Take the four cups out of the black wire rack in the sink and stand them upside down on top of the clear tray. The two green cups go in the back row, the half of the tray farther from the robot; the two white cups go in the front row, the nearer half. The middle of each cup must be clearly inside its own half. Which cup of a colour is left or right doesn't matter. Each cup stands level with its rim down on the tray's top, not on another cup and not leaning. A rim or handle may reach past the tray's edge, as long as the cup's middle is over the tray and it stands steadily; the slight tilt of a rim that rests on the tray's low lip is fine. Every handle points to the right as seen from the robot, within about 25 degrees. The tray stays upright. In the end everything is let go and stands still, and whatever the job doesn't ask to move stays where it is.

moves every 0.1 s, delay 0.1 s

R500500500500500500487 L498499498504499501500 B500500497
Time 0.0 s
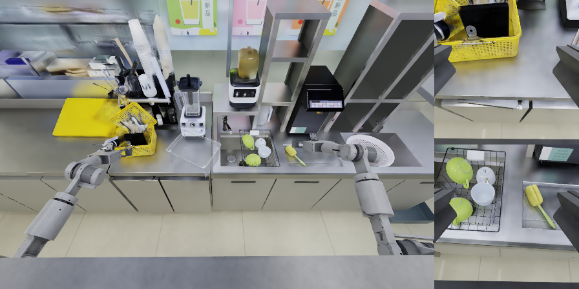C550 R612688413499570571600497504076e618638275 L379693403498565576600501502075e380639259 E500550

R498500500500500500488 L499500495509499501500
R498500499500500500481 L497501493513499502500
R499500499500500500490 L495501491515499503500
R498500500500500500483 L496501490516499502500e533501474
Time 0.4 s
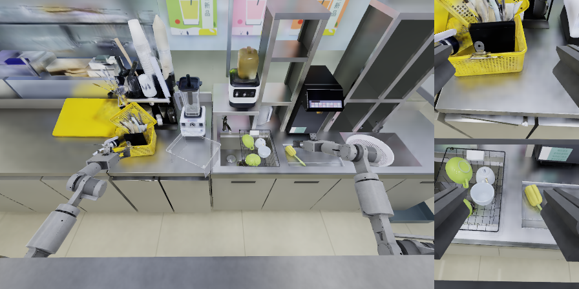C550 R612688413499570571600497504055e618638275 L376691403495551586600503505075e386640252 E500550

R498500500500499500490 L496500490517498502500
R500500500500500500485 L496499490517498503500
R500500500500500500491 L497499491516498502500
R499499500500499500494 L497498492516498501500
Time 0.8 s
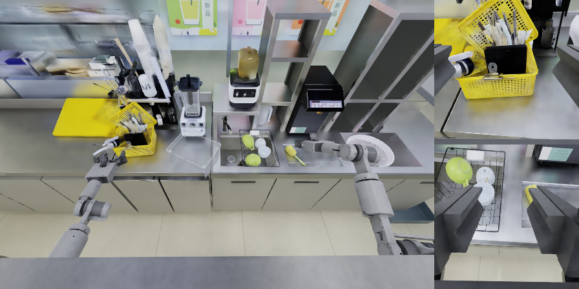C550 R612688413500570571600497504034e618638275 L371691398489528596599505509075e402640247 E500550

L497498493517498501500
L496497493517498502500
L495496493517498502500
L494497492517498502500
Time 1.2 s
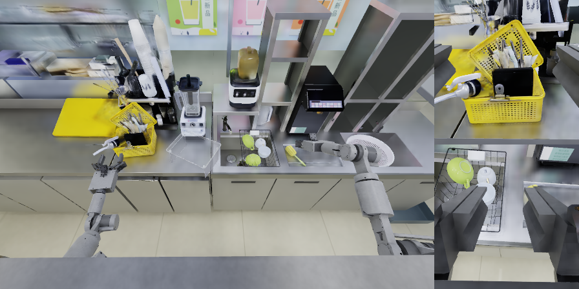C550 R611688413499570571600498504030e618638275 L369690394486503599599506514075e405640254 E500550

L494496493517498502500
L493496493517498502500
L493493493514498501500
L494494495512498501500e468509541
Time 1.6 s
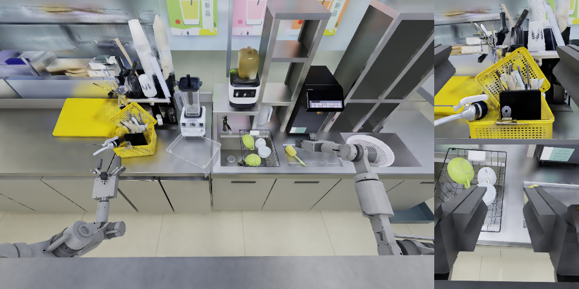C550 R611689412499570571600498504030e618639275 L366689391484479596598505518075e391641273 E500550

R501502500 L499500500506500501500e486513520
L499501498508499501500e495519503
R500496500 L497498494508499501500
R500496500 L500503496508500502500
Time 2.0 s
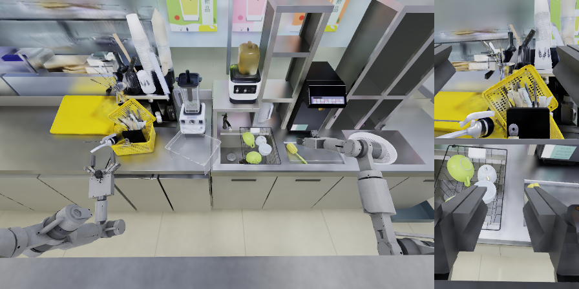C550 R607686410499570571600497504030e613641274 L359683390482467593598503520075e378641283 E500550

R500495500 L501505497508500502500
R500493499 L500503496510499502500
R500492499 L499501494508499501500
R500491499 L501503497507500501500
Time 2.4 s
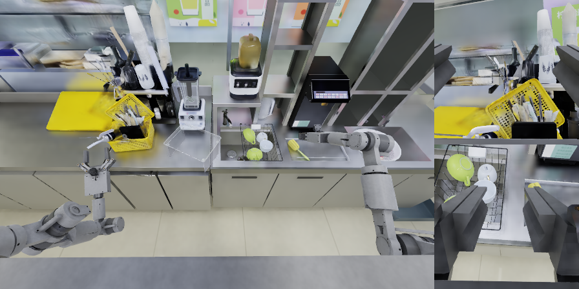C550 R608680412499570571600498504030e616644278 L359676387481457588597503523075e380644283 E500550

R500491499 L501504498507500502500
R500491499 L500503497507499502500
R501490499 L500503496507499501500
R500490499 L501502496507500501500
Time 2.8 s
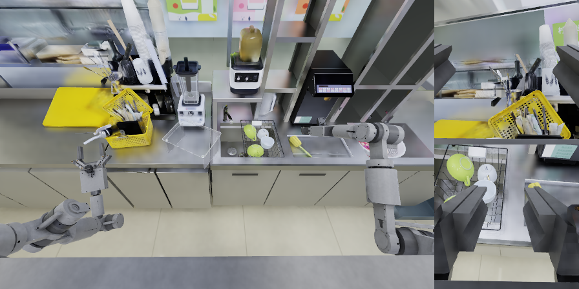C551 R611666410498570571600497505030e619638281 L359661384480447582597503525075e382639282 E500550

R500490499 L501503496506500501500
R500490499 L501503497505499501500
R500490499 L501502498504500501500
R500491499 L501502497504500501500
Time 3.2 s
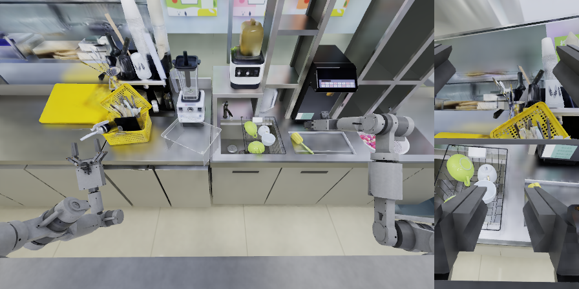C550 R611656409499570571600497504030e619635284 L359651383481439577597502525075e382636284 E500550

R500491499 L502502498503500500500
R500492500 L502502498503500500500
R500493500 L501501498504499501500
R500495499 L501503498504500501500
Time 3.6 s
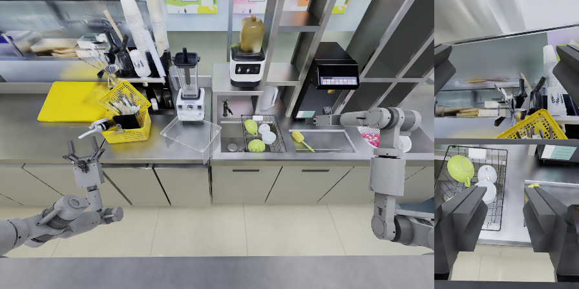C550 R612650411499570571600497505030e620634289 L359646383480435573596501527075e383636286 E500550

R501495499 L501502497505500501500
R500495500 L501501497505499501500
R500495500 L502502498504500501500
R500494500 L501502497504500501500
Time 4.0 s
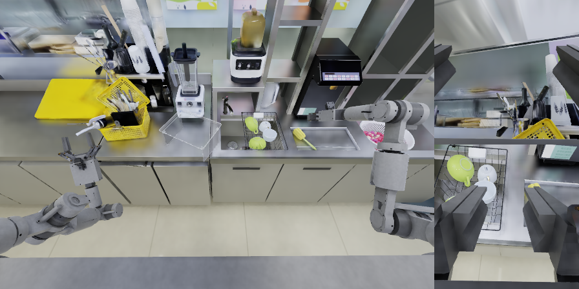C550 R611644409500570571600497503030e618632291 L356639385481430569597500526075e380635290 E500550

R500494500 L501502498
R500494499 L503503499
R500494499 L504502500e499498506
R500495500 L503501500e499498506
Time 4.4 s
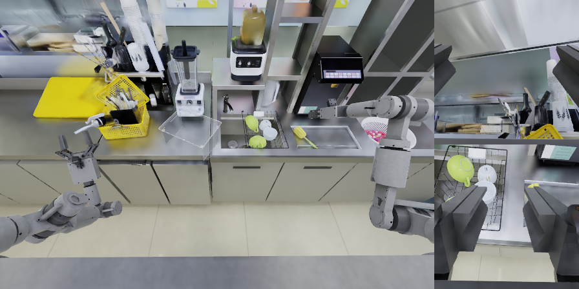C551 R609640408500570571600497503030e616631292 L353636382481427566596500527075e378635289 E500550

R500496500 L503501500
L504502500
L503502499
L502501499
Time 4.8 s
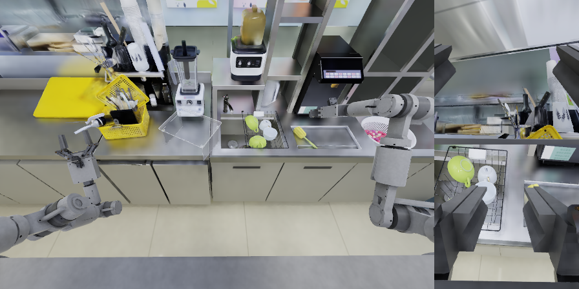C551 R609639408500570571600497503030e616631293 L354635382481427566596500527075e378634290 E500550

hold
hold
R498499501501499499500e502500500
R493498502502494495500e511499500
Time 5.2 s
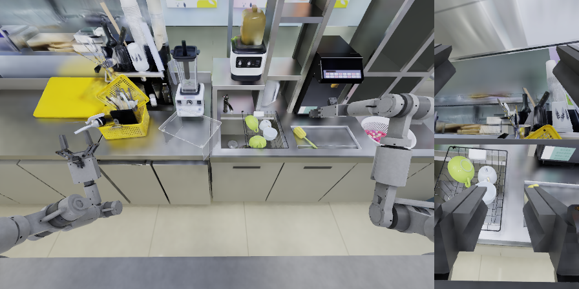C551 R609639408500570571600497503030e617630293 L354635382482427566596500527075e378634290 E500550

R485497502502487490500e523497501
R479499501502481486500e533494501
R475506496502476483500e542492500
R474518488500473481500e550488497
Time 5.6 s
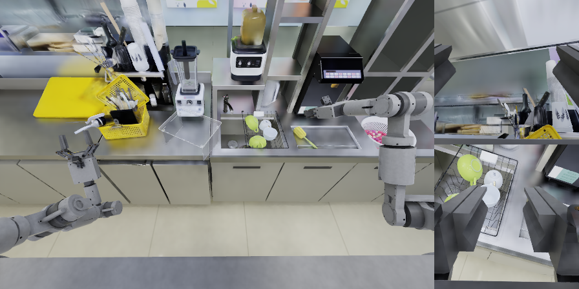C551 R601637409494568573595481525030e627628293 L354635382482427566596500527075e378634290 E500550

R478532476497471479500e556483496
R486547464493469479500e560477494
R499561451490470479500e561472491
R515568439487472480500e560467488
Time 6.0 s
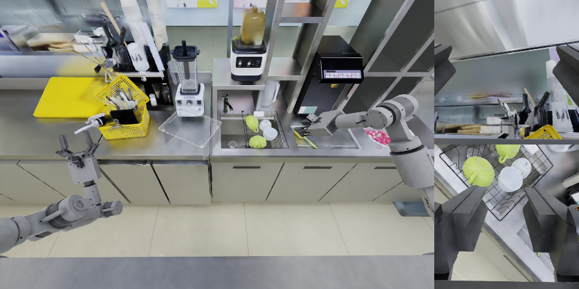C551 R592653396485576563564458565030e651620291 L354635382482427566596500527075e378634290 E500550

R532571428483475481500e557462487
R547568422481479483500e552459485
R557560419481483486500e547458483
R561548420481487489500e541458483
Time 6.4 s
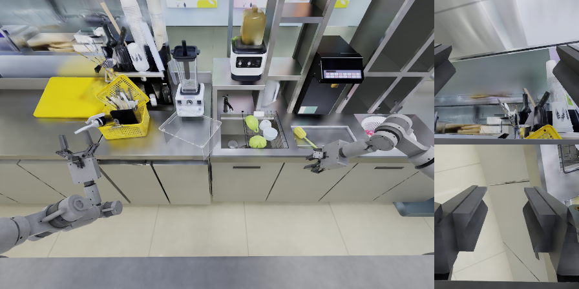C551 R607683365489592536524467591030e674604285 L354635382482427566596500527075e378634290 E500550

R560536427482491491500e533462485
R553525439486495493500e524468488
R540515454490497495500e517475491
R524507473494498497500e509486495
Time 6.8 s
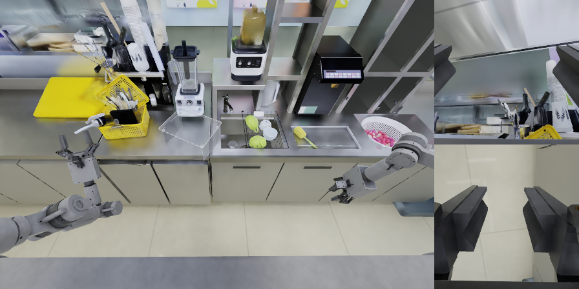C551 R630698335498599512509488599030e687589279 L354635382482427566596500527075e378634290 E500550

R509503490e503496499
R501501498
hold
hold
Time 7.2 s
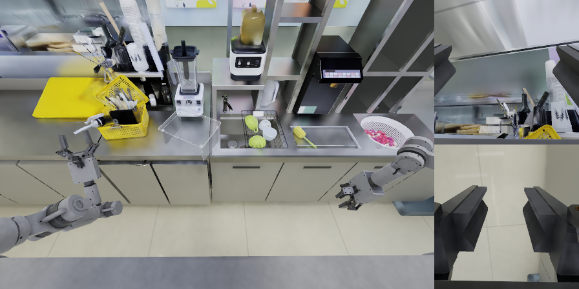C551 R634699331499600509507492599030e689586278 L354635382482427566596500527075e378634290 E500550

hold
B505498504
B509497508
B514495510
B517494512
B519493513
B519493514
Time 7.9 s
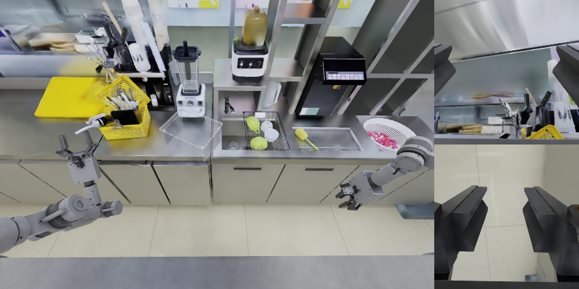C551 R639698331499600509506492599030e695585279 L358634379481427566596500528075e383633287 E500550

B519493514
B519493514
B519493514
B519493514
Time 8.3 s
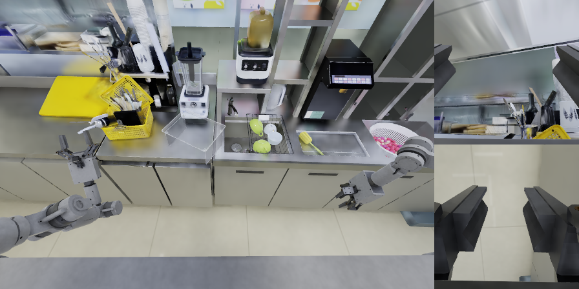C551 R634701335499600509506492599030e690588283 L353637383481427566596500528075e379636291 E500550

B519493514
B519493514
B519493514
B519492514
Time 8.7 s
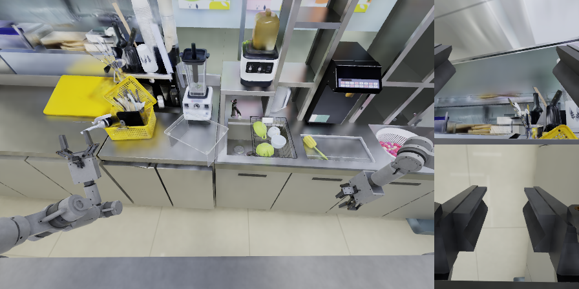C551 R634701330499600509508492599030e690588277 L355637382482427566596500526075e378636290 E500550

B519492514
B519492514
B519493514
B519493514
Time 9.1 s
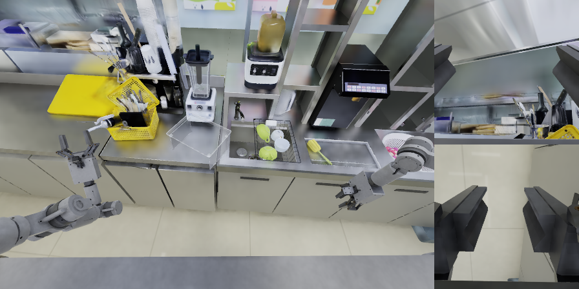C550 R629698335499600509506492599030e685586283 L348635383481427566596500528075e374634291 E500550

B519493514
B519493514
B519493514
B519493514
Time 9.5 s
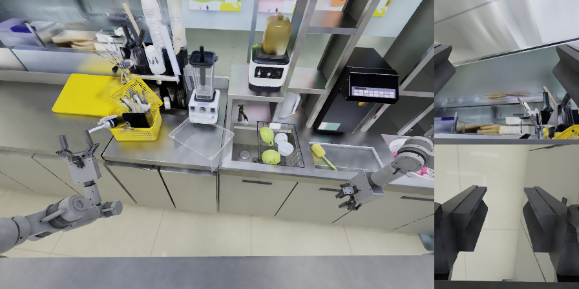C551 R634701333499600509506492599030e690588281 L353637380480427565596500528075e379636288 E500550

B519493514
B519492513
B519492513
B519492514
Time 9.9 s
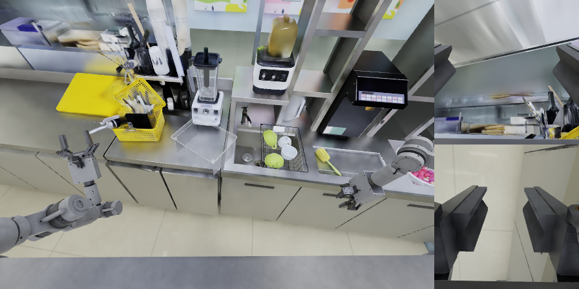C550 R640702335499600509507492599030e695589283 L359638385481427566596500527075e384637293 E500550

B519493514
B519493514
B519493514
B519493514
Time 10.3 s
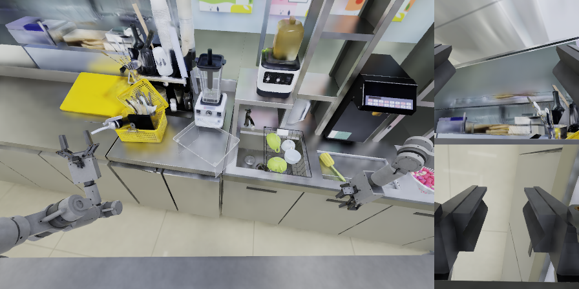C551 R634701332499600509506492599030e690588280 L353638381481427566596500528075e379636289 E500550

B519492514
B519492514
B519492514
B519493514
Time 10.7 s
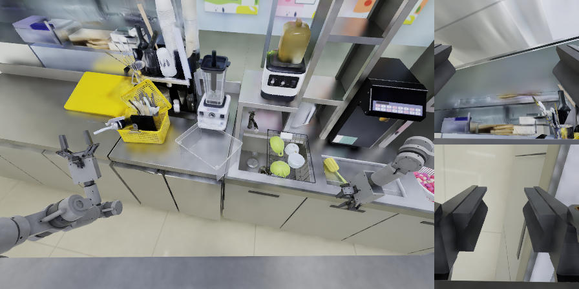C550 R635696333499600509507492599030e690583280 L355633384481427566596500527075e379631292 E500550

B519493514
B519493513
B518493513
B518492514
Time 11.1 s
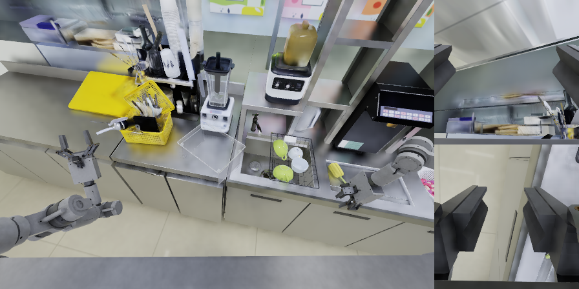C550 R633699334499600509506492599030e689586282 L353636381481427566596500528075e378634289 E500550

B518492514
B519492514
B519493514
B519493514
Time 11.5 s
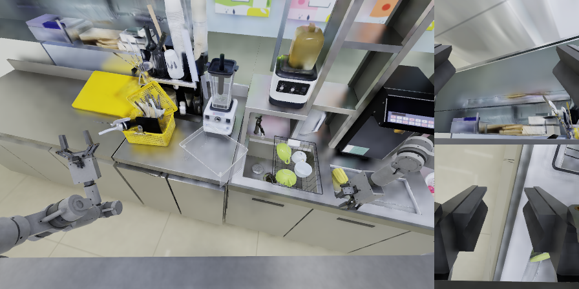C550 R637700331499600509508492599030e691588277 L357637384482427566597500526075e380636292 E500550

B519493514
B519492514
B519492514
B519492514
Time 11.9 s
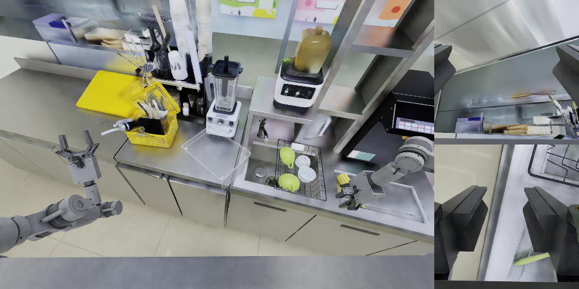C551 R634699333499600509507492599030e690587281 L354636383481427566596500527075e379635291 E500550

B519492514
B519493514
B518493513
B518493514
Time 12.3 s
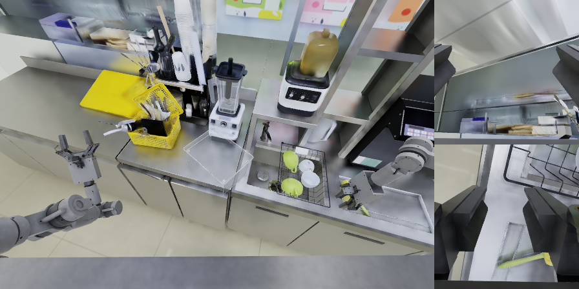C550 R633699335499600509506492599030e689586282 L353636383481427566596500528075e378634291 E500550

B518493514
B519492514
B519492514
B519492514
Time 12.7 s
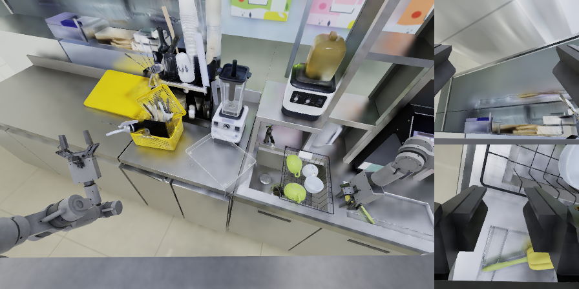C550 R634699335499600509506492599030e691586283 L354636382480427565596500528075e379634290 E500550

B519492514
B519492514
B518493514
B518493513
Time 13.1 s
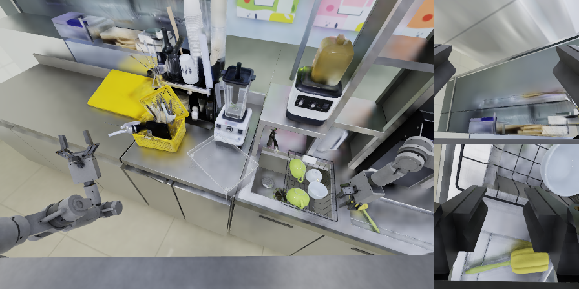C551 R634699333499600509506492599030e690587281 L353636380480427565596500528075e379635288 E500550

B518493514
B519493514
B519493514
B519493514
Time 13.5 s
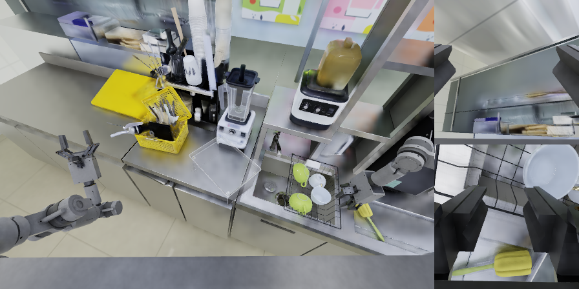C550 R637699334499600509506492599030e693586282 L357635383481427566596500528075e382634291 E500550

B519493514
B519493514
B519493514
B514495510
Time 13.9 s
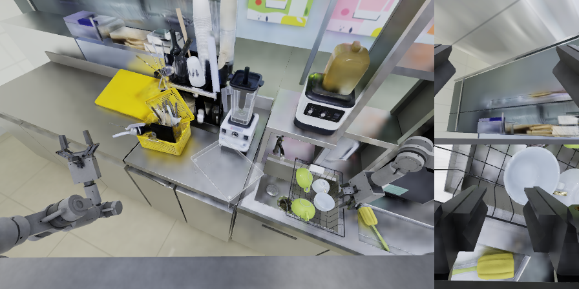C551 R634702336499600509506492599030e690589284 L354639383481427565596500528075e379637292 E500550

B510497506
B506499503
hold
hold
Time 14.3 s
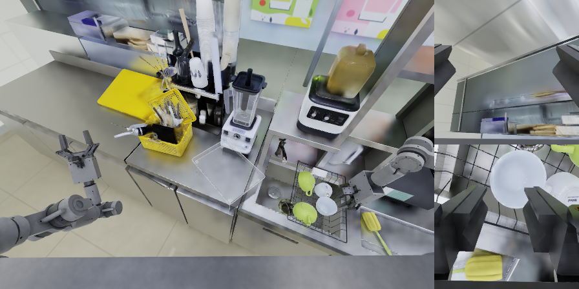C551 R636700332499600509506492599030e692588280 L355637379480427565596500528075e381636287 E500550

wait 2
R500517500e495510500
R499554497498501501500e486529499
R500581488497501500500e478541496
R501566484e481533495
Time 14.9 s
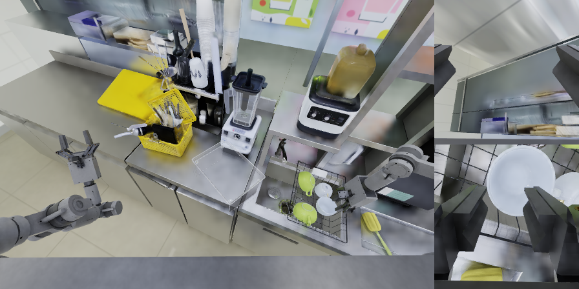C550 R636715333499600507508493599030e688593280 L355637384481427566596500527075e380635292 E500550

R499528490e492514496
R499506498
hold
hold
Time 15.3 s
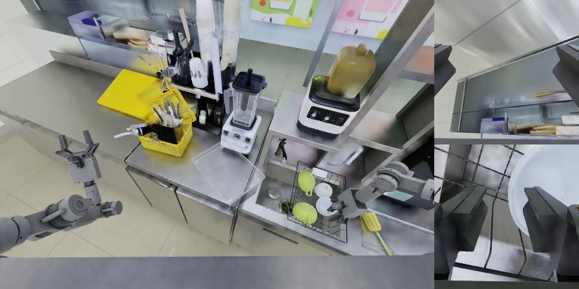C550 R636728328500600505508495600030e683601279 L355637384481427566596500527075e380635292 E500550

hold
R499505502500498500500
R498511505
R498508504
R499505501
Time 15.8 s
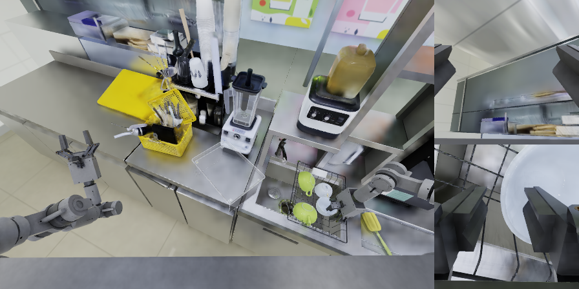C550 R637730330500600506506494600030e682602280 L355637384481427566596500527075e380635292 E500550

R500506500
R500504500500500500470
R499502500500500500470
R500501500500500500482
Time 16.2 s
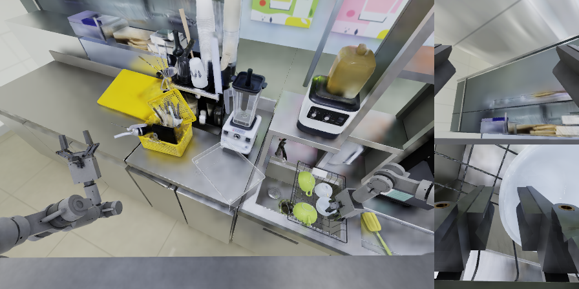C550 R636731331499600506506494600013e682603280 L355637384481427566596500527075e380635292 E500550

R500500500500500500495
R500500500500500500494
R500500500500500500494
R500493500
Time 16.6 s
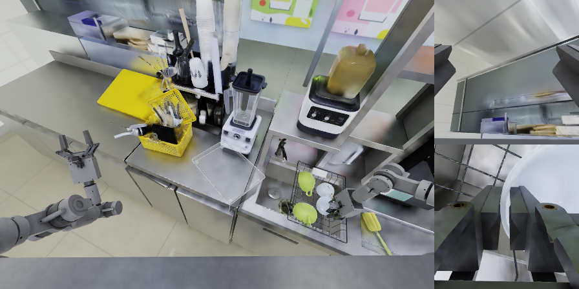C550 R636732331499600506506494600006e682603280 L355637384481427566596500527075e380635292 E500550

R500486501
R498479503500501500494
R495474504
R486472509500507500494
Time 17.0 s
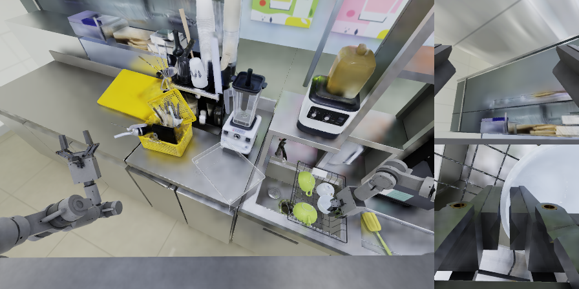C550 R635725331499600506507494600006e683601281 L355637384481427566596500527075e380635292 E500550

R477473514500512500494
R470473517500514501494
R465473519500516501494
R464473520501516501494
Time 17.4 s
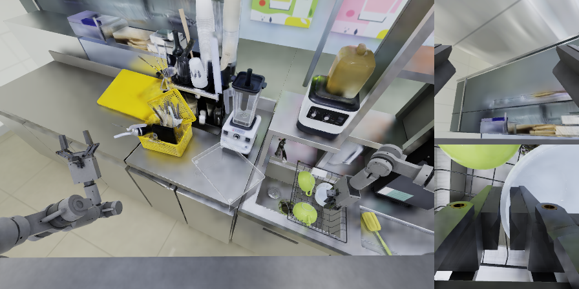C550 R626713337500600505527495596006e680602286 L355637384481427566596500527075e380635292 E500550

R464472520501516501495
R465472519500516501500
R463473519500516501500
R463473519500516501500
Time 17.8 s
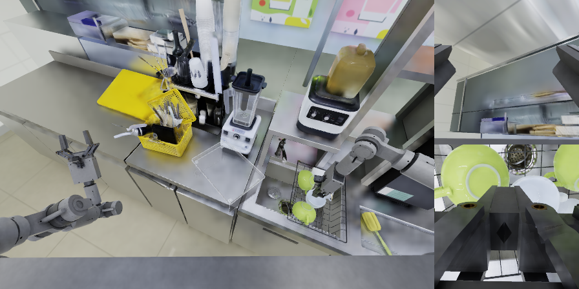C550 R610701345501600506551495586000e671607295 L355637384481427566596500527075e380635292 E500550

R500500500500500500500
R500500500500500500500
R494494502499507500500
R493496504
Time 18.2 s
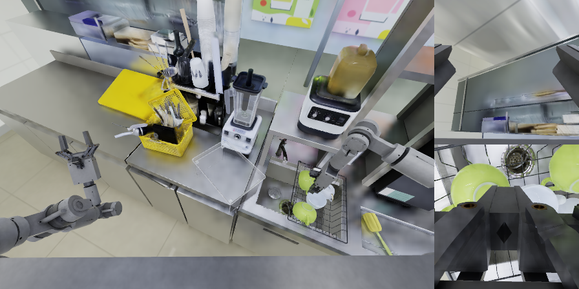C550 R605697347501600505559495580000e666609299 L355637384481427566596500527075e379635292 E500550

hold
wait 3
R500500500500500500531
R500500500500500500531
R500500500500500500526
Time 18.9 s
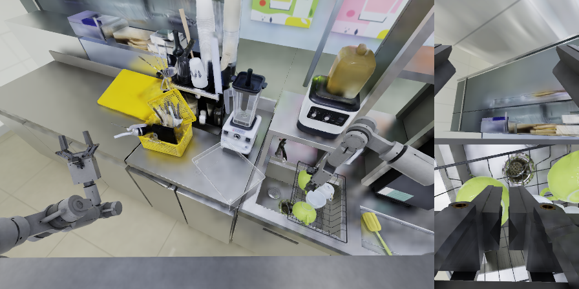C550 R603696349500600506560495580014e665610300 L355637384481427566596500527075e379635292 E500550

R500500500500500500507
hold
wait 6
R501501500500499500500e500500500
R503505499500495500500e502500498
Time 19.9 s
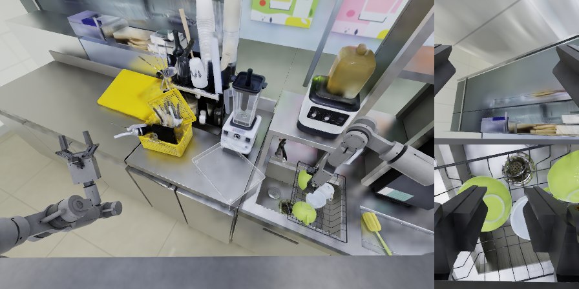C550 R603696348500600506559495580030e665610300 L355637384481427566596500527075e379635292 E500550

R507510498500491500500e505499496
R511514496499488499500e508497494
R515516495499486499500e510496492
R518518496500483500500e513495489
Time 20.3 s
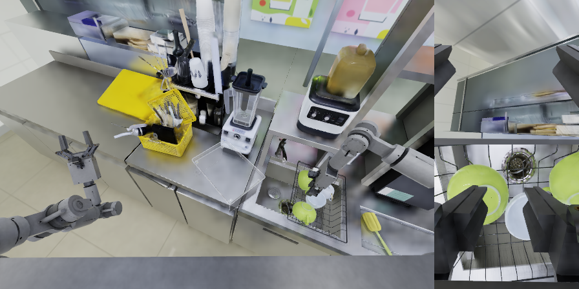C550 R607701347500600505546496589030e667609298 L355637384481427566596500527075e379635292 E500550

R521520495500482500500e514494488
R523520493499482499500e513494488
R524520494500482499500e513494489
R525519494500482500500e514493488
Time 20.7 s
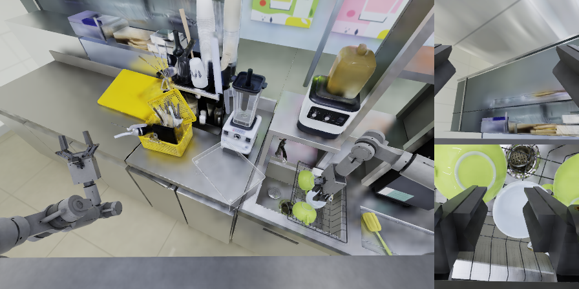C550 R616709345499600505519496598030e673606294 L355637384481427566596500527075e379635292 E500550

R524516494500483499500e512493489
R522514494501486499500e510493491
R519512495501488499500e509494492
R516509497500491499500e506496494
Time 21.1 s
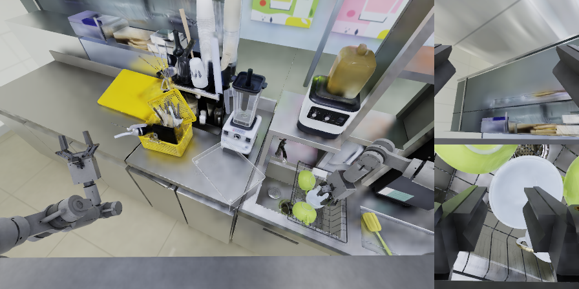C550 R625716343499600505494495600030e678604289 L355637384481427566596500527075e379635292 E500550

R509505498500495500500e503498497
R503502499e502499499
hold
hold
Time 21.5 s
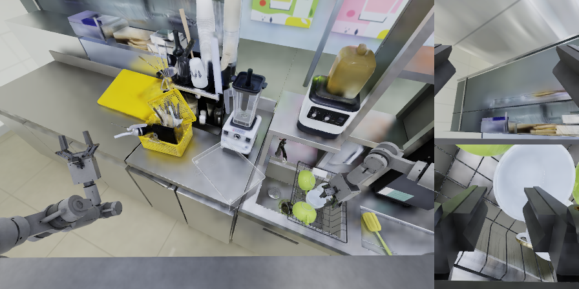C550 R629718342499600505488495599030e679603288 L355637384481427566596500527075e379635292 E500550

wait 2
R499511498e498504497
R496530493502500503500e495511491
R496533491502501503500e496512488
R499517494e497507494
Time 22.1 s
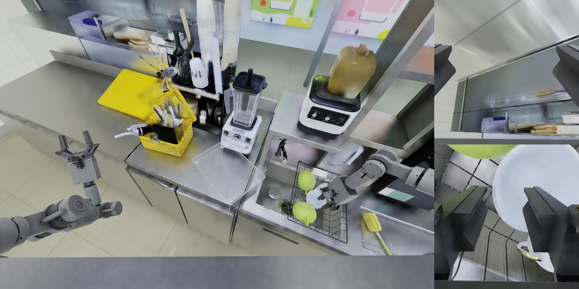C550 R629725340497600507488493599030e678604286 L355637384481427566596500527075e379635292 E500550

R499504499
hold
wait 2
R499506502
R498511504500499501500
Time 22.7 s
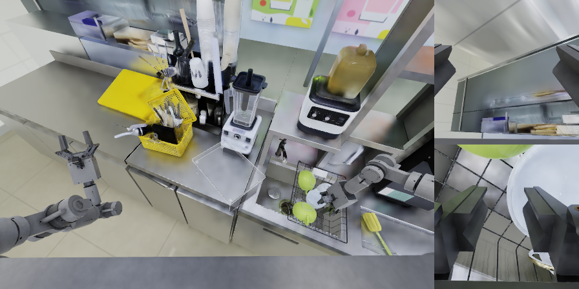C550 R629728339497600506489493599030e678606284 L355637384481427566596500527075e379635292 E500550

R498508502
R499505500
R499506500
R499504500500500500470
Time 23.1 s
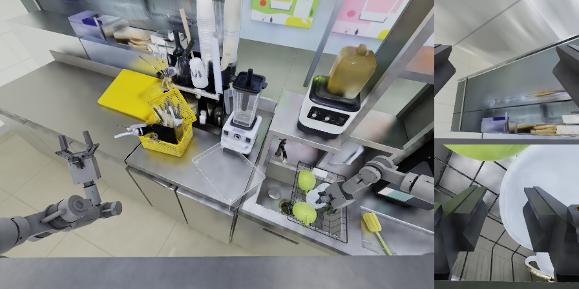C550 R628731340496600507488493599030e676608285 L355637384481427566596500527075e379635292 E500550

R500501500500500500470
R500501500500500500482
R500501500500500500494
R500500500500500500494
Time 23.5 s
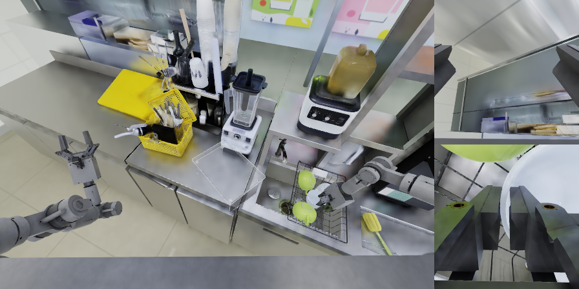C550 R628732340496600507488493599006e676608285 L355637384481427566596500527075e379635292 E500550

R500500500500500500494
R500493500
R500485500
R498478501500501500494
R497473503500502500494
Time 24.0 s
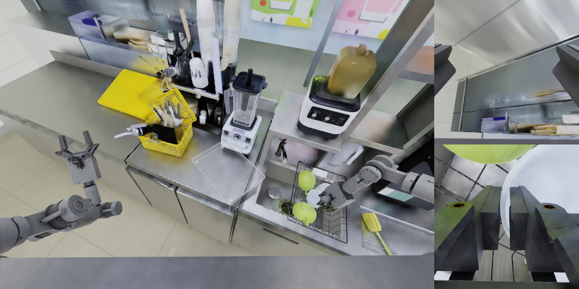C550 R627728340496600507488493599006e677607285 L355637384481427566596500527075e380635292 E500550

R486472507500507500494
R476473511500513500494
R469473514500515500494
R464473516500516500494
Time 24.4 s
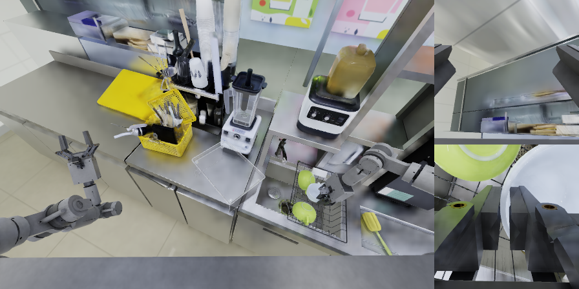C550 R621716343497600507503493600006e676606289 L355637384481427566596500527075e379635292 E500550

R463472517500516500494
R463472516500516500494
R463473516500517500494
R463473516500517501494
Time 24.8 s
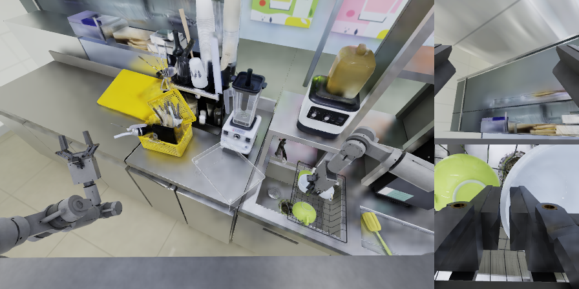C550 R605705349500600507530494595006e665611298 L355637384481427566596500527075e379635292 E500550

R462472516500516501494
R463472516500516500494
R462473516500517500494
R462473516499517500494
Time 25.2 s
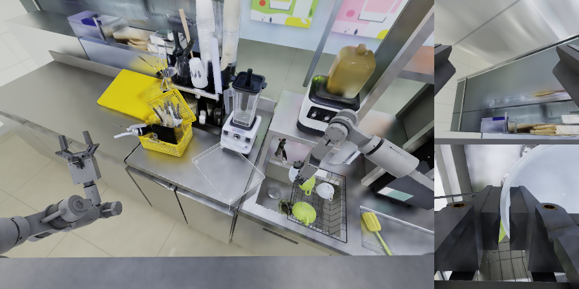C550 R589693356501600507554494584006e650614309 L355637384481427566596500527075e379635292 E500550

R462472516499516501494
R462472516500516501494
R463472516500517500494
R462472516500517500494
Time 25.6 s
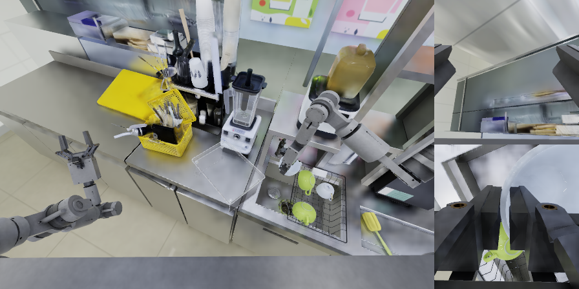C550 R573681363502600505575495566006e632613320 L355637384481427566596500527075e379635292 E500550

R462472516500517500494
R463472515500517500494
R478484508500509500494
R494496502
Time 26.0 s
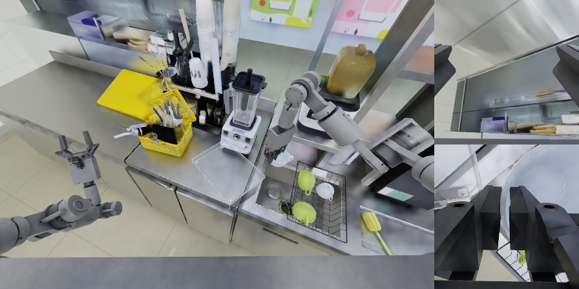C550 R558670369503600505589495546006e615609328 L355637383481427566596500527075e379635292 E500550

hold
hold
hold
R492502497500501500494e494501500
R470507490499504500494e476502499
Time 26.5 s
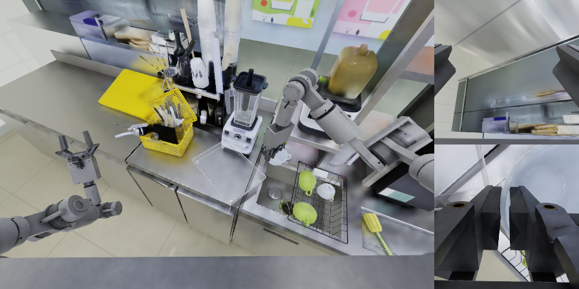C550 R557669370503600505589495545006e611609329 L355637384481427566596500527075e380635292 E500550

R445513480497508500494e454502497
R428516469497510499494e437501493
R421516461499511497494e429498488
R423513456500511496494e429495483
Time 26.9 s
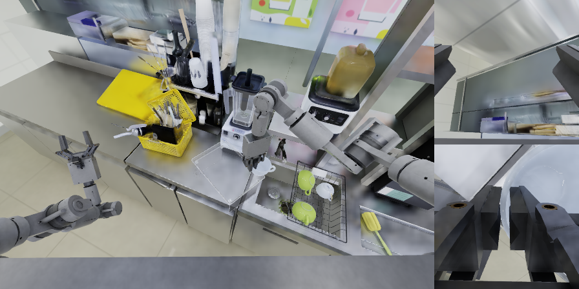C550 R534675359506600500595495531006e593609326 L355637384481427566596500527075e379635292 E500550

R433509457501509496494e436493480
R449507464502506497494e451493481
R470503477502503498494e471496487
R489500491e488498494
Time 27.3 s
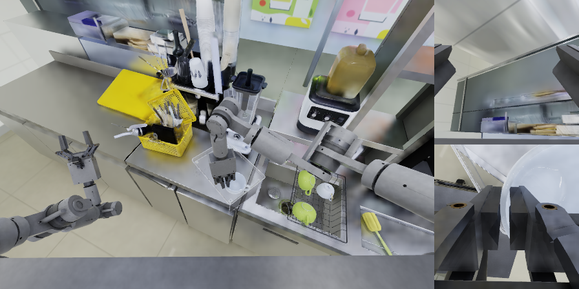C550 R508679342510599501598490519006e569607319 L355637384481427566596500527075e379635292 E500550

R498500499
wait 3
R500501500
R500503500
R500504500
R500504500
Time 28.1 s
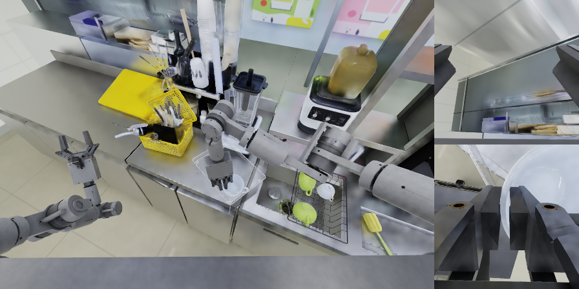C550 R506680342511599502598488518006e566607318 L355637384481427566596500527075e379635292 E500550

R500504500
R500503500e497505493
R500503500e497505493
R500504499
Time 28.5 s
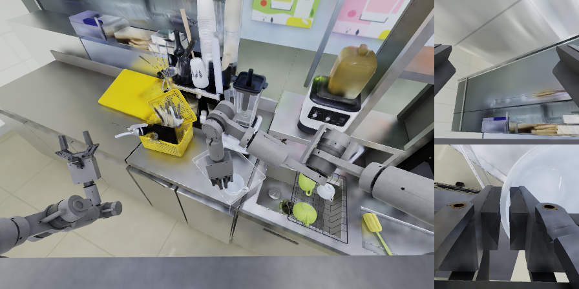C550 R507681343512599502598488518006e566608317 L355637384481427566596500527075e379635292 E500550

R500503500
R500503500
R500504500
R500503500
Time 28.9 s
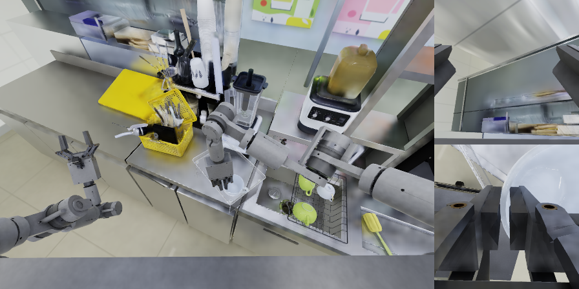C550 R507682342512599502598488518006e566608316 L355637384481427566596500527075e379635292 E500550

R500503500
R500503500e498504494
R500502500e498504494
R499503499
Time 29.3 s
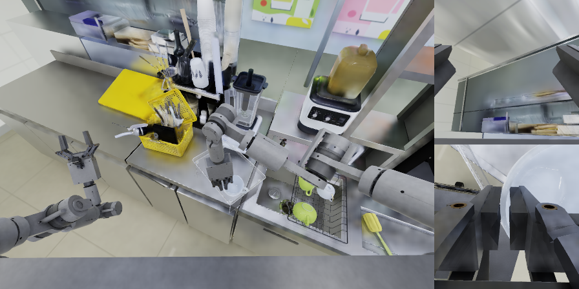C550 R507684343512599502598488518006e566609315 L355637384481427566596500527075e379635292 E500550

R500504499
R500502500
R500502500
R500503500
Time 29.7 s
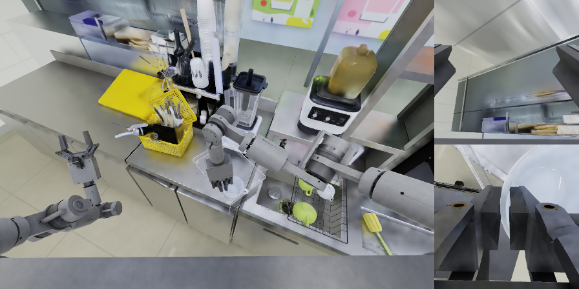C550 R507685342512599502598488518006e565610314 L355637384481427566596500527075e379635292 E500550

R500503500
R500503500
R500503500
R500500500
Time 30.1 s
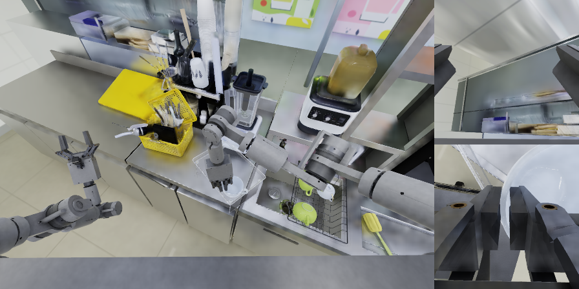C550 R507685342511599502598488518006e565610314 L355637384481427566596500527075e379635292 E500550

R500500500
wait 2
R500501500500500500526
R500501500500500500526
R500500500500500500521
R500500500500500500505
hold
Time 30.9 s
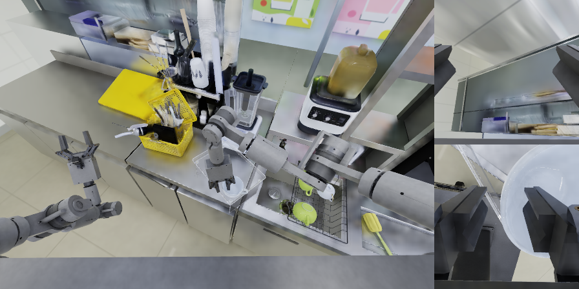C550 R507685342511599502598489518030e565610314 L355637384481427566596500527075e379635292 E500550

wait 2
R499494500
R498488499
R498482499
R497477500
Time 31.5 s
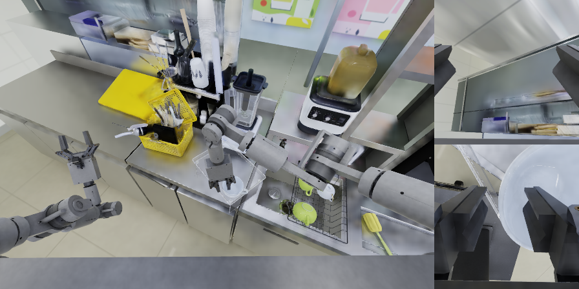C550 R507683342512599502598488518030e565609315 L355637384481427566596500527075e379635292 E500550

R498476500500500500495
R499476500500500500495
R499487500
R499497500
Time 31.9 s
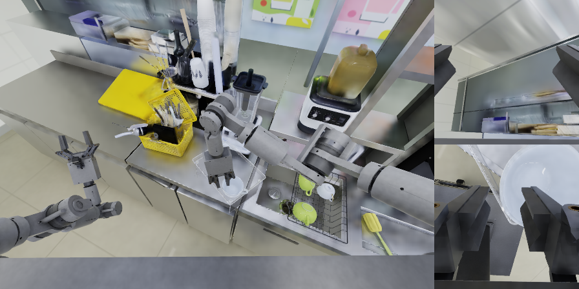C550 R506673342512599502598488518026e564606317 L355637384481427566596500527075e379635292 E500550

hold
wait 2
R498501495498501502500e503503499
R493502481491505509500e512512497
R489498468483510517500e524522494
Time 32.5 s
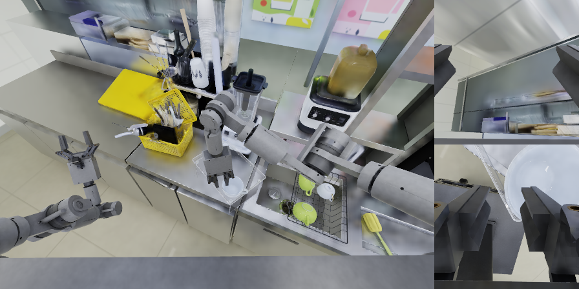C550 R504672340508600498598492517026e565607316 L355637384481427566596500527075e379635292 E500550

R489490464479514523500e534529490
R493479470478517526500e541532485
R502470483478519526500e544532482
R513466496482519524500e544528480
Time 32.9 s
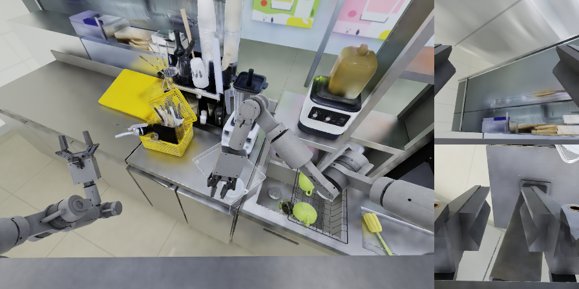C550 R500665326470591470595529492026e579618311 L355637384481427566596500527075e380635292 E500550

R521467504487518520500e541524480
R522474507491514515500e533517483
R516485506495508509500e520509490
R507495503498503503500e508503496
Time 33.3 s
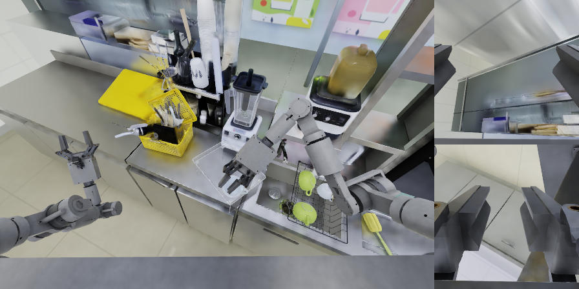C550 R507652327440572466579549464026e594627304 L355637384481427566596500527075e380635292 E500550

hold
hold
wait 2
R500501498497501502500e501502496
R498504494490504507500e503508486
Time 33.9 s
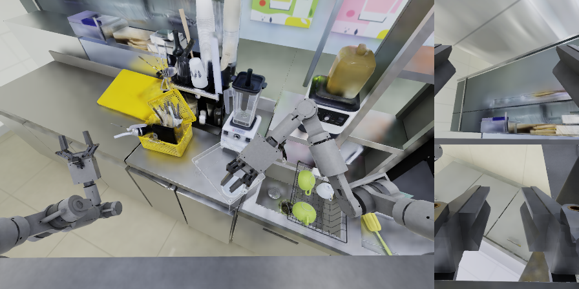C550 R508651328438570466577550461026e596629302 L355637384481427566596500527075e379635292 E500550

R498507491481508514500e505514474
R501509493473513520500e508518463
R508513499469519524500e510519454
R519518508468526526500e512518446
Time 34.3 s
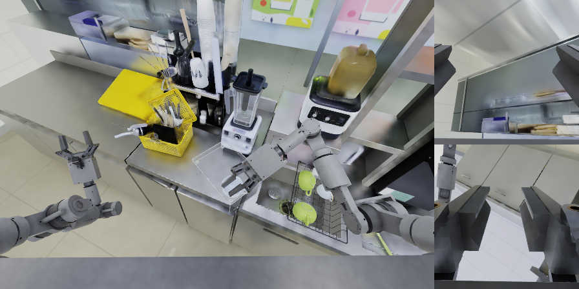C550 R508654326418541460557550435026e599634290 L355637384481427566596500527075e379635292 E500550

R533528516467532525500e513515443
R547539519469535521500e513511443
R557547516472536517500e513507446
R560549509477533512500e511503453
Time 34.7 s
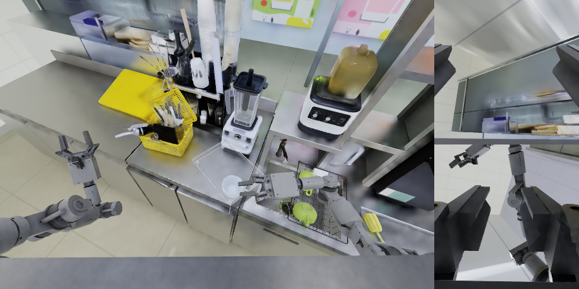C550 R525667333400496498501523403026e604640268 L355637384481427566596500527075e380635292 E500550

R552543502483526507500e508501463
R533527498490516503500e505500477
R512510498496506501500e501500490
R502502500
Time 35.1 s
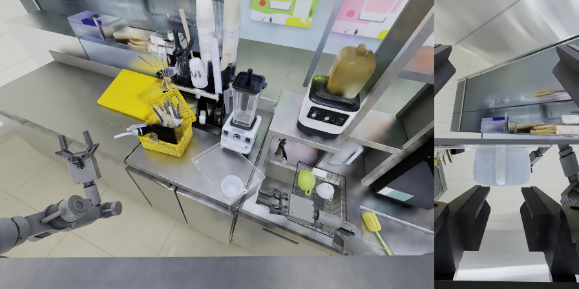C550 R543682334406490532468499405026e608641254 L355637384481427566596500527075e380635292 E500550

hold
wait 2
R488505505500500498500e494500502
R465511515499499494500e482500506
R461511516499499494500e480500507
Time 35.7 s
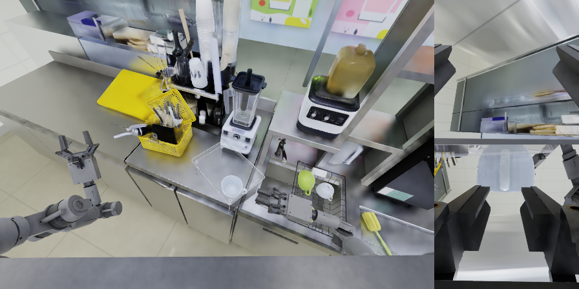C550 R539684336406492533467500405026e606641255 L355637384481427566596500527075e380635292 E500550

R480504508e490500504
R496500502
hold
hold
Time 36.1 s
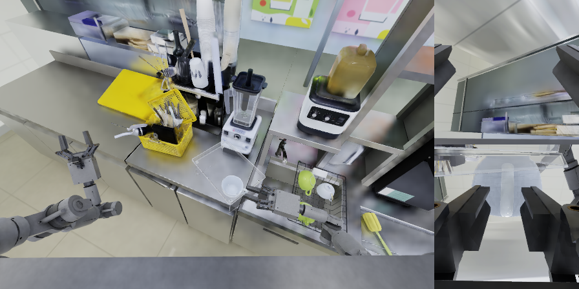C550 R530685340405496532468501405026e601640256 L355637384481427566596500527075e380635292 E500550

hold
R495501501
R490501503500499499500
R490500503
R492500503
R496500501500500500475
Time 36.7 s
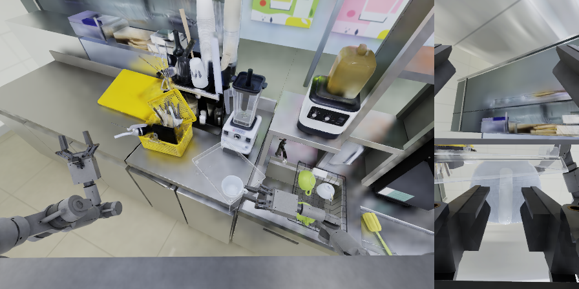C550 R528686340405497531469501405026e600640257 L355637384481427566596500527075e380635292 E500550

R499500500500500500475
R500500500500500500486
R500500500500500500490
R500500500500500500490
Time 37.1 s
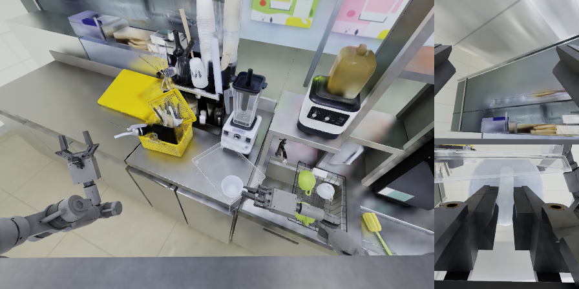C550 R527686341405497531469501405011e599640256 L355637384481427566596500527075e380635292 E500550

R500500500500500500490
R500489500
R500478500
R500467499
R500459499
R500476499522501493490e506500484
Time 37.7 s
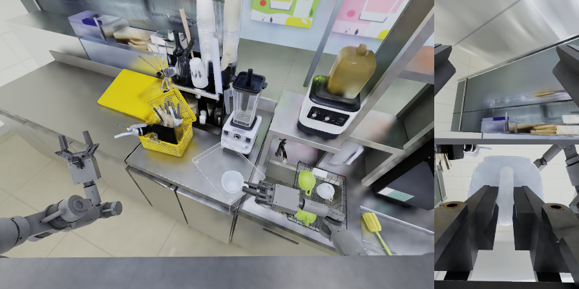C550 R527675342405497531469501405011e598640251 L355637384481427566596500527075e380635292 E500550

R499496499542501486490e513502493
R500502499544501485490
R500500500545502486490
R500500500545502486490
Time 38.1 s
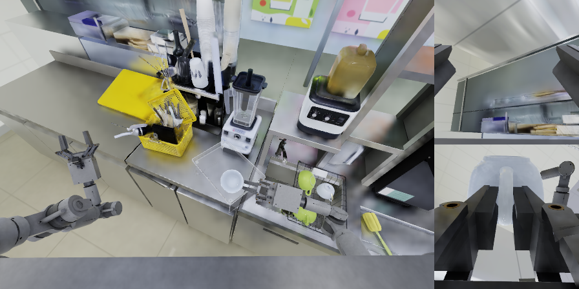C550 R527672341405497531473560425011e600640247 L355637384481427566596500527075e380635292 E500550

R500499500544501485490
R500499500544501485490e509501498
R501500500545502485490e509501498
R501500500545502485490
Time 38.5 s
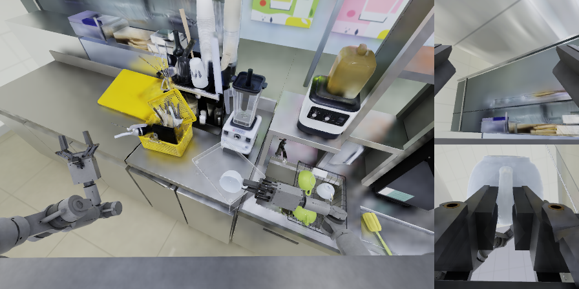C550 R526671341405497532493599486011e601640247 L355637384481427566596500527075e380635292 E500550

R500500500545501486490
R500500500545501486490
R501500500544502485490
R500500500544502485490
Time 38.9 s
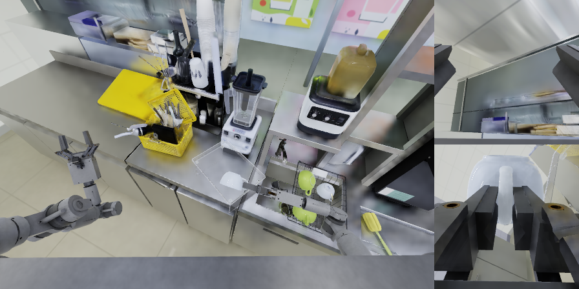C550 R527672341405498532516582554011e602640247 L355637384481427566596500527075e380635292 E500550

R500500500545501485490
R500500500545501485490e508501500
R500499500544501486490e508501499
R501499500523501493490
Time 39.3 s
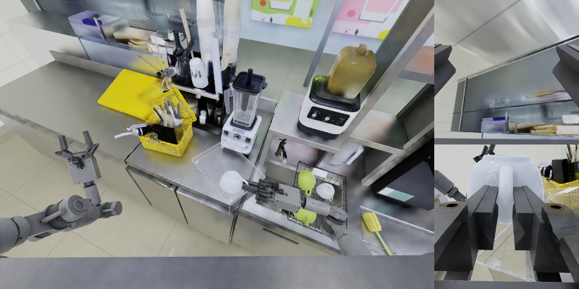C550 R527672341405498532531520593011e604640246 L355637384481427566596500527075e380635292 E500550

R501500500503500499490
hold
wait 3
R495502506501502500490e496500500
R484506521501507499490e488500501
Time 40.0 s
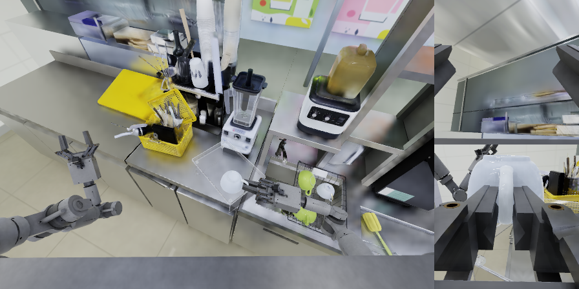C550 R527672341405498532532507594011e603640247 L355637384481427566596500527075e380635292 E500550

R474512536501512497490e480499502
R467516542502515495490e474498503
R466518540501515494490e473497502
R471516531499511494490e477497503
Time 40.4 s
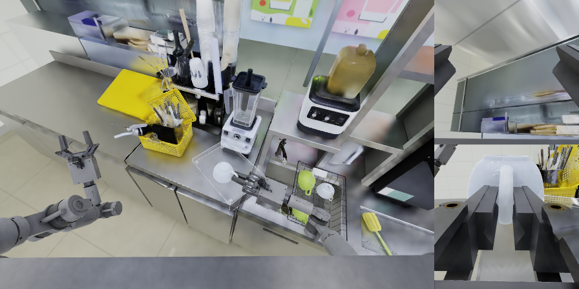C550 R516679356413503549549503587011e596640247 L355637384481427566596500527075e380635292 E500550

R482510518499507496490e485498502
R493504506e494499500
hold
hold
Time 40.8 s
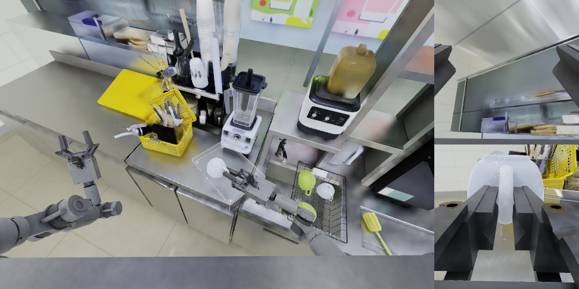C550 R510682363418507557557501582011e590639248 L355637384481427566596500527075e380635292 E500550

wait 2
R500501501
R499502501
R499503501
R500503501e509503505
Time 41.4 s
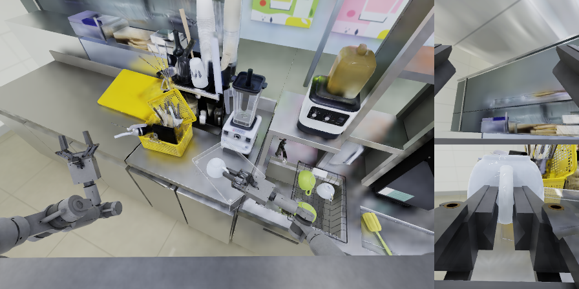C550 R509683363418507557557501582011e591639248 L355637384481427566596500527075e380635292 E500550

R500503501e511503505
R500504501
R500503501
R500503501
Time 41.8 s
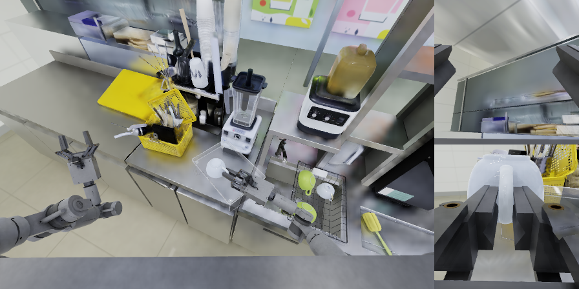C550 R509684363418507557557501582011e593640249 L355637384481427566596500527075e380635292 E500550

R500504500
R500504500e507502504
R500503501e508502505
R500503500
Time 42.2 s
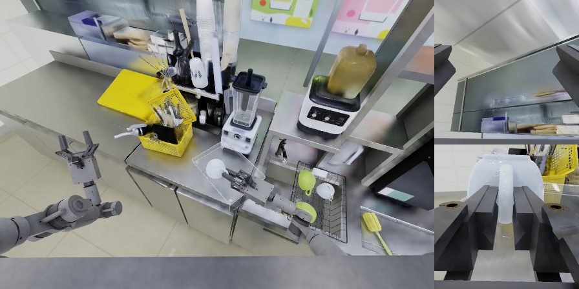C550 R509685363418507557557501582011e594640250 L355637384481427566596500527075e380635292 E500550

R500503500
R500503500
R500503500
R500502500
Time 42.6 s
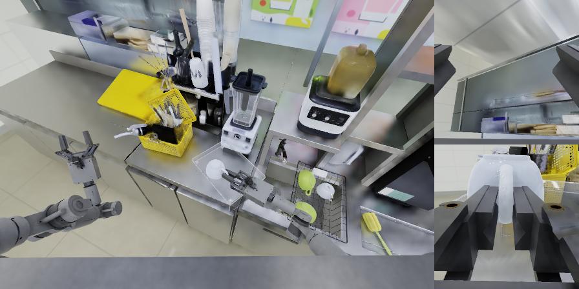C550 R508687363418507557557501582011e594640251 L355637384481427566596500527075e380635292 E500550

R500502500e507502504
R500504501e508502505
R501503501
R501502500
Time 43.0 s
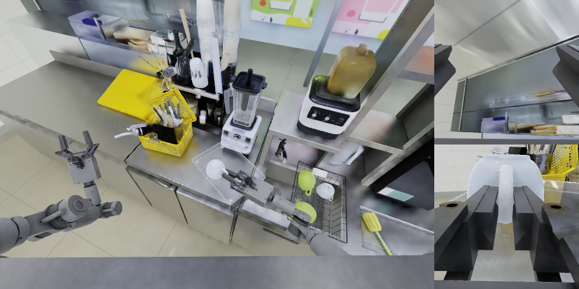C550 R509687363418507557557501582011e596641252 L355637384481427566596500527075e380635292 E500550

R500504500
R500503500
R500503500
R500504500
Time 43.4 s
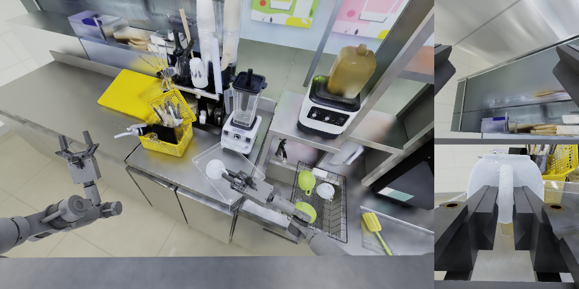C550 R509687363418506557557501582011e596641253 L355637384481427566596500527075e380635292 E500550

R500500500
R500500500
hold
hold
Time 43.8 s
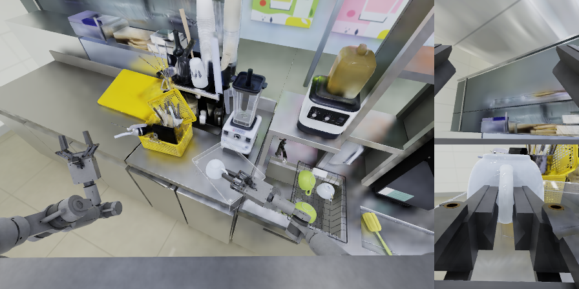C550 R508687364418506557557500582011e596641253 L355637384481427566596500527075e380635292 E500550

hold
R500501500500500500515
R500501500500500500515
R500500500500500500513
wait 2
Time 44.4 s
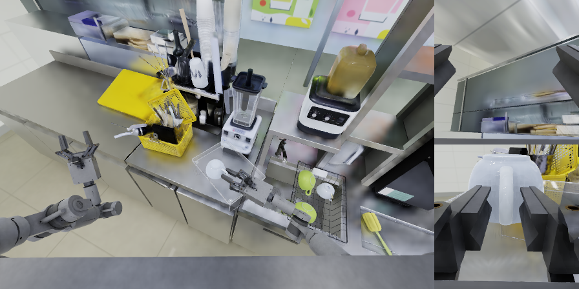C550 R508687364418506557557500582024e596641252 L355637384481427566596500527075e380635292 E500550

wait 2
R505489496
R511478492
R512477487495500497500
R511478485491501495500
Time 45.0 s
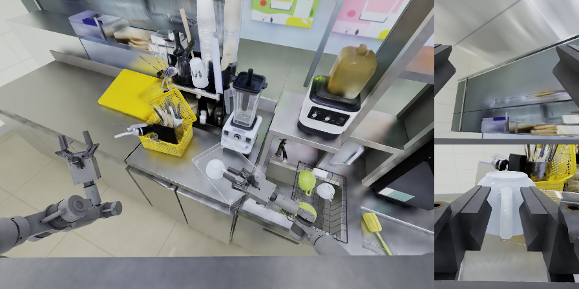C550 R511681362418507556557502582024e600641248 L355637384481427566596500527075e380635292 E500550

R507486484488501492500
R503492483485501491500e549499495
R503494485488501491500
R503497492494500494500
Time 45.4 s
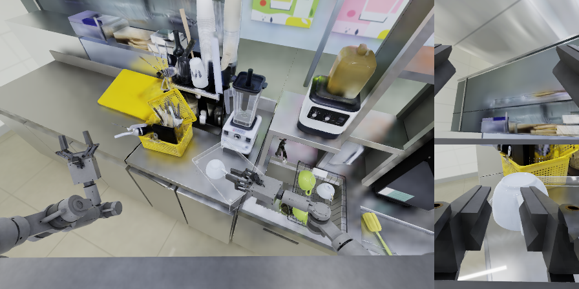C550 R513674355420527554559515579024e615640240 L355637384481427566596500527075e380635292 E500550

R502495491492500493500
R502493486485501492500
R503493486485501490500
R503492486485501491500
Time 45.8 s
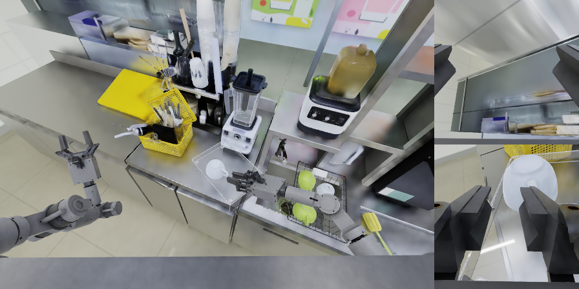C550 R514673349425545548562524575024e617640241 L355637384481427566596500527075e380635292 E500550

R501490485485500491500
R502491486485501491500
R501490486485501492500
R501490485484501492500
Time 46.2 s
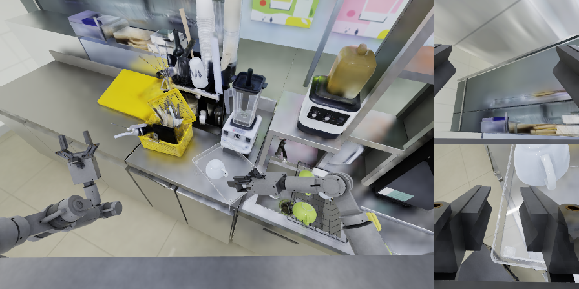C550 R515669342433565536567533567024e606641248 L355637384481427566596500527075e380635292 E500550

R501489486484501492500
R500493493492500496500e493499528
R499497500e505501510
hold
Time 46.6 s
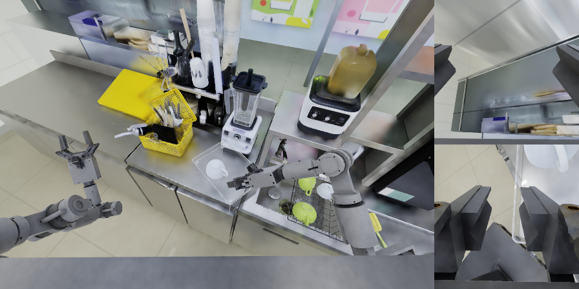C550 R514664338438574525570538560024e598641261 L355637384481427566596500527075e380635292 E500550

hold
hold
R510508502498504498500e502501495
R537529506495514495500e508501480
R571554506491525491500e516501460
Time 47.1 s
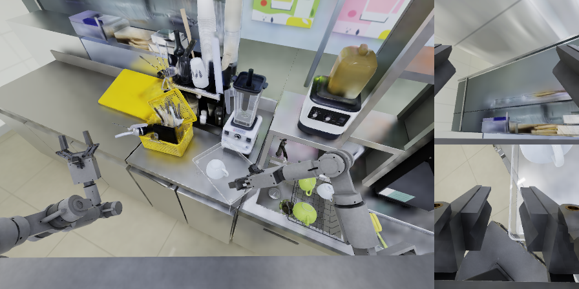C550 R519668339441576527574538555024e600641258 L355637384481427566596500527075e380635292 E500550

R604571498489532486500e520498447
R629575485489535482500e523493440
R641568469490535480500e523488439
R635553458492530480500e520485444
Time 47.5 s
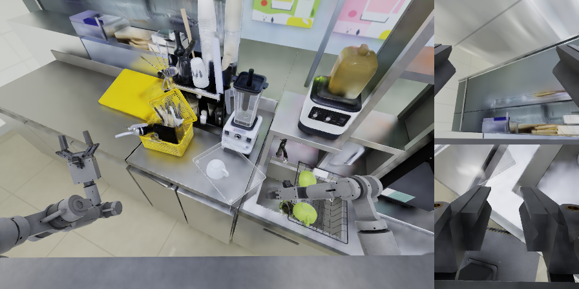C550 R566697336475591534597524506024e608639238 L355637384481427566596500527075e380635292 E500550

R611535457494523483500e516485456
R569518470496513489500e510490474
R526506488498504496500e503496490
R504501498
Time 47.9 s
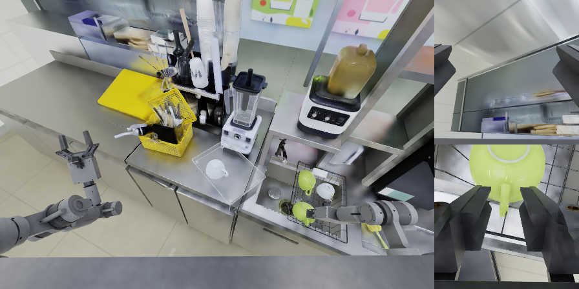C550 R606710321505595529597502477024e614634221 L355637384481427566596500527075e380635292 E500550

hold
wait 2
R499509502501502500500e496499497
R496525504503505500500e490498493
R495527503503504500500e490498493
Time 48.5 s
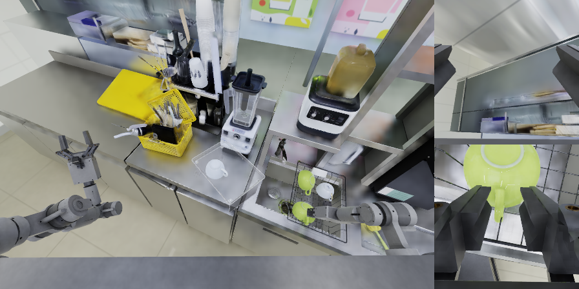C550 R606713323506595532597503474024e613634221 L355637384481427566596500527075e380635292 E500550

R497513501e495499496
R499503500
hold
hold
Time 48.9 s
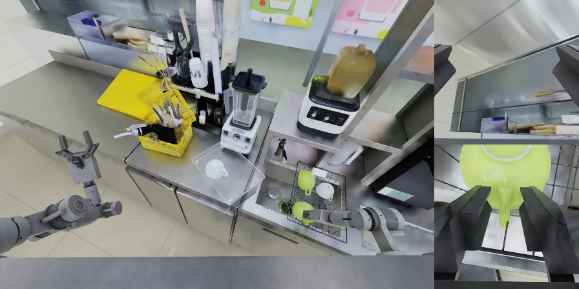C550 R605718323507594533596503472024e611634220 L355637384481427566596500527075e380635292 E500550

hold
R500506501
R500512502500501501500
R500510503
R500507503e512501504
R500504502501500500476e513501502
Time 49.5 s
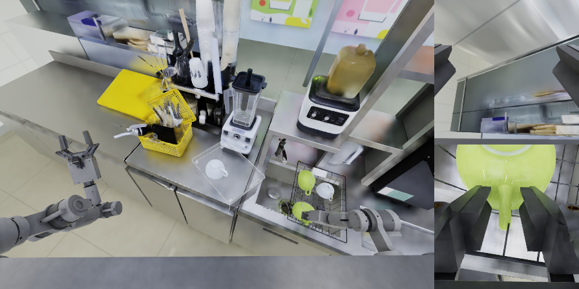C550 R605722323506594532596504471024e611634220 L355637384481427566596500527075e380635292 E500550

R501501501501499499476
R500500500500500500487
R500500500500500500490
R500500500500500500490
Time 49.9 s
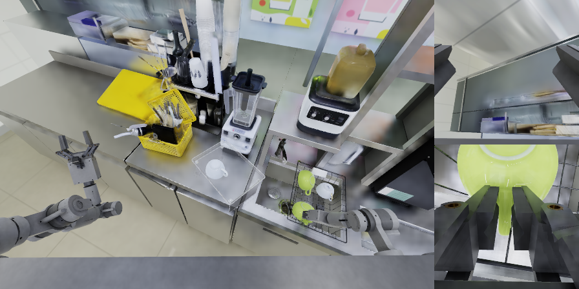C550 R605722324506594534596504471010e614634221 L355637384481427566596500527075e380635292 E500550

R500500500500500500490
R501494501
R502487502
R503481503
R504477504
R502470504e510503508
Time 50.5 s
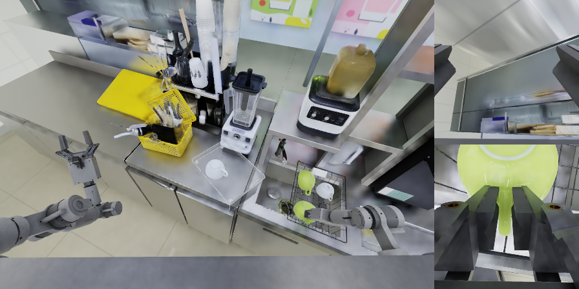C550 R605717324506594532596504471010e615634222 L355637384481427566596500527075e380635292 E500550

R501464503e511503510
R495466513501494502490
R488469521503490503490
R485471528504488504490
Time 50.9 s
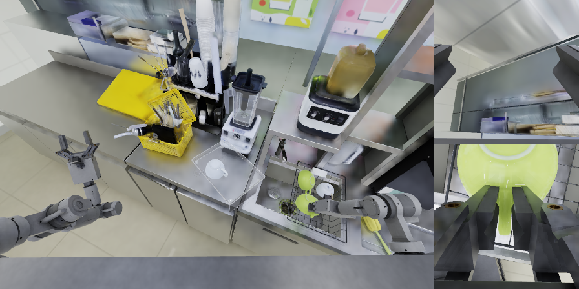C550 R604702328502594534597506477010e619636227 L355637384481427566596500527075e380635292 E500550

R483474531504486505490
R483474533504486505490
R482475533504486505490
R490486520503492503490
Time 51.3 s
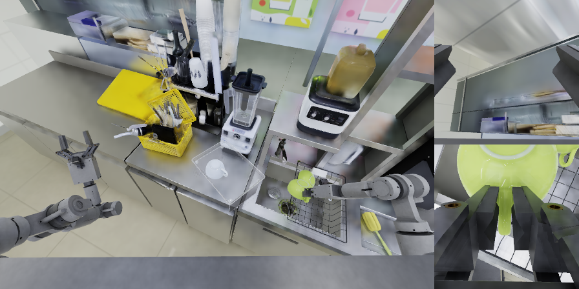C550 R596691341488592538599514498010e626638239 L355637384481427566596500527075e380635292 E500550

R498496506
hold
hold
hold
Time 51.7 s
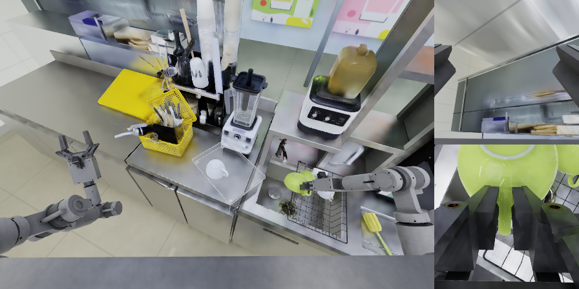C550 R595688345485591539599516502010e628638245 L355637384481427566596500527075e380635292 E500550

R490497506501497501490e499501508
R467489524504489503490e500503528
R441476543507479506490e502503552
R425463554510473508490e503499570
R422452557512471508490e503493579
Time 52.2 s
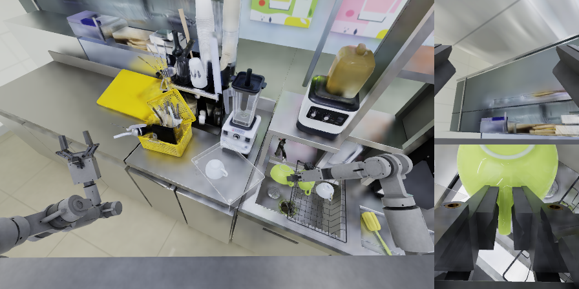C550 R577682357470586540594521526010e628638259 L355637384481427566596500527075e380635292 E500550

R429447552512472506490e502485580
R442447544511476504490e501480573
R459455534509482503490e500480557
R477471521506489502490e500486534
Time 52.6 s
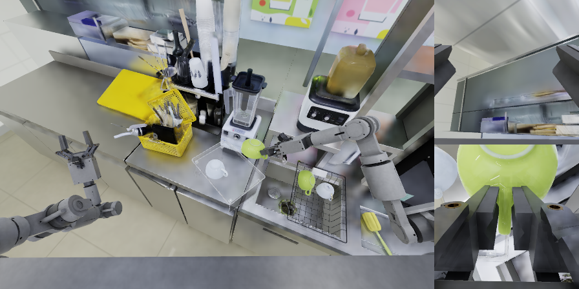C550 R549661377447577537575521563010e629633289 L355637384481427566596500527075e379635292 E500550

R492489508502496501490e500494513
R499497502
hold
hold
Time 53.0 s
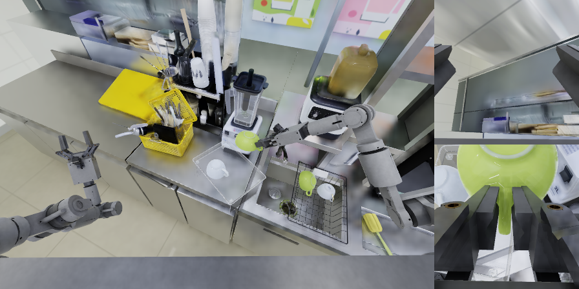C550 R545656381444575536570519569010e629630296 L355637384481427566596500527075e380635292 E500550

hold
hold
R492507503501499499490e496500502
R472524511503495498490e487500507
R454542517506490495490e478499513
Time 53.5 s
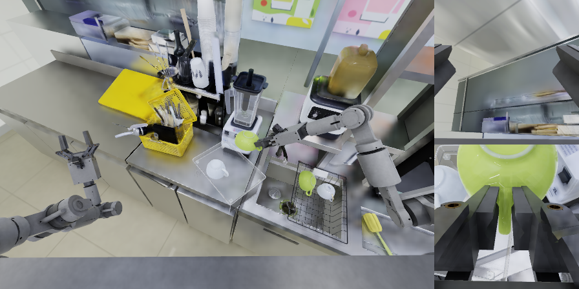C550 R543658382444575537569517570010e628630297 L355637384481427566596500527075e380635292 E500550

R448552518508488492490e474498517
R456550516508489491490e476497516
R473533509506493493490e483497511
R490512503502498498490e494499504
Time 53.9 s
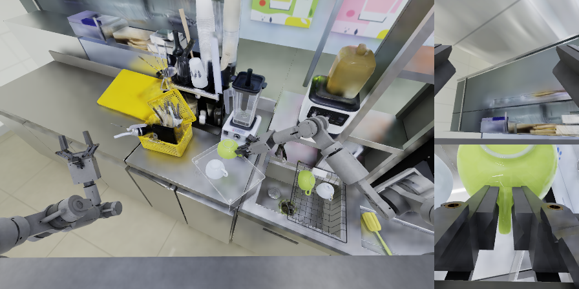C550 R524679389447577535558502582010e619629303 L355637383481427566596500527075e379635292 E500550

R498502501
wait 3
R500501500
R499502499
R499503499
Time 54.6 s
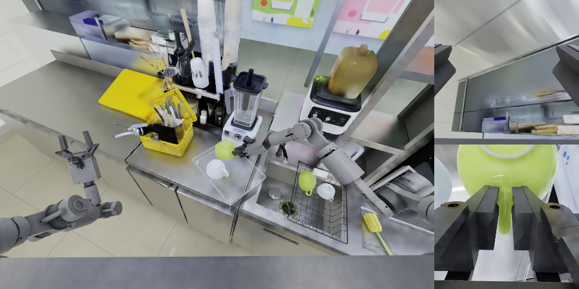C550 R522681389448577536557501582010e618629303 L355637384481427566596500527075e379635292 E500550

R499504499
R499504498
R499503498500499499490
R499503499
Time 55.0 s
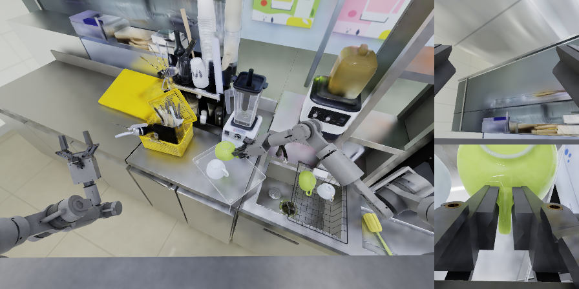C550 R522683389448578536557501582010e618630303 L355637384481427566596500527075e379635292 E500550

R499503499
R499503499
R500503499
R500503500
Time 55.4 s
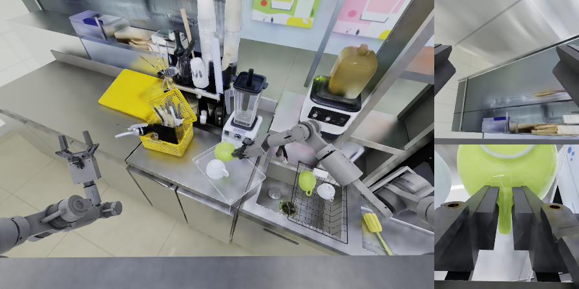C550 R522683389448578535557500582010e617630303 L355637384481427566596500527075e379635292 E500550

R500504500
R500504500
R500504499
R500503499
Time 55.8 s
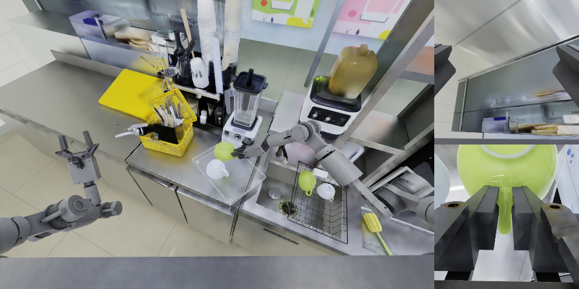C550 R521684389448577536556500583010e617630303 L355637384481427566596500527075e379635292 E500550

R500503500
R500504500
R500503499
R500500500
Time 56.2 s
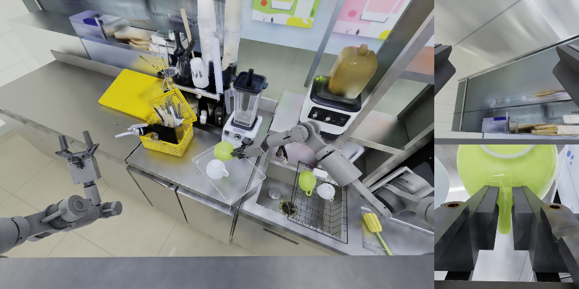C550 R521684390447577536556500583010e617630303 L355637384481427566596500527075e379635292 E500550

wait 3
R500501499500500500516
R500501500500500500516
R500501500500500500514
hold
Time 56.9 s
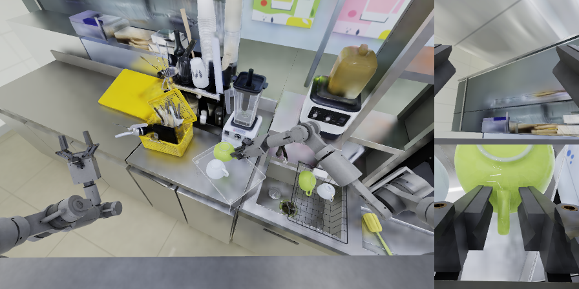C550 R521684390447577536557500582023e617630302 L355637384481427566596500527075e379635292 E500550

hold
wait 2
R503492498
R505484497
R508477494
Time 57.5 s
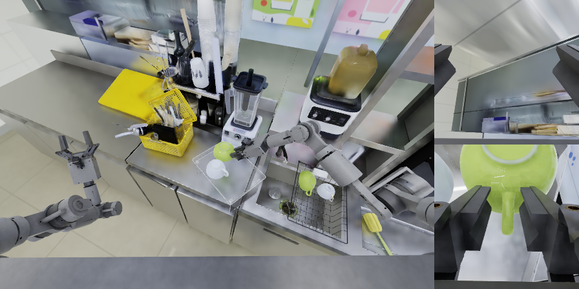C550 R521682388447577536556500583024e617630303 L355637384481427566596500527075e379635292 E500550

R512471494
R514471494500500500540
R515472493500500500540
R508484496500500500539
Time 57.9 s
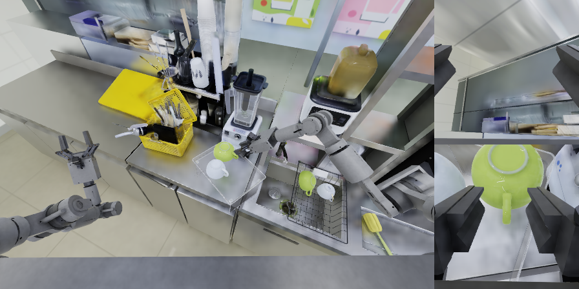C550 R526670386447577536556500583045e622628304 L355637384481427566596500527075e379635292 E500550

R502497499500500500519
R500500500500500500508
hold
hold
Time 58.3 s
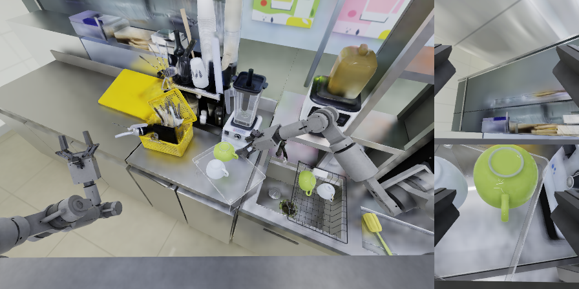C550 R527667385447577536556500583073e625628303 L355637384481427566596500527075e379635292 E500550

hold
R518512498499502498500e512501494
R564541489495505493500e540502479
R616568473491507487500e571497462
R650575455489508484500e589486449
R592543469493505490500e554488468
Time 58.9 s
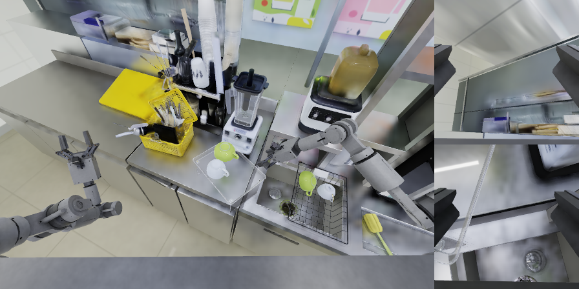C550 R562687377460586532562500578073e643626294 L355637384481427566596500527075e380635292 E500550

R586532465493504490500e547482471
R607533452492504487500e558472463
R586524461493503489500e544475472
R534508484497501496500e517489490
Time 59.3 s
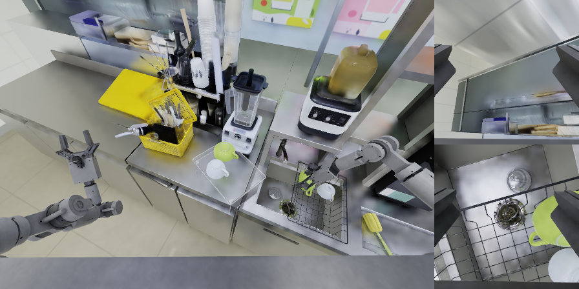C550 R604703359478595523567497574073e667618279 L356637384481427566596500527075e380635292 E500550

R506501497
hold
hold
hold
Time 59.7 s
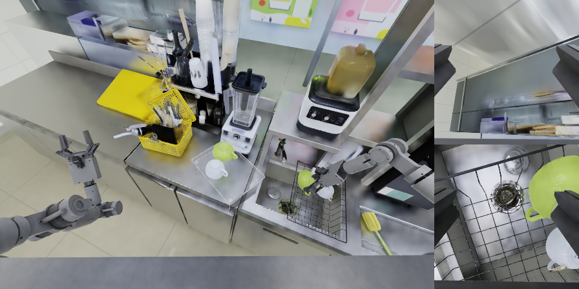C550 R609704357480596522567497574073e671615277 L355637384481427566596500527075e380635292 E500550

hold
R507505503500499499500e500500502
R528518509499498497500e502498503
R553530513498498494500e504495505
R570535514497498493500e505494506
R576535511497498493500e505494506
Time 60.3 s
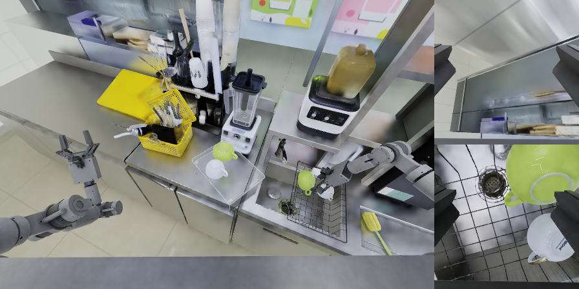C550 R625713361485597520564495577073e672614277 L355637384481427566596500527075e380635292 E500550

R569527507498499494500e505494504
R545516503499500496500e504496502
R517506501e501499501
R503501501
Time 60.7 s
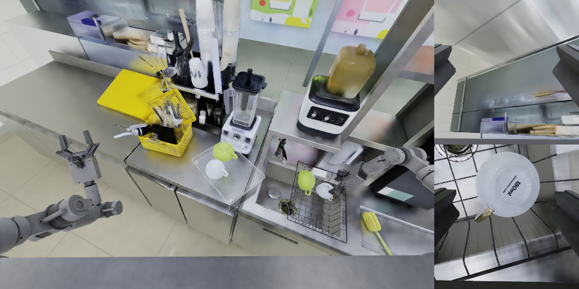C550 R650723363492598517563492577073e673612279 L355637384481427566596500527075e380635292 E500550

hold
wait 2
R500503501500502500500e498502500
R499512503501509499500e492508501
R498521506501517499500e485514501
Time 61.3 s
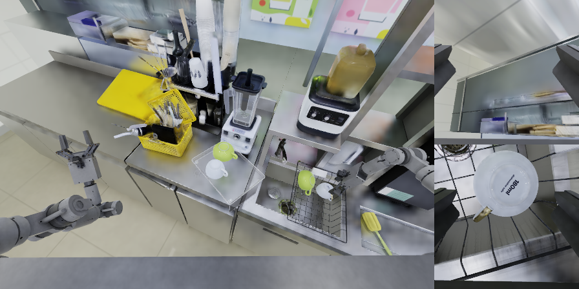C550 R650724364493598517565491575073e672613279 L355637384481427566596500527075e380635292 E500550

R497524505501519500500e481516502
R495522504501517500500e483514501
R496515502501510500500e488509501
R498506501500503500500e495504500
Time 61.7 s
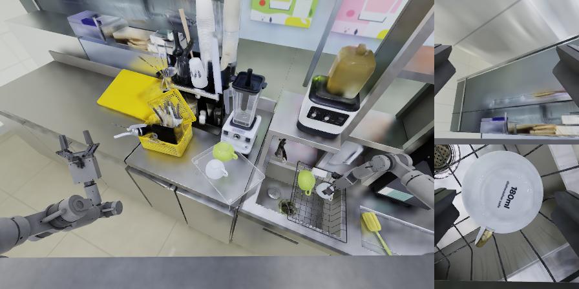C550 R649733366499598520582490556073e666618280 L355637384481427566596500527075e380635292 E500550

hold
hold
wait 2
R500506500
R499512501
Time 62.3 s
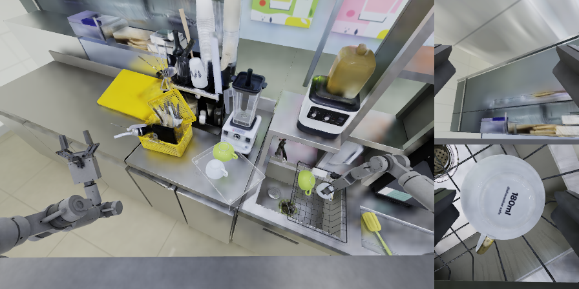C550 R649734366499598520583490554073e665619280 L355637384481427566596500527075e380635292 E500550

R499511502
R499508502
R499504502
R500500501
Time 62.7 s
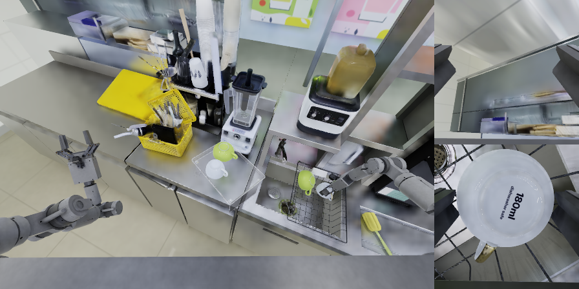C550 R649738367499598520584490554073e663621281 L355637384481427566596500527075e380635292 E500550

R500500500500500501460
R500500500500500500460
R500500500500500500460
R500500500500500500460
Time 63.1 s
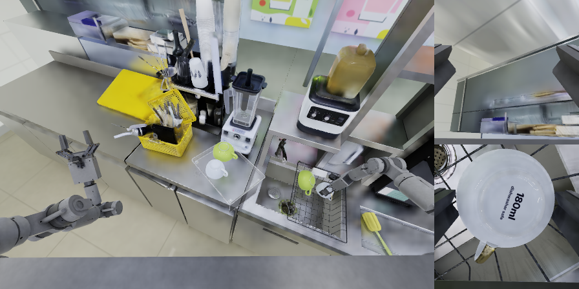C550 R649738367499598520583490554073e662621281 L355637384481427566596500527075e380635292 E500550

R500500500500500500460
R499493499
R498487497
R497480496
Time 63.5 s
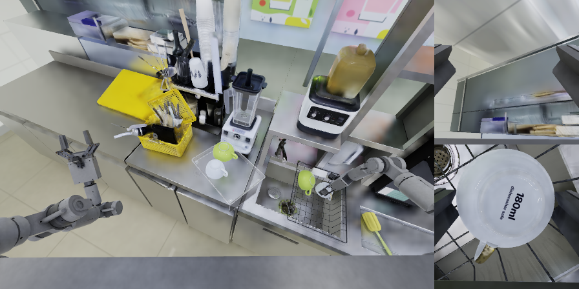C550 R647736367498598520583490555073e663620280 L355637384481427566596500527075e380635292 E500550

R498474496
R497467497
R497461498
R484463497
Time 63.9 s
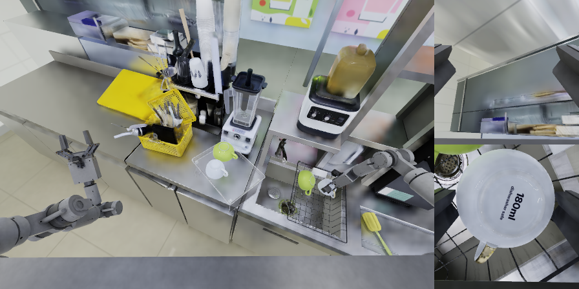C550 R645723365498598520583490555073e669617278 L355637384481427566596500527075e380635292 E500550

R470468495
R463471494
R462472495
R460472495
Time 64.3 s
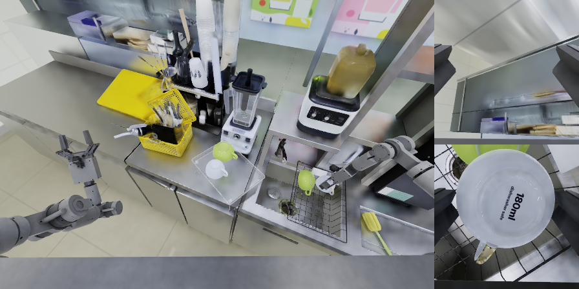C550 R634709362499598520583490554073e670615279 L355637384481427566596500527075e380635292 E500550

R460473495
R460473495
R460472495
R460472495
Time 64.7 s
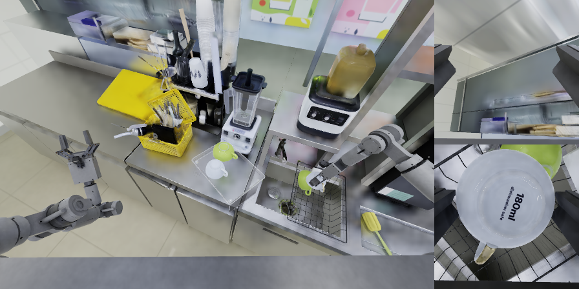C550 R616697360499598520584490554073e664618285 L355637384481427566596500527075e380635292 E500550

R459472495
R459472495
R459471496
R459471496
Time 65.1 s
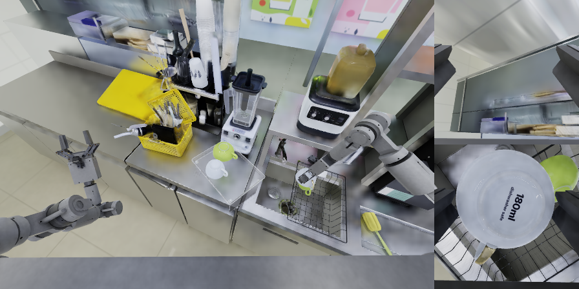C550 R599685357499598520584490554074e654621294 L355637384481427566596500527075e380635292 E500550

R459472495
R476484497
R494496500
hold
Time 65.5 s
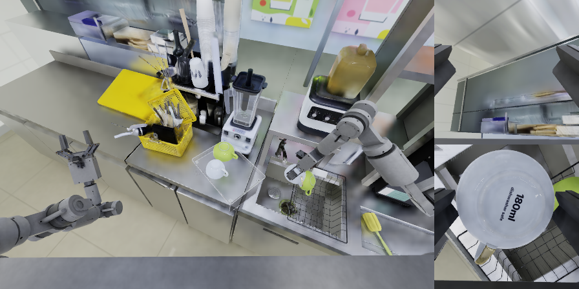C550 R584676356498598521583490555074e643622302 L355637384481427566596500527075e380635292 E500550

hold
hold
hold
R490502500500498501490e496501503
R464505499500491502490e484501511
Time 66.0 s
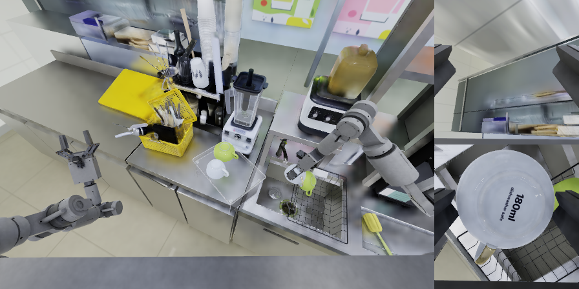C550 R585676356498598520583490555074e642622303 L355637384481427566596500527075e380635292 E500550

R434508496499482503490e469500521
R410507492499475504490e456498529
R400506488501471503490e448493533
R401504485503470501490e445487534
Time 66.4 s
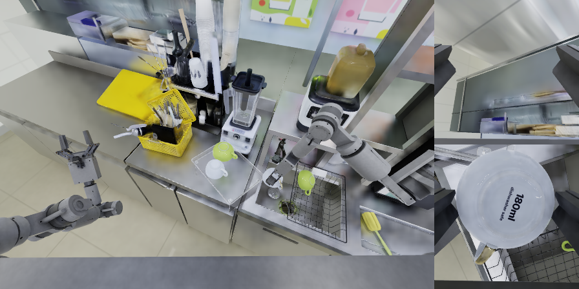C550 R555680353489598517564494577074e629621311 L355637384481427566596500527075e380635292 E500550

R412503483504471500490e446483532
R429502485505475499490e453481526
R449502490505481498490e462483519
R471501494503488498490e476489511
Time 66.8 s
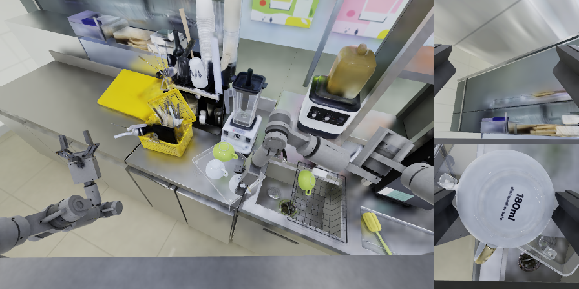C550 R521682347483597517528488595074e609615323 L355637384481427566596500527075e380635292 E500550

R489499498501496499490e490495504
R497499500
hold
hold
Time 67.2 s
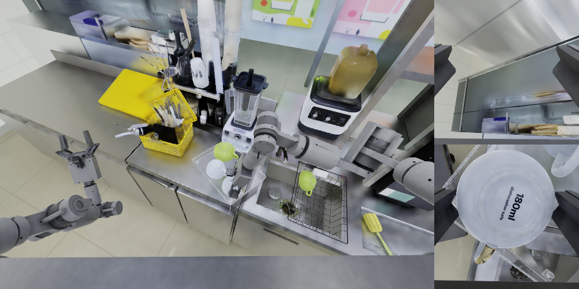C550 R516682346483597517521486597073e604613325 L355637384481427566596500527075e380635292 E500550

hold
R500502500
R500503501
R499503502
R499503502e497509490
R499503501e497511488
R499504500
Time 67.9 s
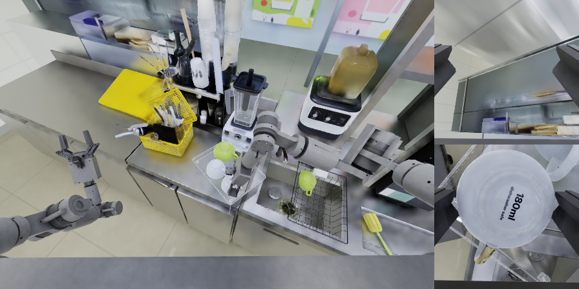C550 R515683347483597518521486597073e603614324 L355637384481427566596500527075e380635292 E500550

R499503501
R499503501
R499503501e499507493
R499503502e499508492
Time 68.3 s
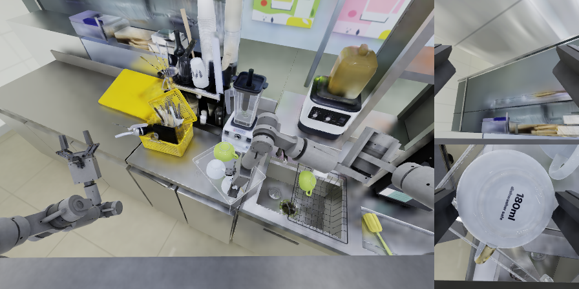C550 R515684348483597518521486597073e602616323 L355637384481427566596500527075e380635292 E500550

R499504501
R500503501
R499503501
R499503501
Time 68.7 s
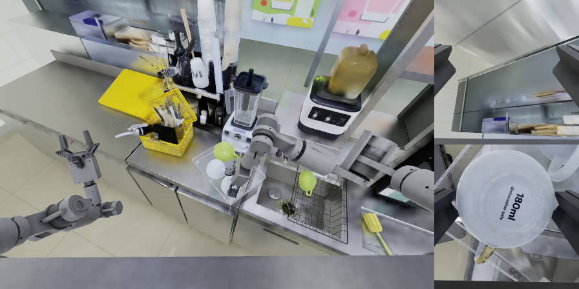C550 R515685348483597518521486597073e602618321 L355637384481427566596500527075e380635292 E500550

R499503500e499506493
R500503500e499507492
R500503499
R500503500
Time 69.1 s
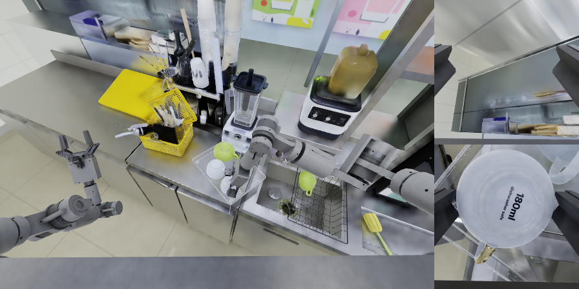C550 R514686348483597518521486597073e601619319 L355637384481427566596500527075e380635292 E500550

R500504500
R500503500
R500503500
R500503500
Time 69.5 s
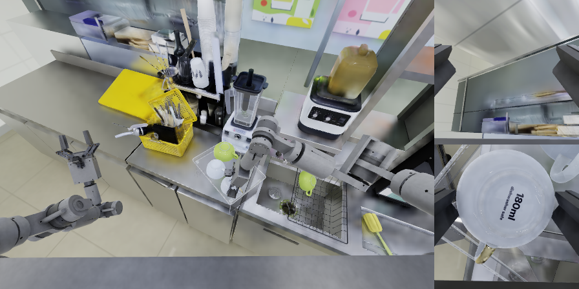C550 R515687349483597518522486597073e601620318 L355637384481427566596500527075e380635292 E500550

R500502499
R499502500e500505494
R499503500e500506493
R500503499
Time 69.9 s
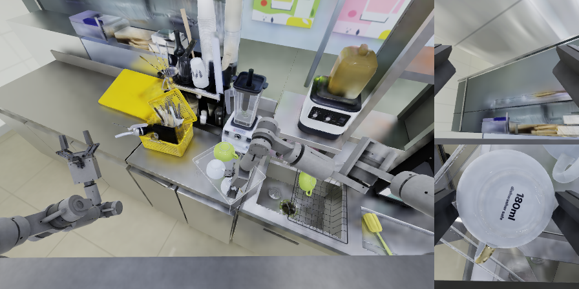C550 R515689349483597518521486597073e601620317 L355637384481427566596500527075e380635292 E500550

R500503499
R500500500
R500500500
hold
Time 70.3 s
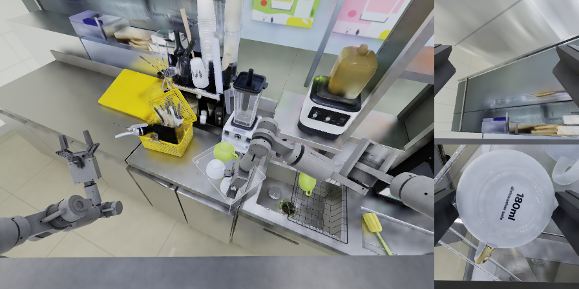C550 R514689349483597518522486597073e601621317 L355637384481427566596500527075e380635292 E500550

hold
R500501500500500500514
hold
hold
hold
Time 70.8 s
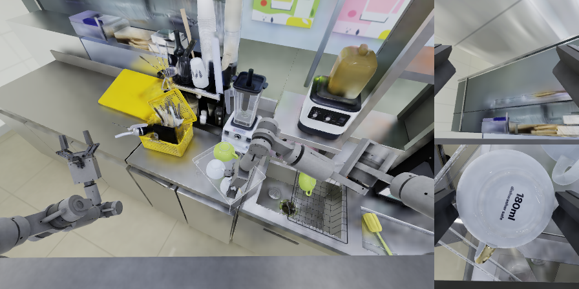C550 R514689349483597518522486597074e601621317 L355637384481427566596500527075e380635292 E500550

hold
R503488497
R506477495
R513470490498500501500
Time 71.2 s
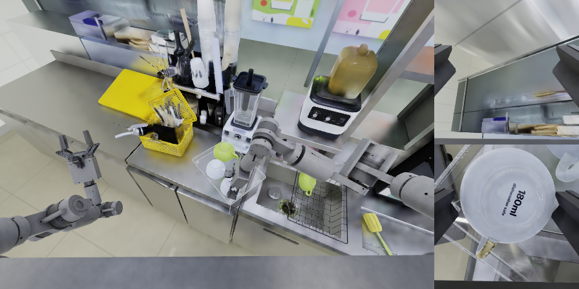C550 R515687347483597517521486597074e601621317 L355637384481427566596500527075e380635292 E500550

R519466486496500501500
R526469483494500502460
R531472481493500503460
R533474480492500502462
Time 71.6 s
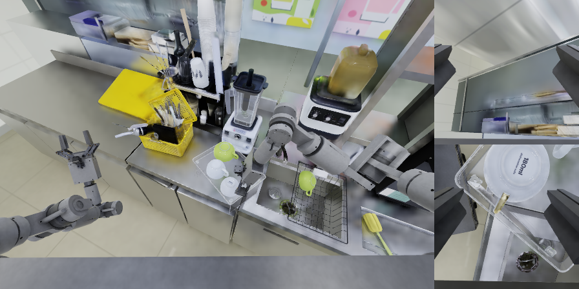C550 R524672341480597511521493598054e607619319 L355637384481427566596500527075e380635292 E500550

R533474480492500502482
R519485489495500502500
R505497498
hold
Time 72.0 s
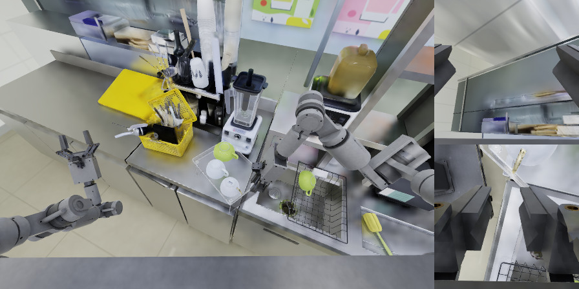C550 R535664335478597502521503598023e616618320 L355637384481427566596500527075e380635292 E500550

hold
hold
R499503497499500501500e501502498
R499510491494500503500e507506492
R499517483487499506500e515510485
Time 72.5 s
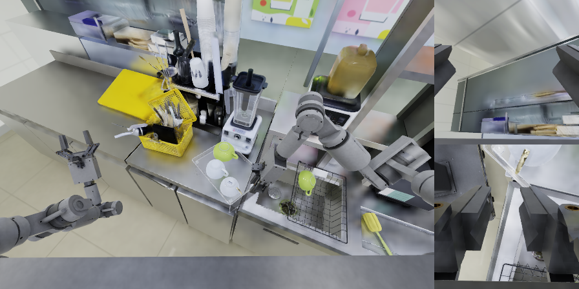C550 R534665333476597500521505598024e617619318 L355637384481427566596500527075e380635292 E500550

R498522477482500510500e523514478
R498524475478503515500e530516470
R501523480477507519500e535517463
R505522492478513521500e539515457
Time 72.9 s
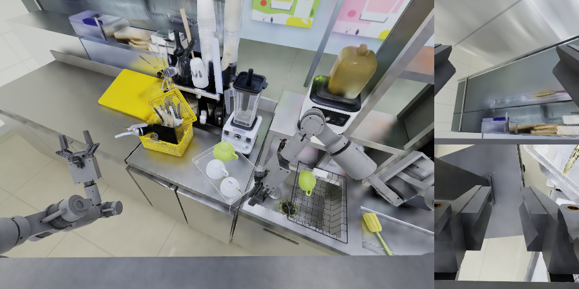C550 R532674324458587474518536592024e627625308 L355637384481427566596500527075e380635292 E500550

R514523508481520522500e541511454
R529526526485527521500e543507450
R550533543489533517500e543502449
R574542552494537512500e541496450
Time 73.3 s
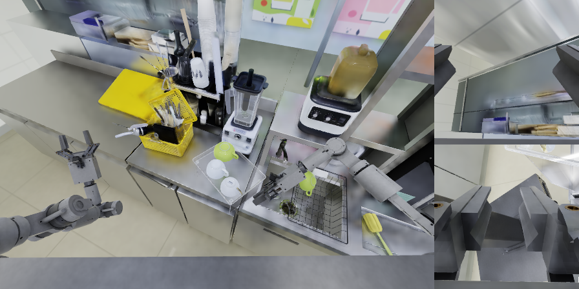C550 R541685331424560475527564572024e644629288 L355637384481427566596500527075e380635292 E500550

R600550554497538505500e539492451
R621554547499538499500e535488456
R633552535501536494500e532485459
R634546520501531490500e527485465
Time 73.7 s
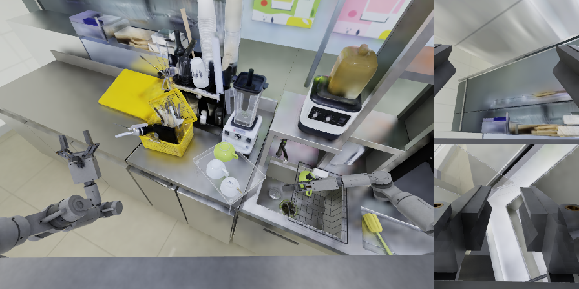C550 R586706353419555520557567547024e660625268 L355637384481427566596500527075e380635292 E500550

R620537508501525489500e521486473
R593525500500518491500e515489480
R556514496500511494500e508493489
R521505498500504498500e503497495
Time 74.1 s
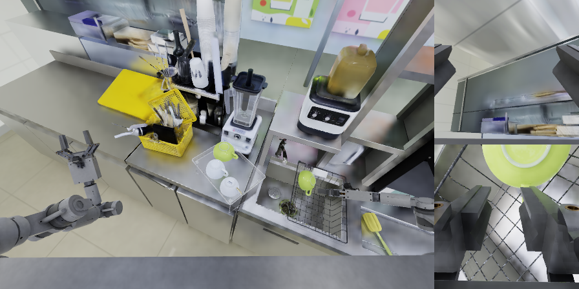C550 R633720356440565545579557523024e668620258 L356637384481427566596500527075e380635292 E500550

R504501499
hold
hold
hold
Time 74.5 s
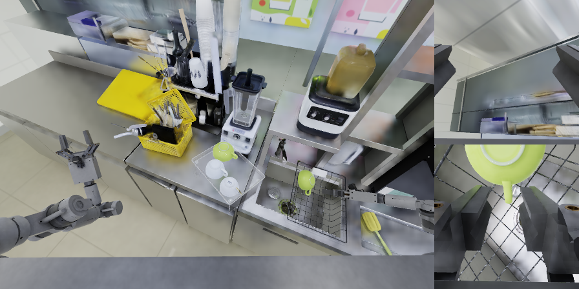C550 R636721356441566547580556522024e668620257 L355637384481427566596500527075e380635292 E500550

R491513504501499497500e493506504
R474537510503496490500e478517511
R469539512503495490500e475519513
R483518507501498496500e487510508
R496503502
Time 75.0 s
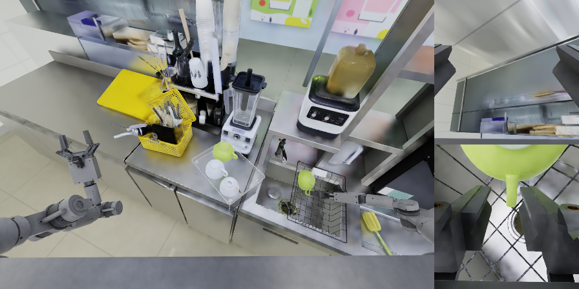C550 R626732360445570546584547528024e662625260 L355637384481427566596500527075e380635292 E500550

hold
hold
hold
hold
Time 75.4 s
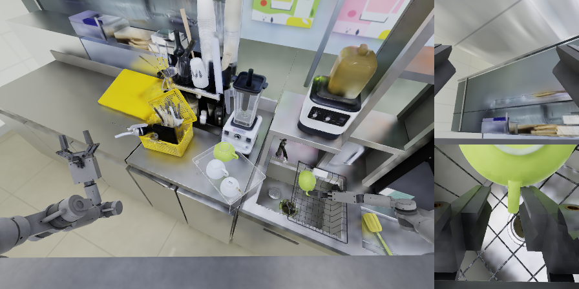C550 R625732360445570546584546529024e661625261 L355637384481427566596500527075e380635292 E500550

R499505502
R498510504
R497509504
R495505504
R496502503501500500476
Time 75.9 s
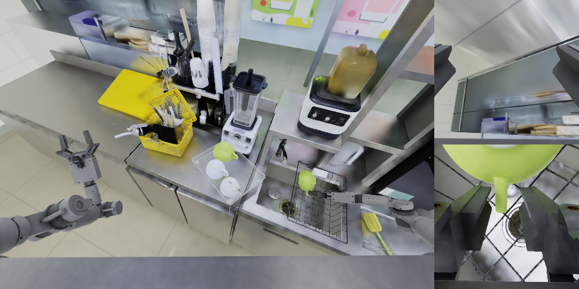C550 R626736361447571546585546527024e659626263 L355637384481427566596500527075e380635292 E500550

R499501501500500500476
R500500500500500500487
R500500501500499500490
R500500500500500500490
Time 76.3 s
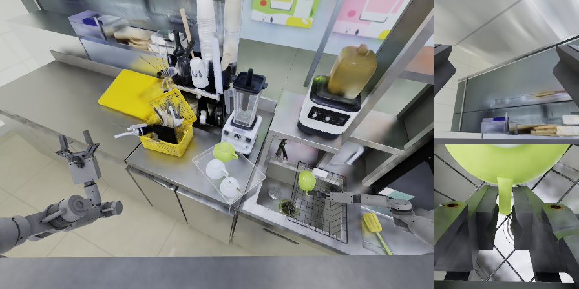C550 R625736361446570546584546528011e659627264 L355637384481427566596500527075e380635292 E500550

R500500500500500500490
R500494498
R499486497
R500478494
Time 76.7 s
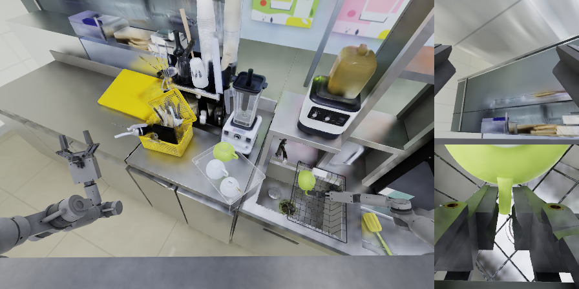C550 R624734361446570546584547527011e660626262 L355637384481427566596500527075e380635292 E500550

R501473493
R502466495
R502460497
R498459497500498497490
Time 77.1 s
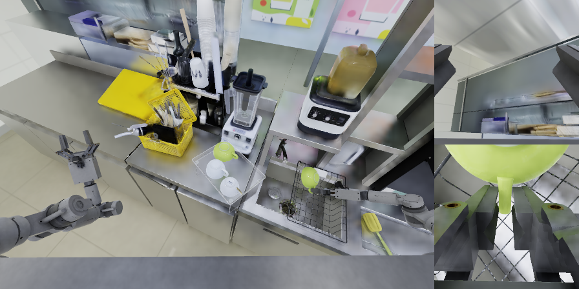C550 R624721359446570546584547527011e670619256 L355637384481427566596500527075e380635292 E500550

R493460498500496496490
R483466499499492493490
R474473500498489490490
R470475502498487488490
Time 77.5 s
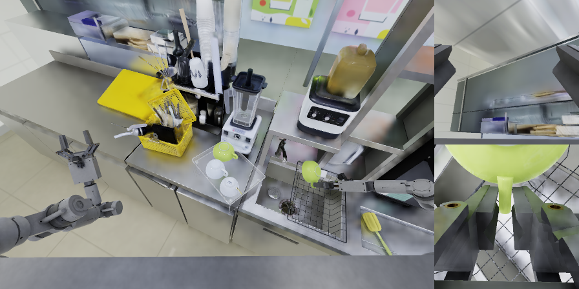C550 R618705358448575540585542532011e681607257 L355637384481427566596500527075e380635292 E500550

R469476502498487487490
R468476504499486487490
R468476504498487487490
R468476504498487487490
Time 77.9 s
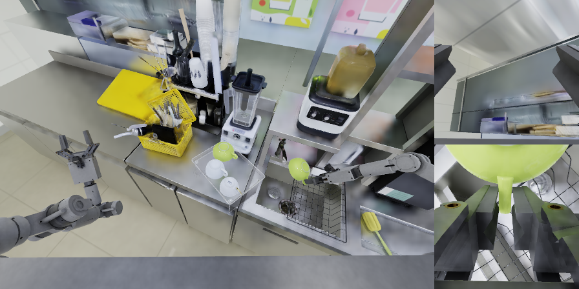C550 R604695357456586527584528546011e683602273 L355637384481427566596500527075e380635292 E500550

R467475504499487488490
R466475504498487488490
R466475503497487488490
R465475504498488488490
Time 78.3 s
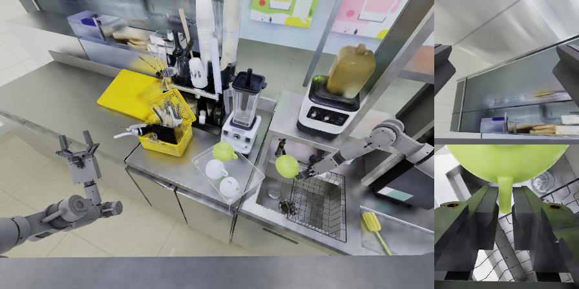C550 R591685358470594516578515561011e672605294 L355637384481427566596500527075e380635292 E500550

R465475504498488488490
R465475503497487488490
R465474503497488488490
R465474502498488489490
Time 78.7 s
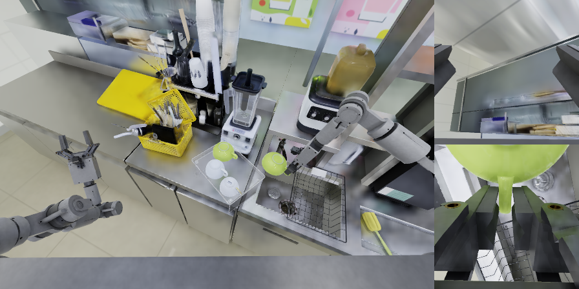C550 R576675359485599507566505575011e652607316 L355637384481427566596500527075e380635292 E500550

R464475502498487489490
R479486502498493493490
R494495501
hold
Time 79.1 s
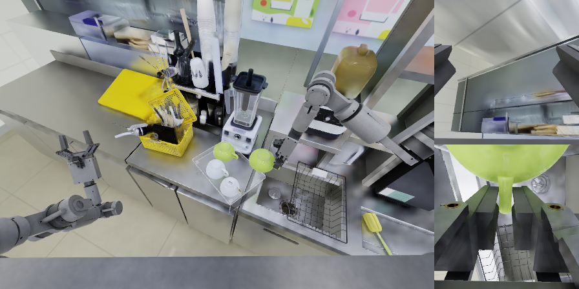C550 R563666360495600503556500583011e632603330 L355637384481427566596500527075e380635292 E500550

Re499504497
Re499504497
hold
hold
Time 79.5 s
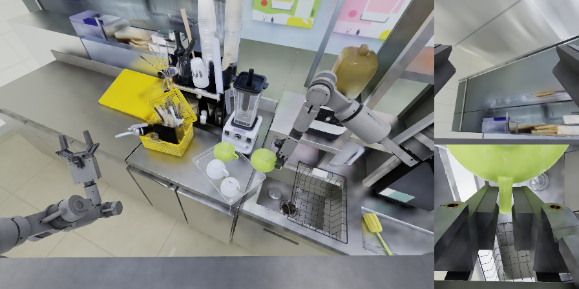C550 R565666360497600503557499582011e632603329 L355637384481427566596500527075e380635292 E500550

hold
hold
hold
hold
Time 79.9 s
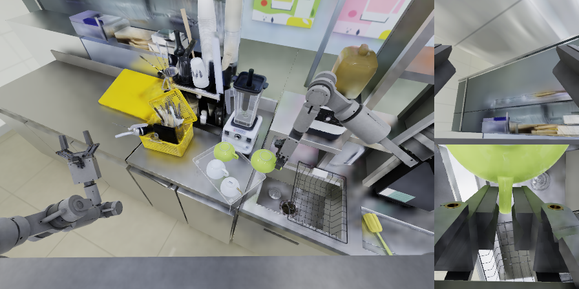C550 R565667360497600503557500582011e631604329 L355637384481427566596500527075e380635292 E500550

hold
R487509502e490506499
R460529504500501501490e465517496
R443543502e448523492
R454536497500499500490e457518492
R480515496e480507496
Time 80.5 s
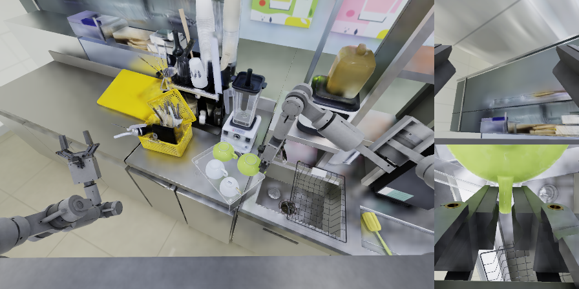C550 R548679361496600503557500582011e619609328 L355637384481427566596500527075e380635292 E500550

R496502499
hold
hold
hold
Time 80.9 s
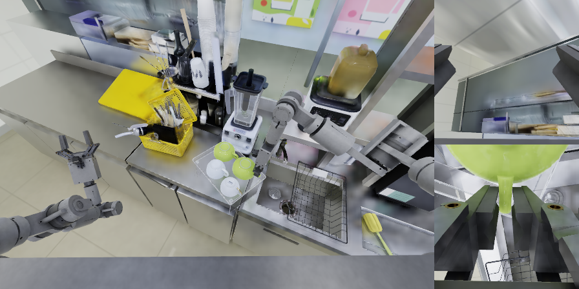C550 R545681359496600503556500583011e614612327 L355637384481427566596500527075e380635292 E500550

R499501500
R498502500
R498503500
R497503501
R497503501e492506495
R497503500e492507494
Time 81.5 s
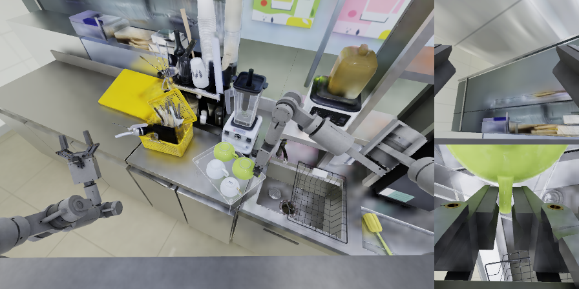C550 R545682360496600503557500582011e614612326 L355637384481427566596500527075e380635292 E500550

R497503499
R498503500
R498503500
R498502500
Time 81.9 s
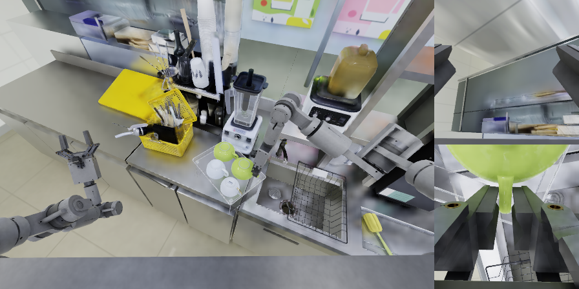C550 R544684360496600503557500582011e612613325 L355637384481427566596500527075e380635292 E500550

R499502500
R500503500e494505495
R500503500e494506494
R499503500
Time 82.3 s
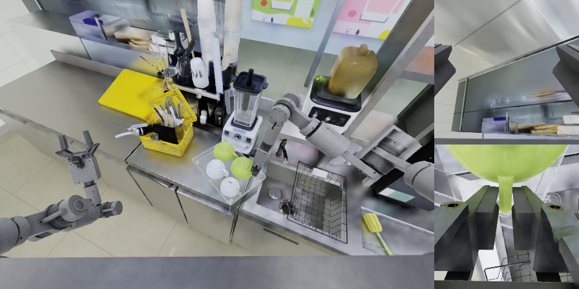C550 R544684361496600503557499582011e611614324 L355637384481427566596500527075e380635292 E500550

R500504500
R500503499
R500503499
R500504500
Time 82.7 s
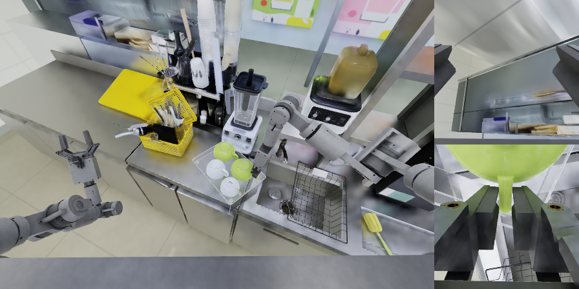C550 R544686360497600502557500582011e610615323 L355637384481427566596500527075e380635292 E500550

R500503500
R500502500e495504496
R499503500e494505495
R500503499
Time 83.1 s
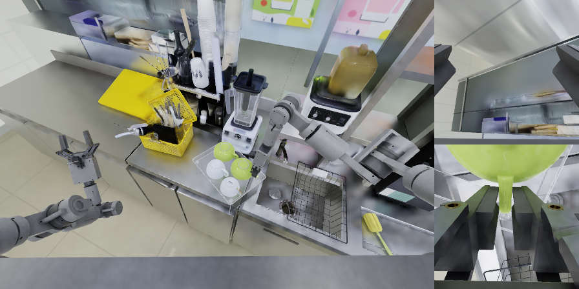C550 R544686361496600503557499582011e610616322 L355637384481427566596500527075e380635292 E500550

R500503500
R500500500
R500500500
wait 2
R500501500500500500515
R500501500500500500515
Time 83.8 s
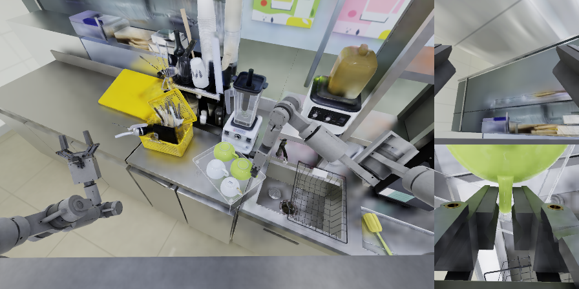C550 R543686361496600503557500582011e609617322 L355637384481427566596500527075e380635292 E500550

R500500500500500500514
R500500500500500500505
hold
hold
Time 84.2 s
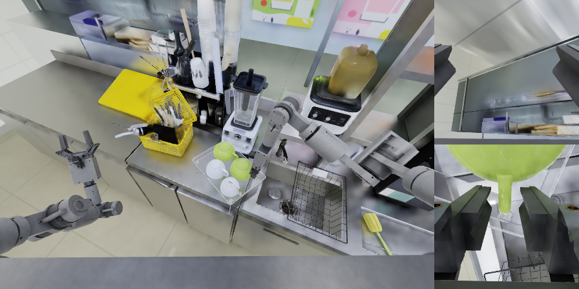C550 R543686361496600503557500582024e609617322 L355637384481427566596500527075e380635292 E500550

hold
R500487498
R501473497
R501465486
R500461476
R500463467500500500540
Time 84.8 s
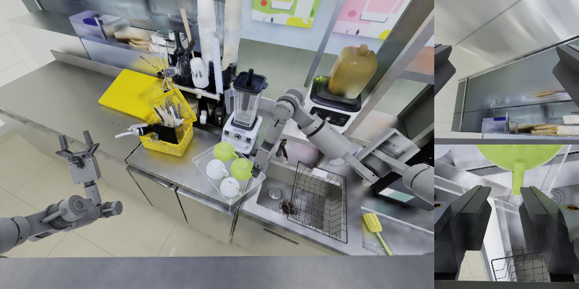C550 R543675356496600503557500582024e609615323 L355637384481427566596500527075e380635292 E500550

R499465462500500500540
R500481479500499500539
R500496495500499500520
R500500500500500500508e496503497
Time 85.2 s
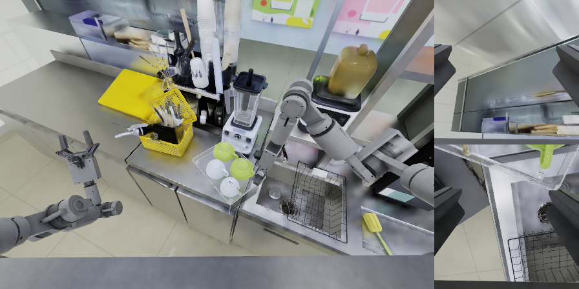C550 R543664345496600503557500583069e607615323 L355637384481427566596500527075e380635292 E500550

Re497503497
hold
hold
hold
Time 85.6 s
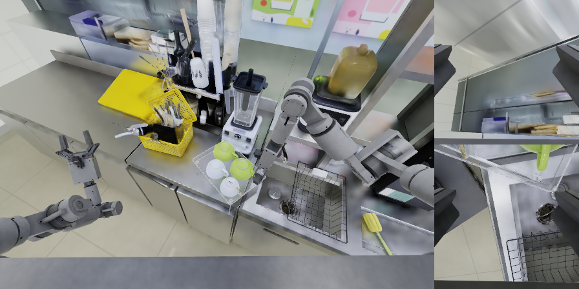C550 R543663346495600504557500582073e607615323 L355637384481427566596500527075e380635292 E500550

hold
hold
hold
hold
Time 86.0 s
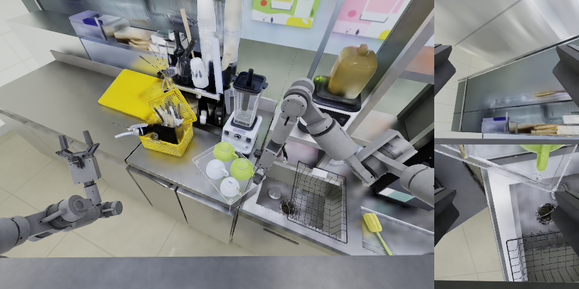C550 R543663346496600504557499582073e607615323 L355637384481427566596500527075e380635292 E500550

hold
hold
hold
hold
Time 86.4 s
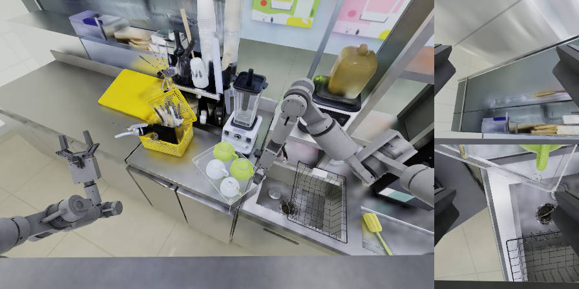C550 R543663346496600504557499582073e607615323 L355637384481427566596500527075e380635292 E500550

hold
hold
hold
hold
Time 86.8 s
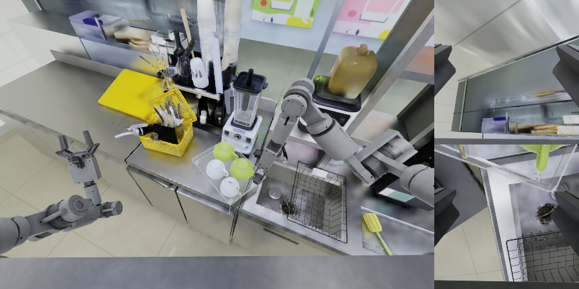C550 R543663346496600504557499582073e607615323 L355637384481427566596500527075e380635292 E500550

done
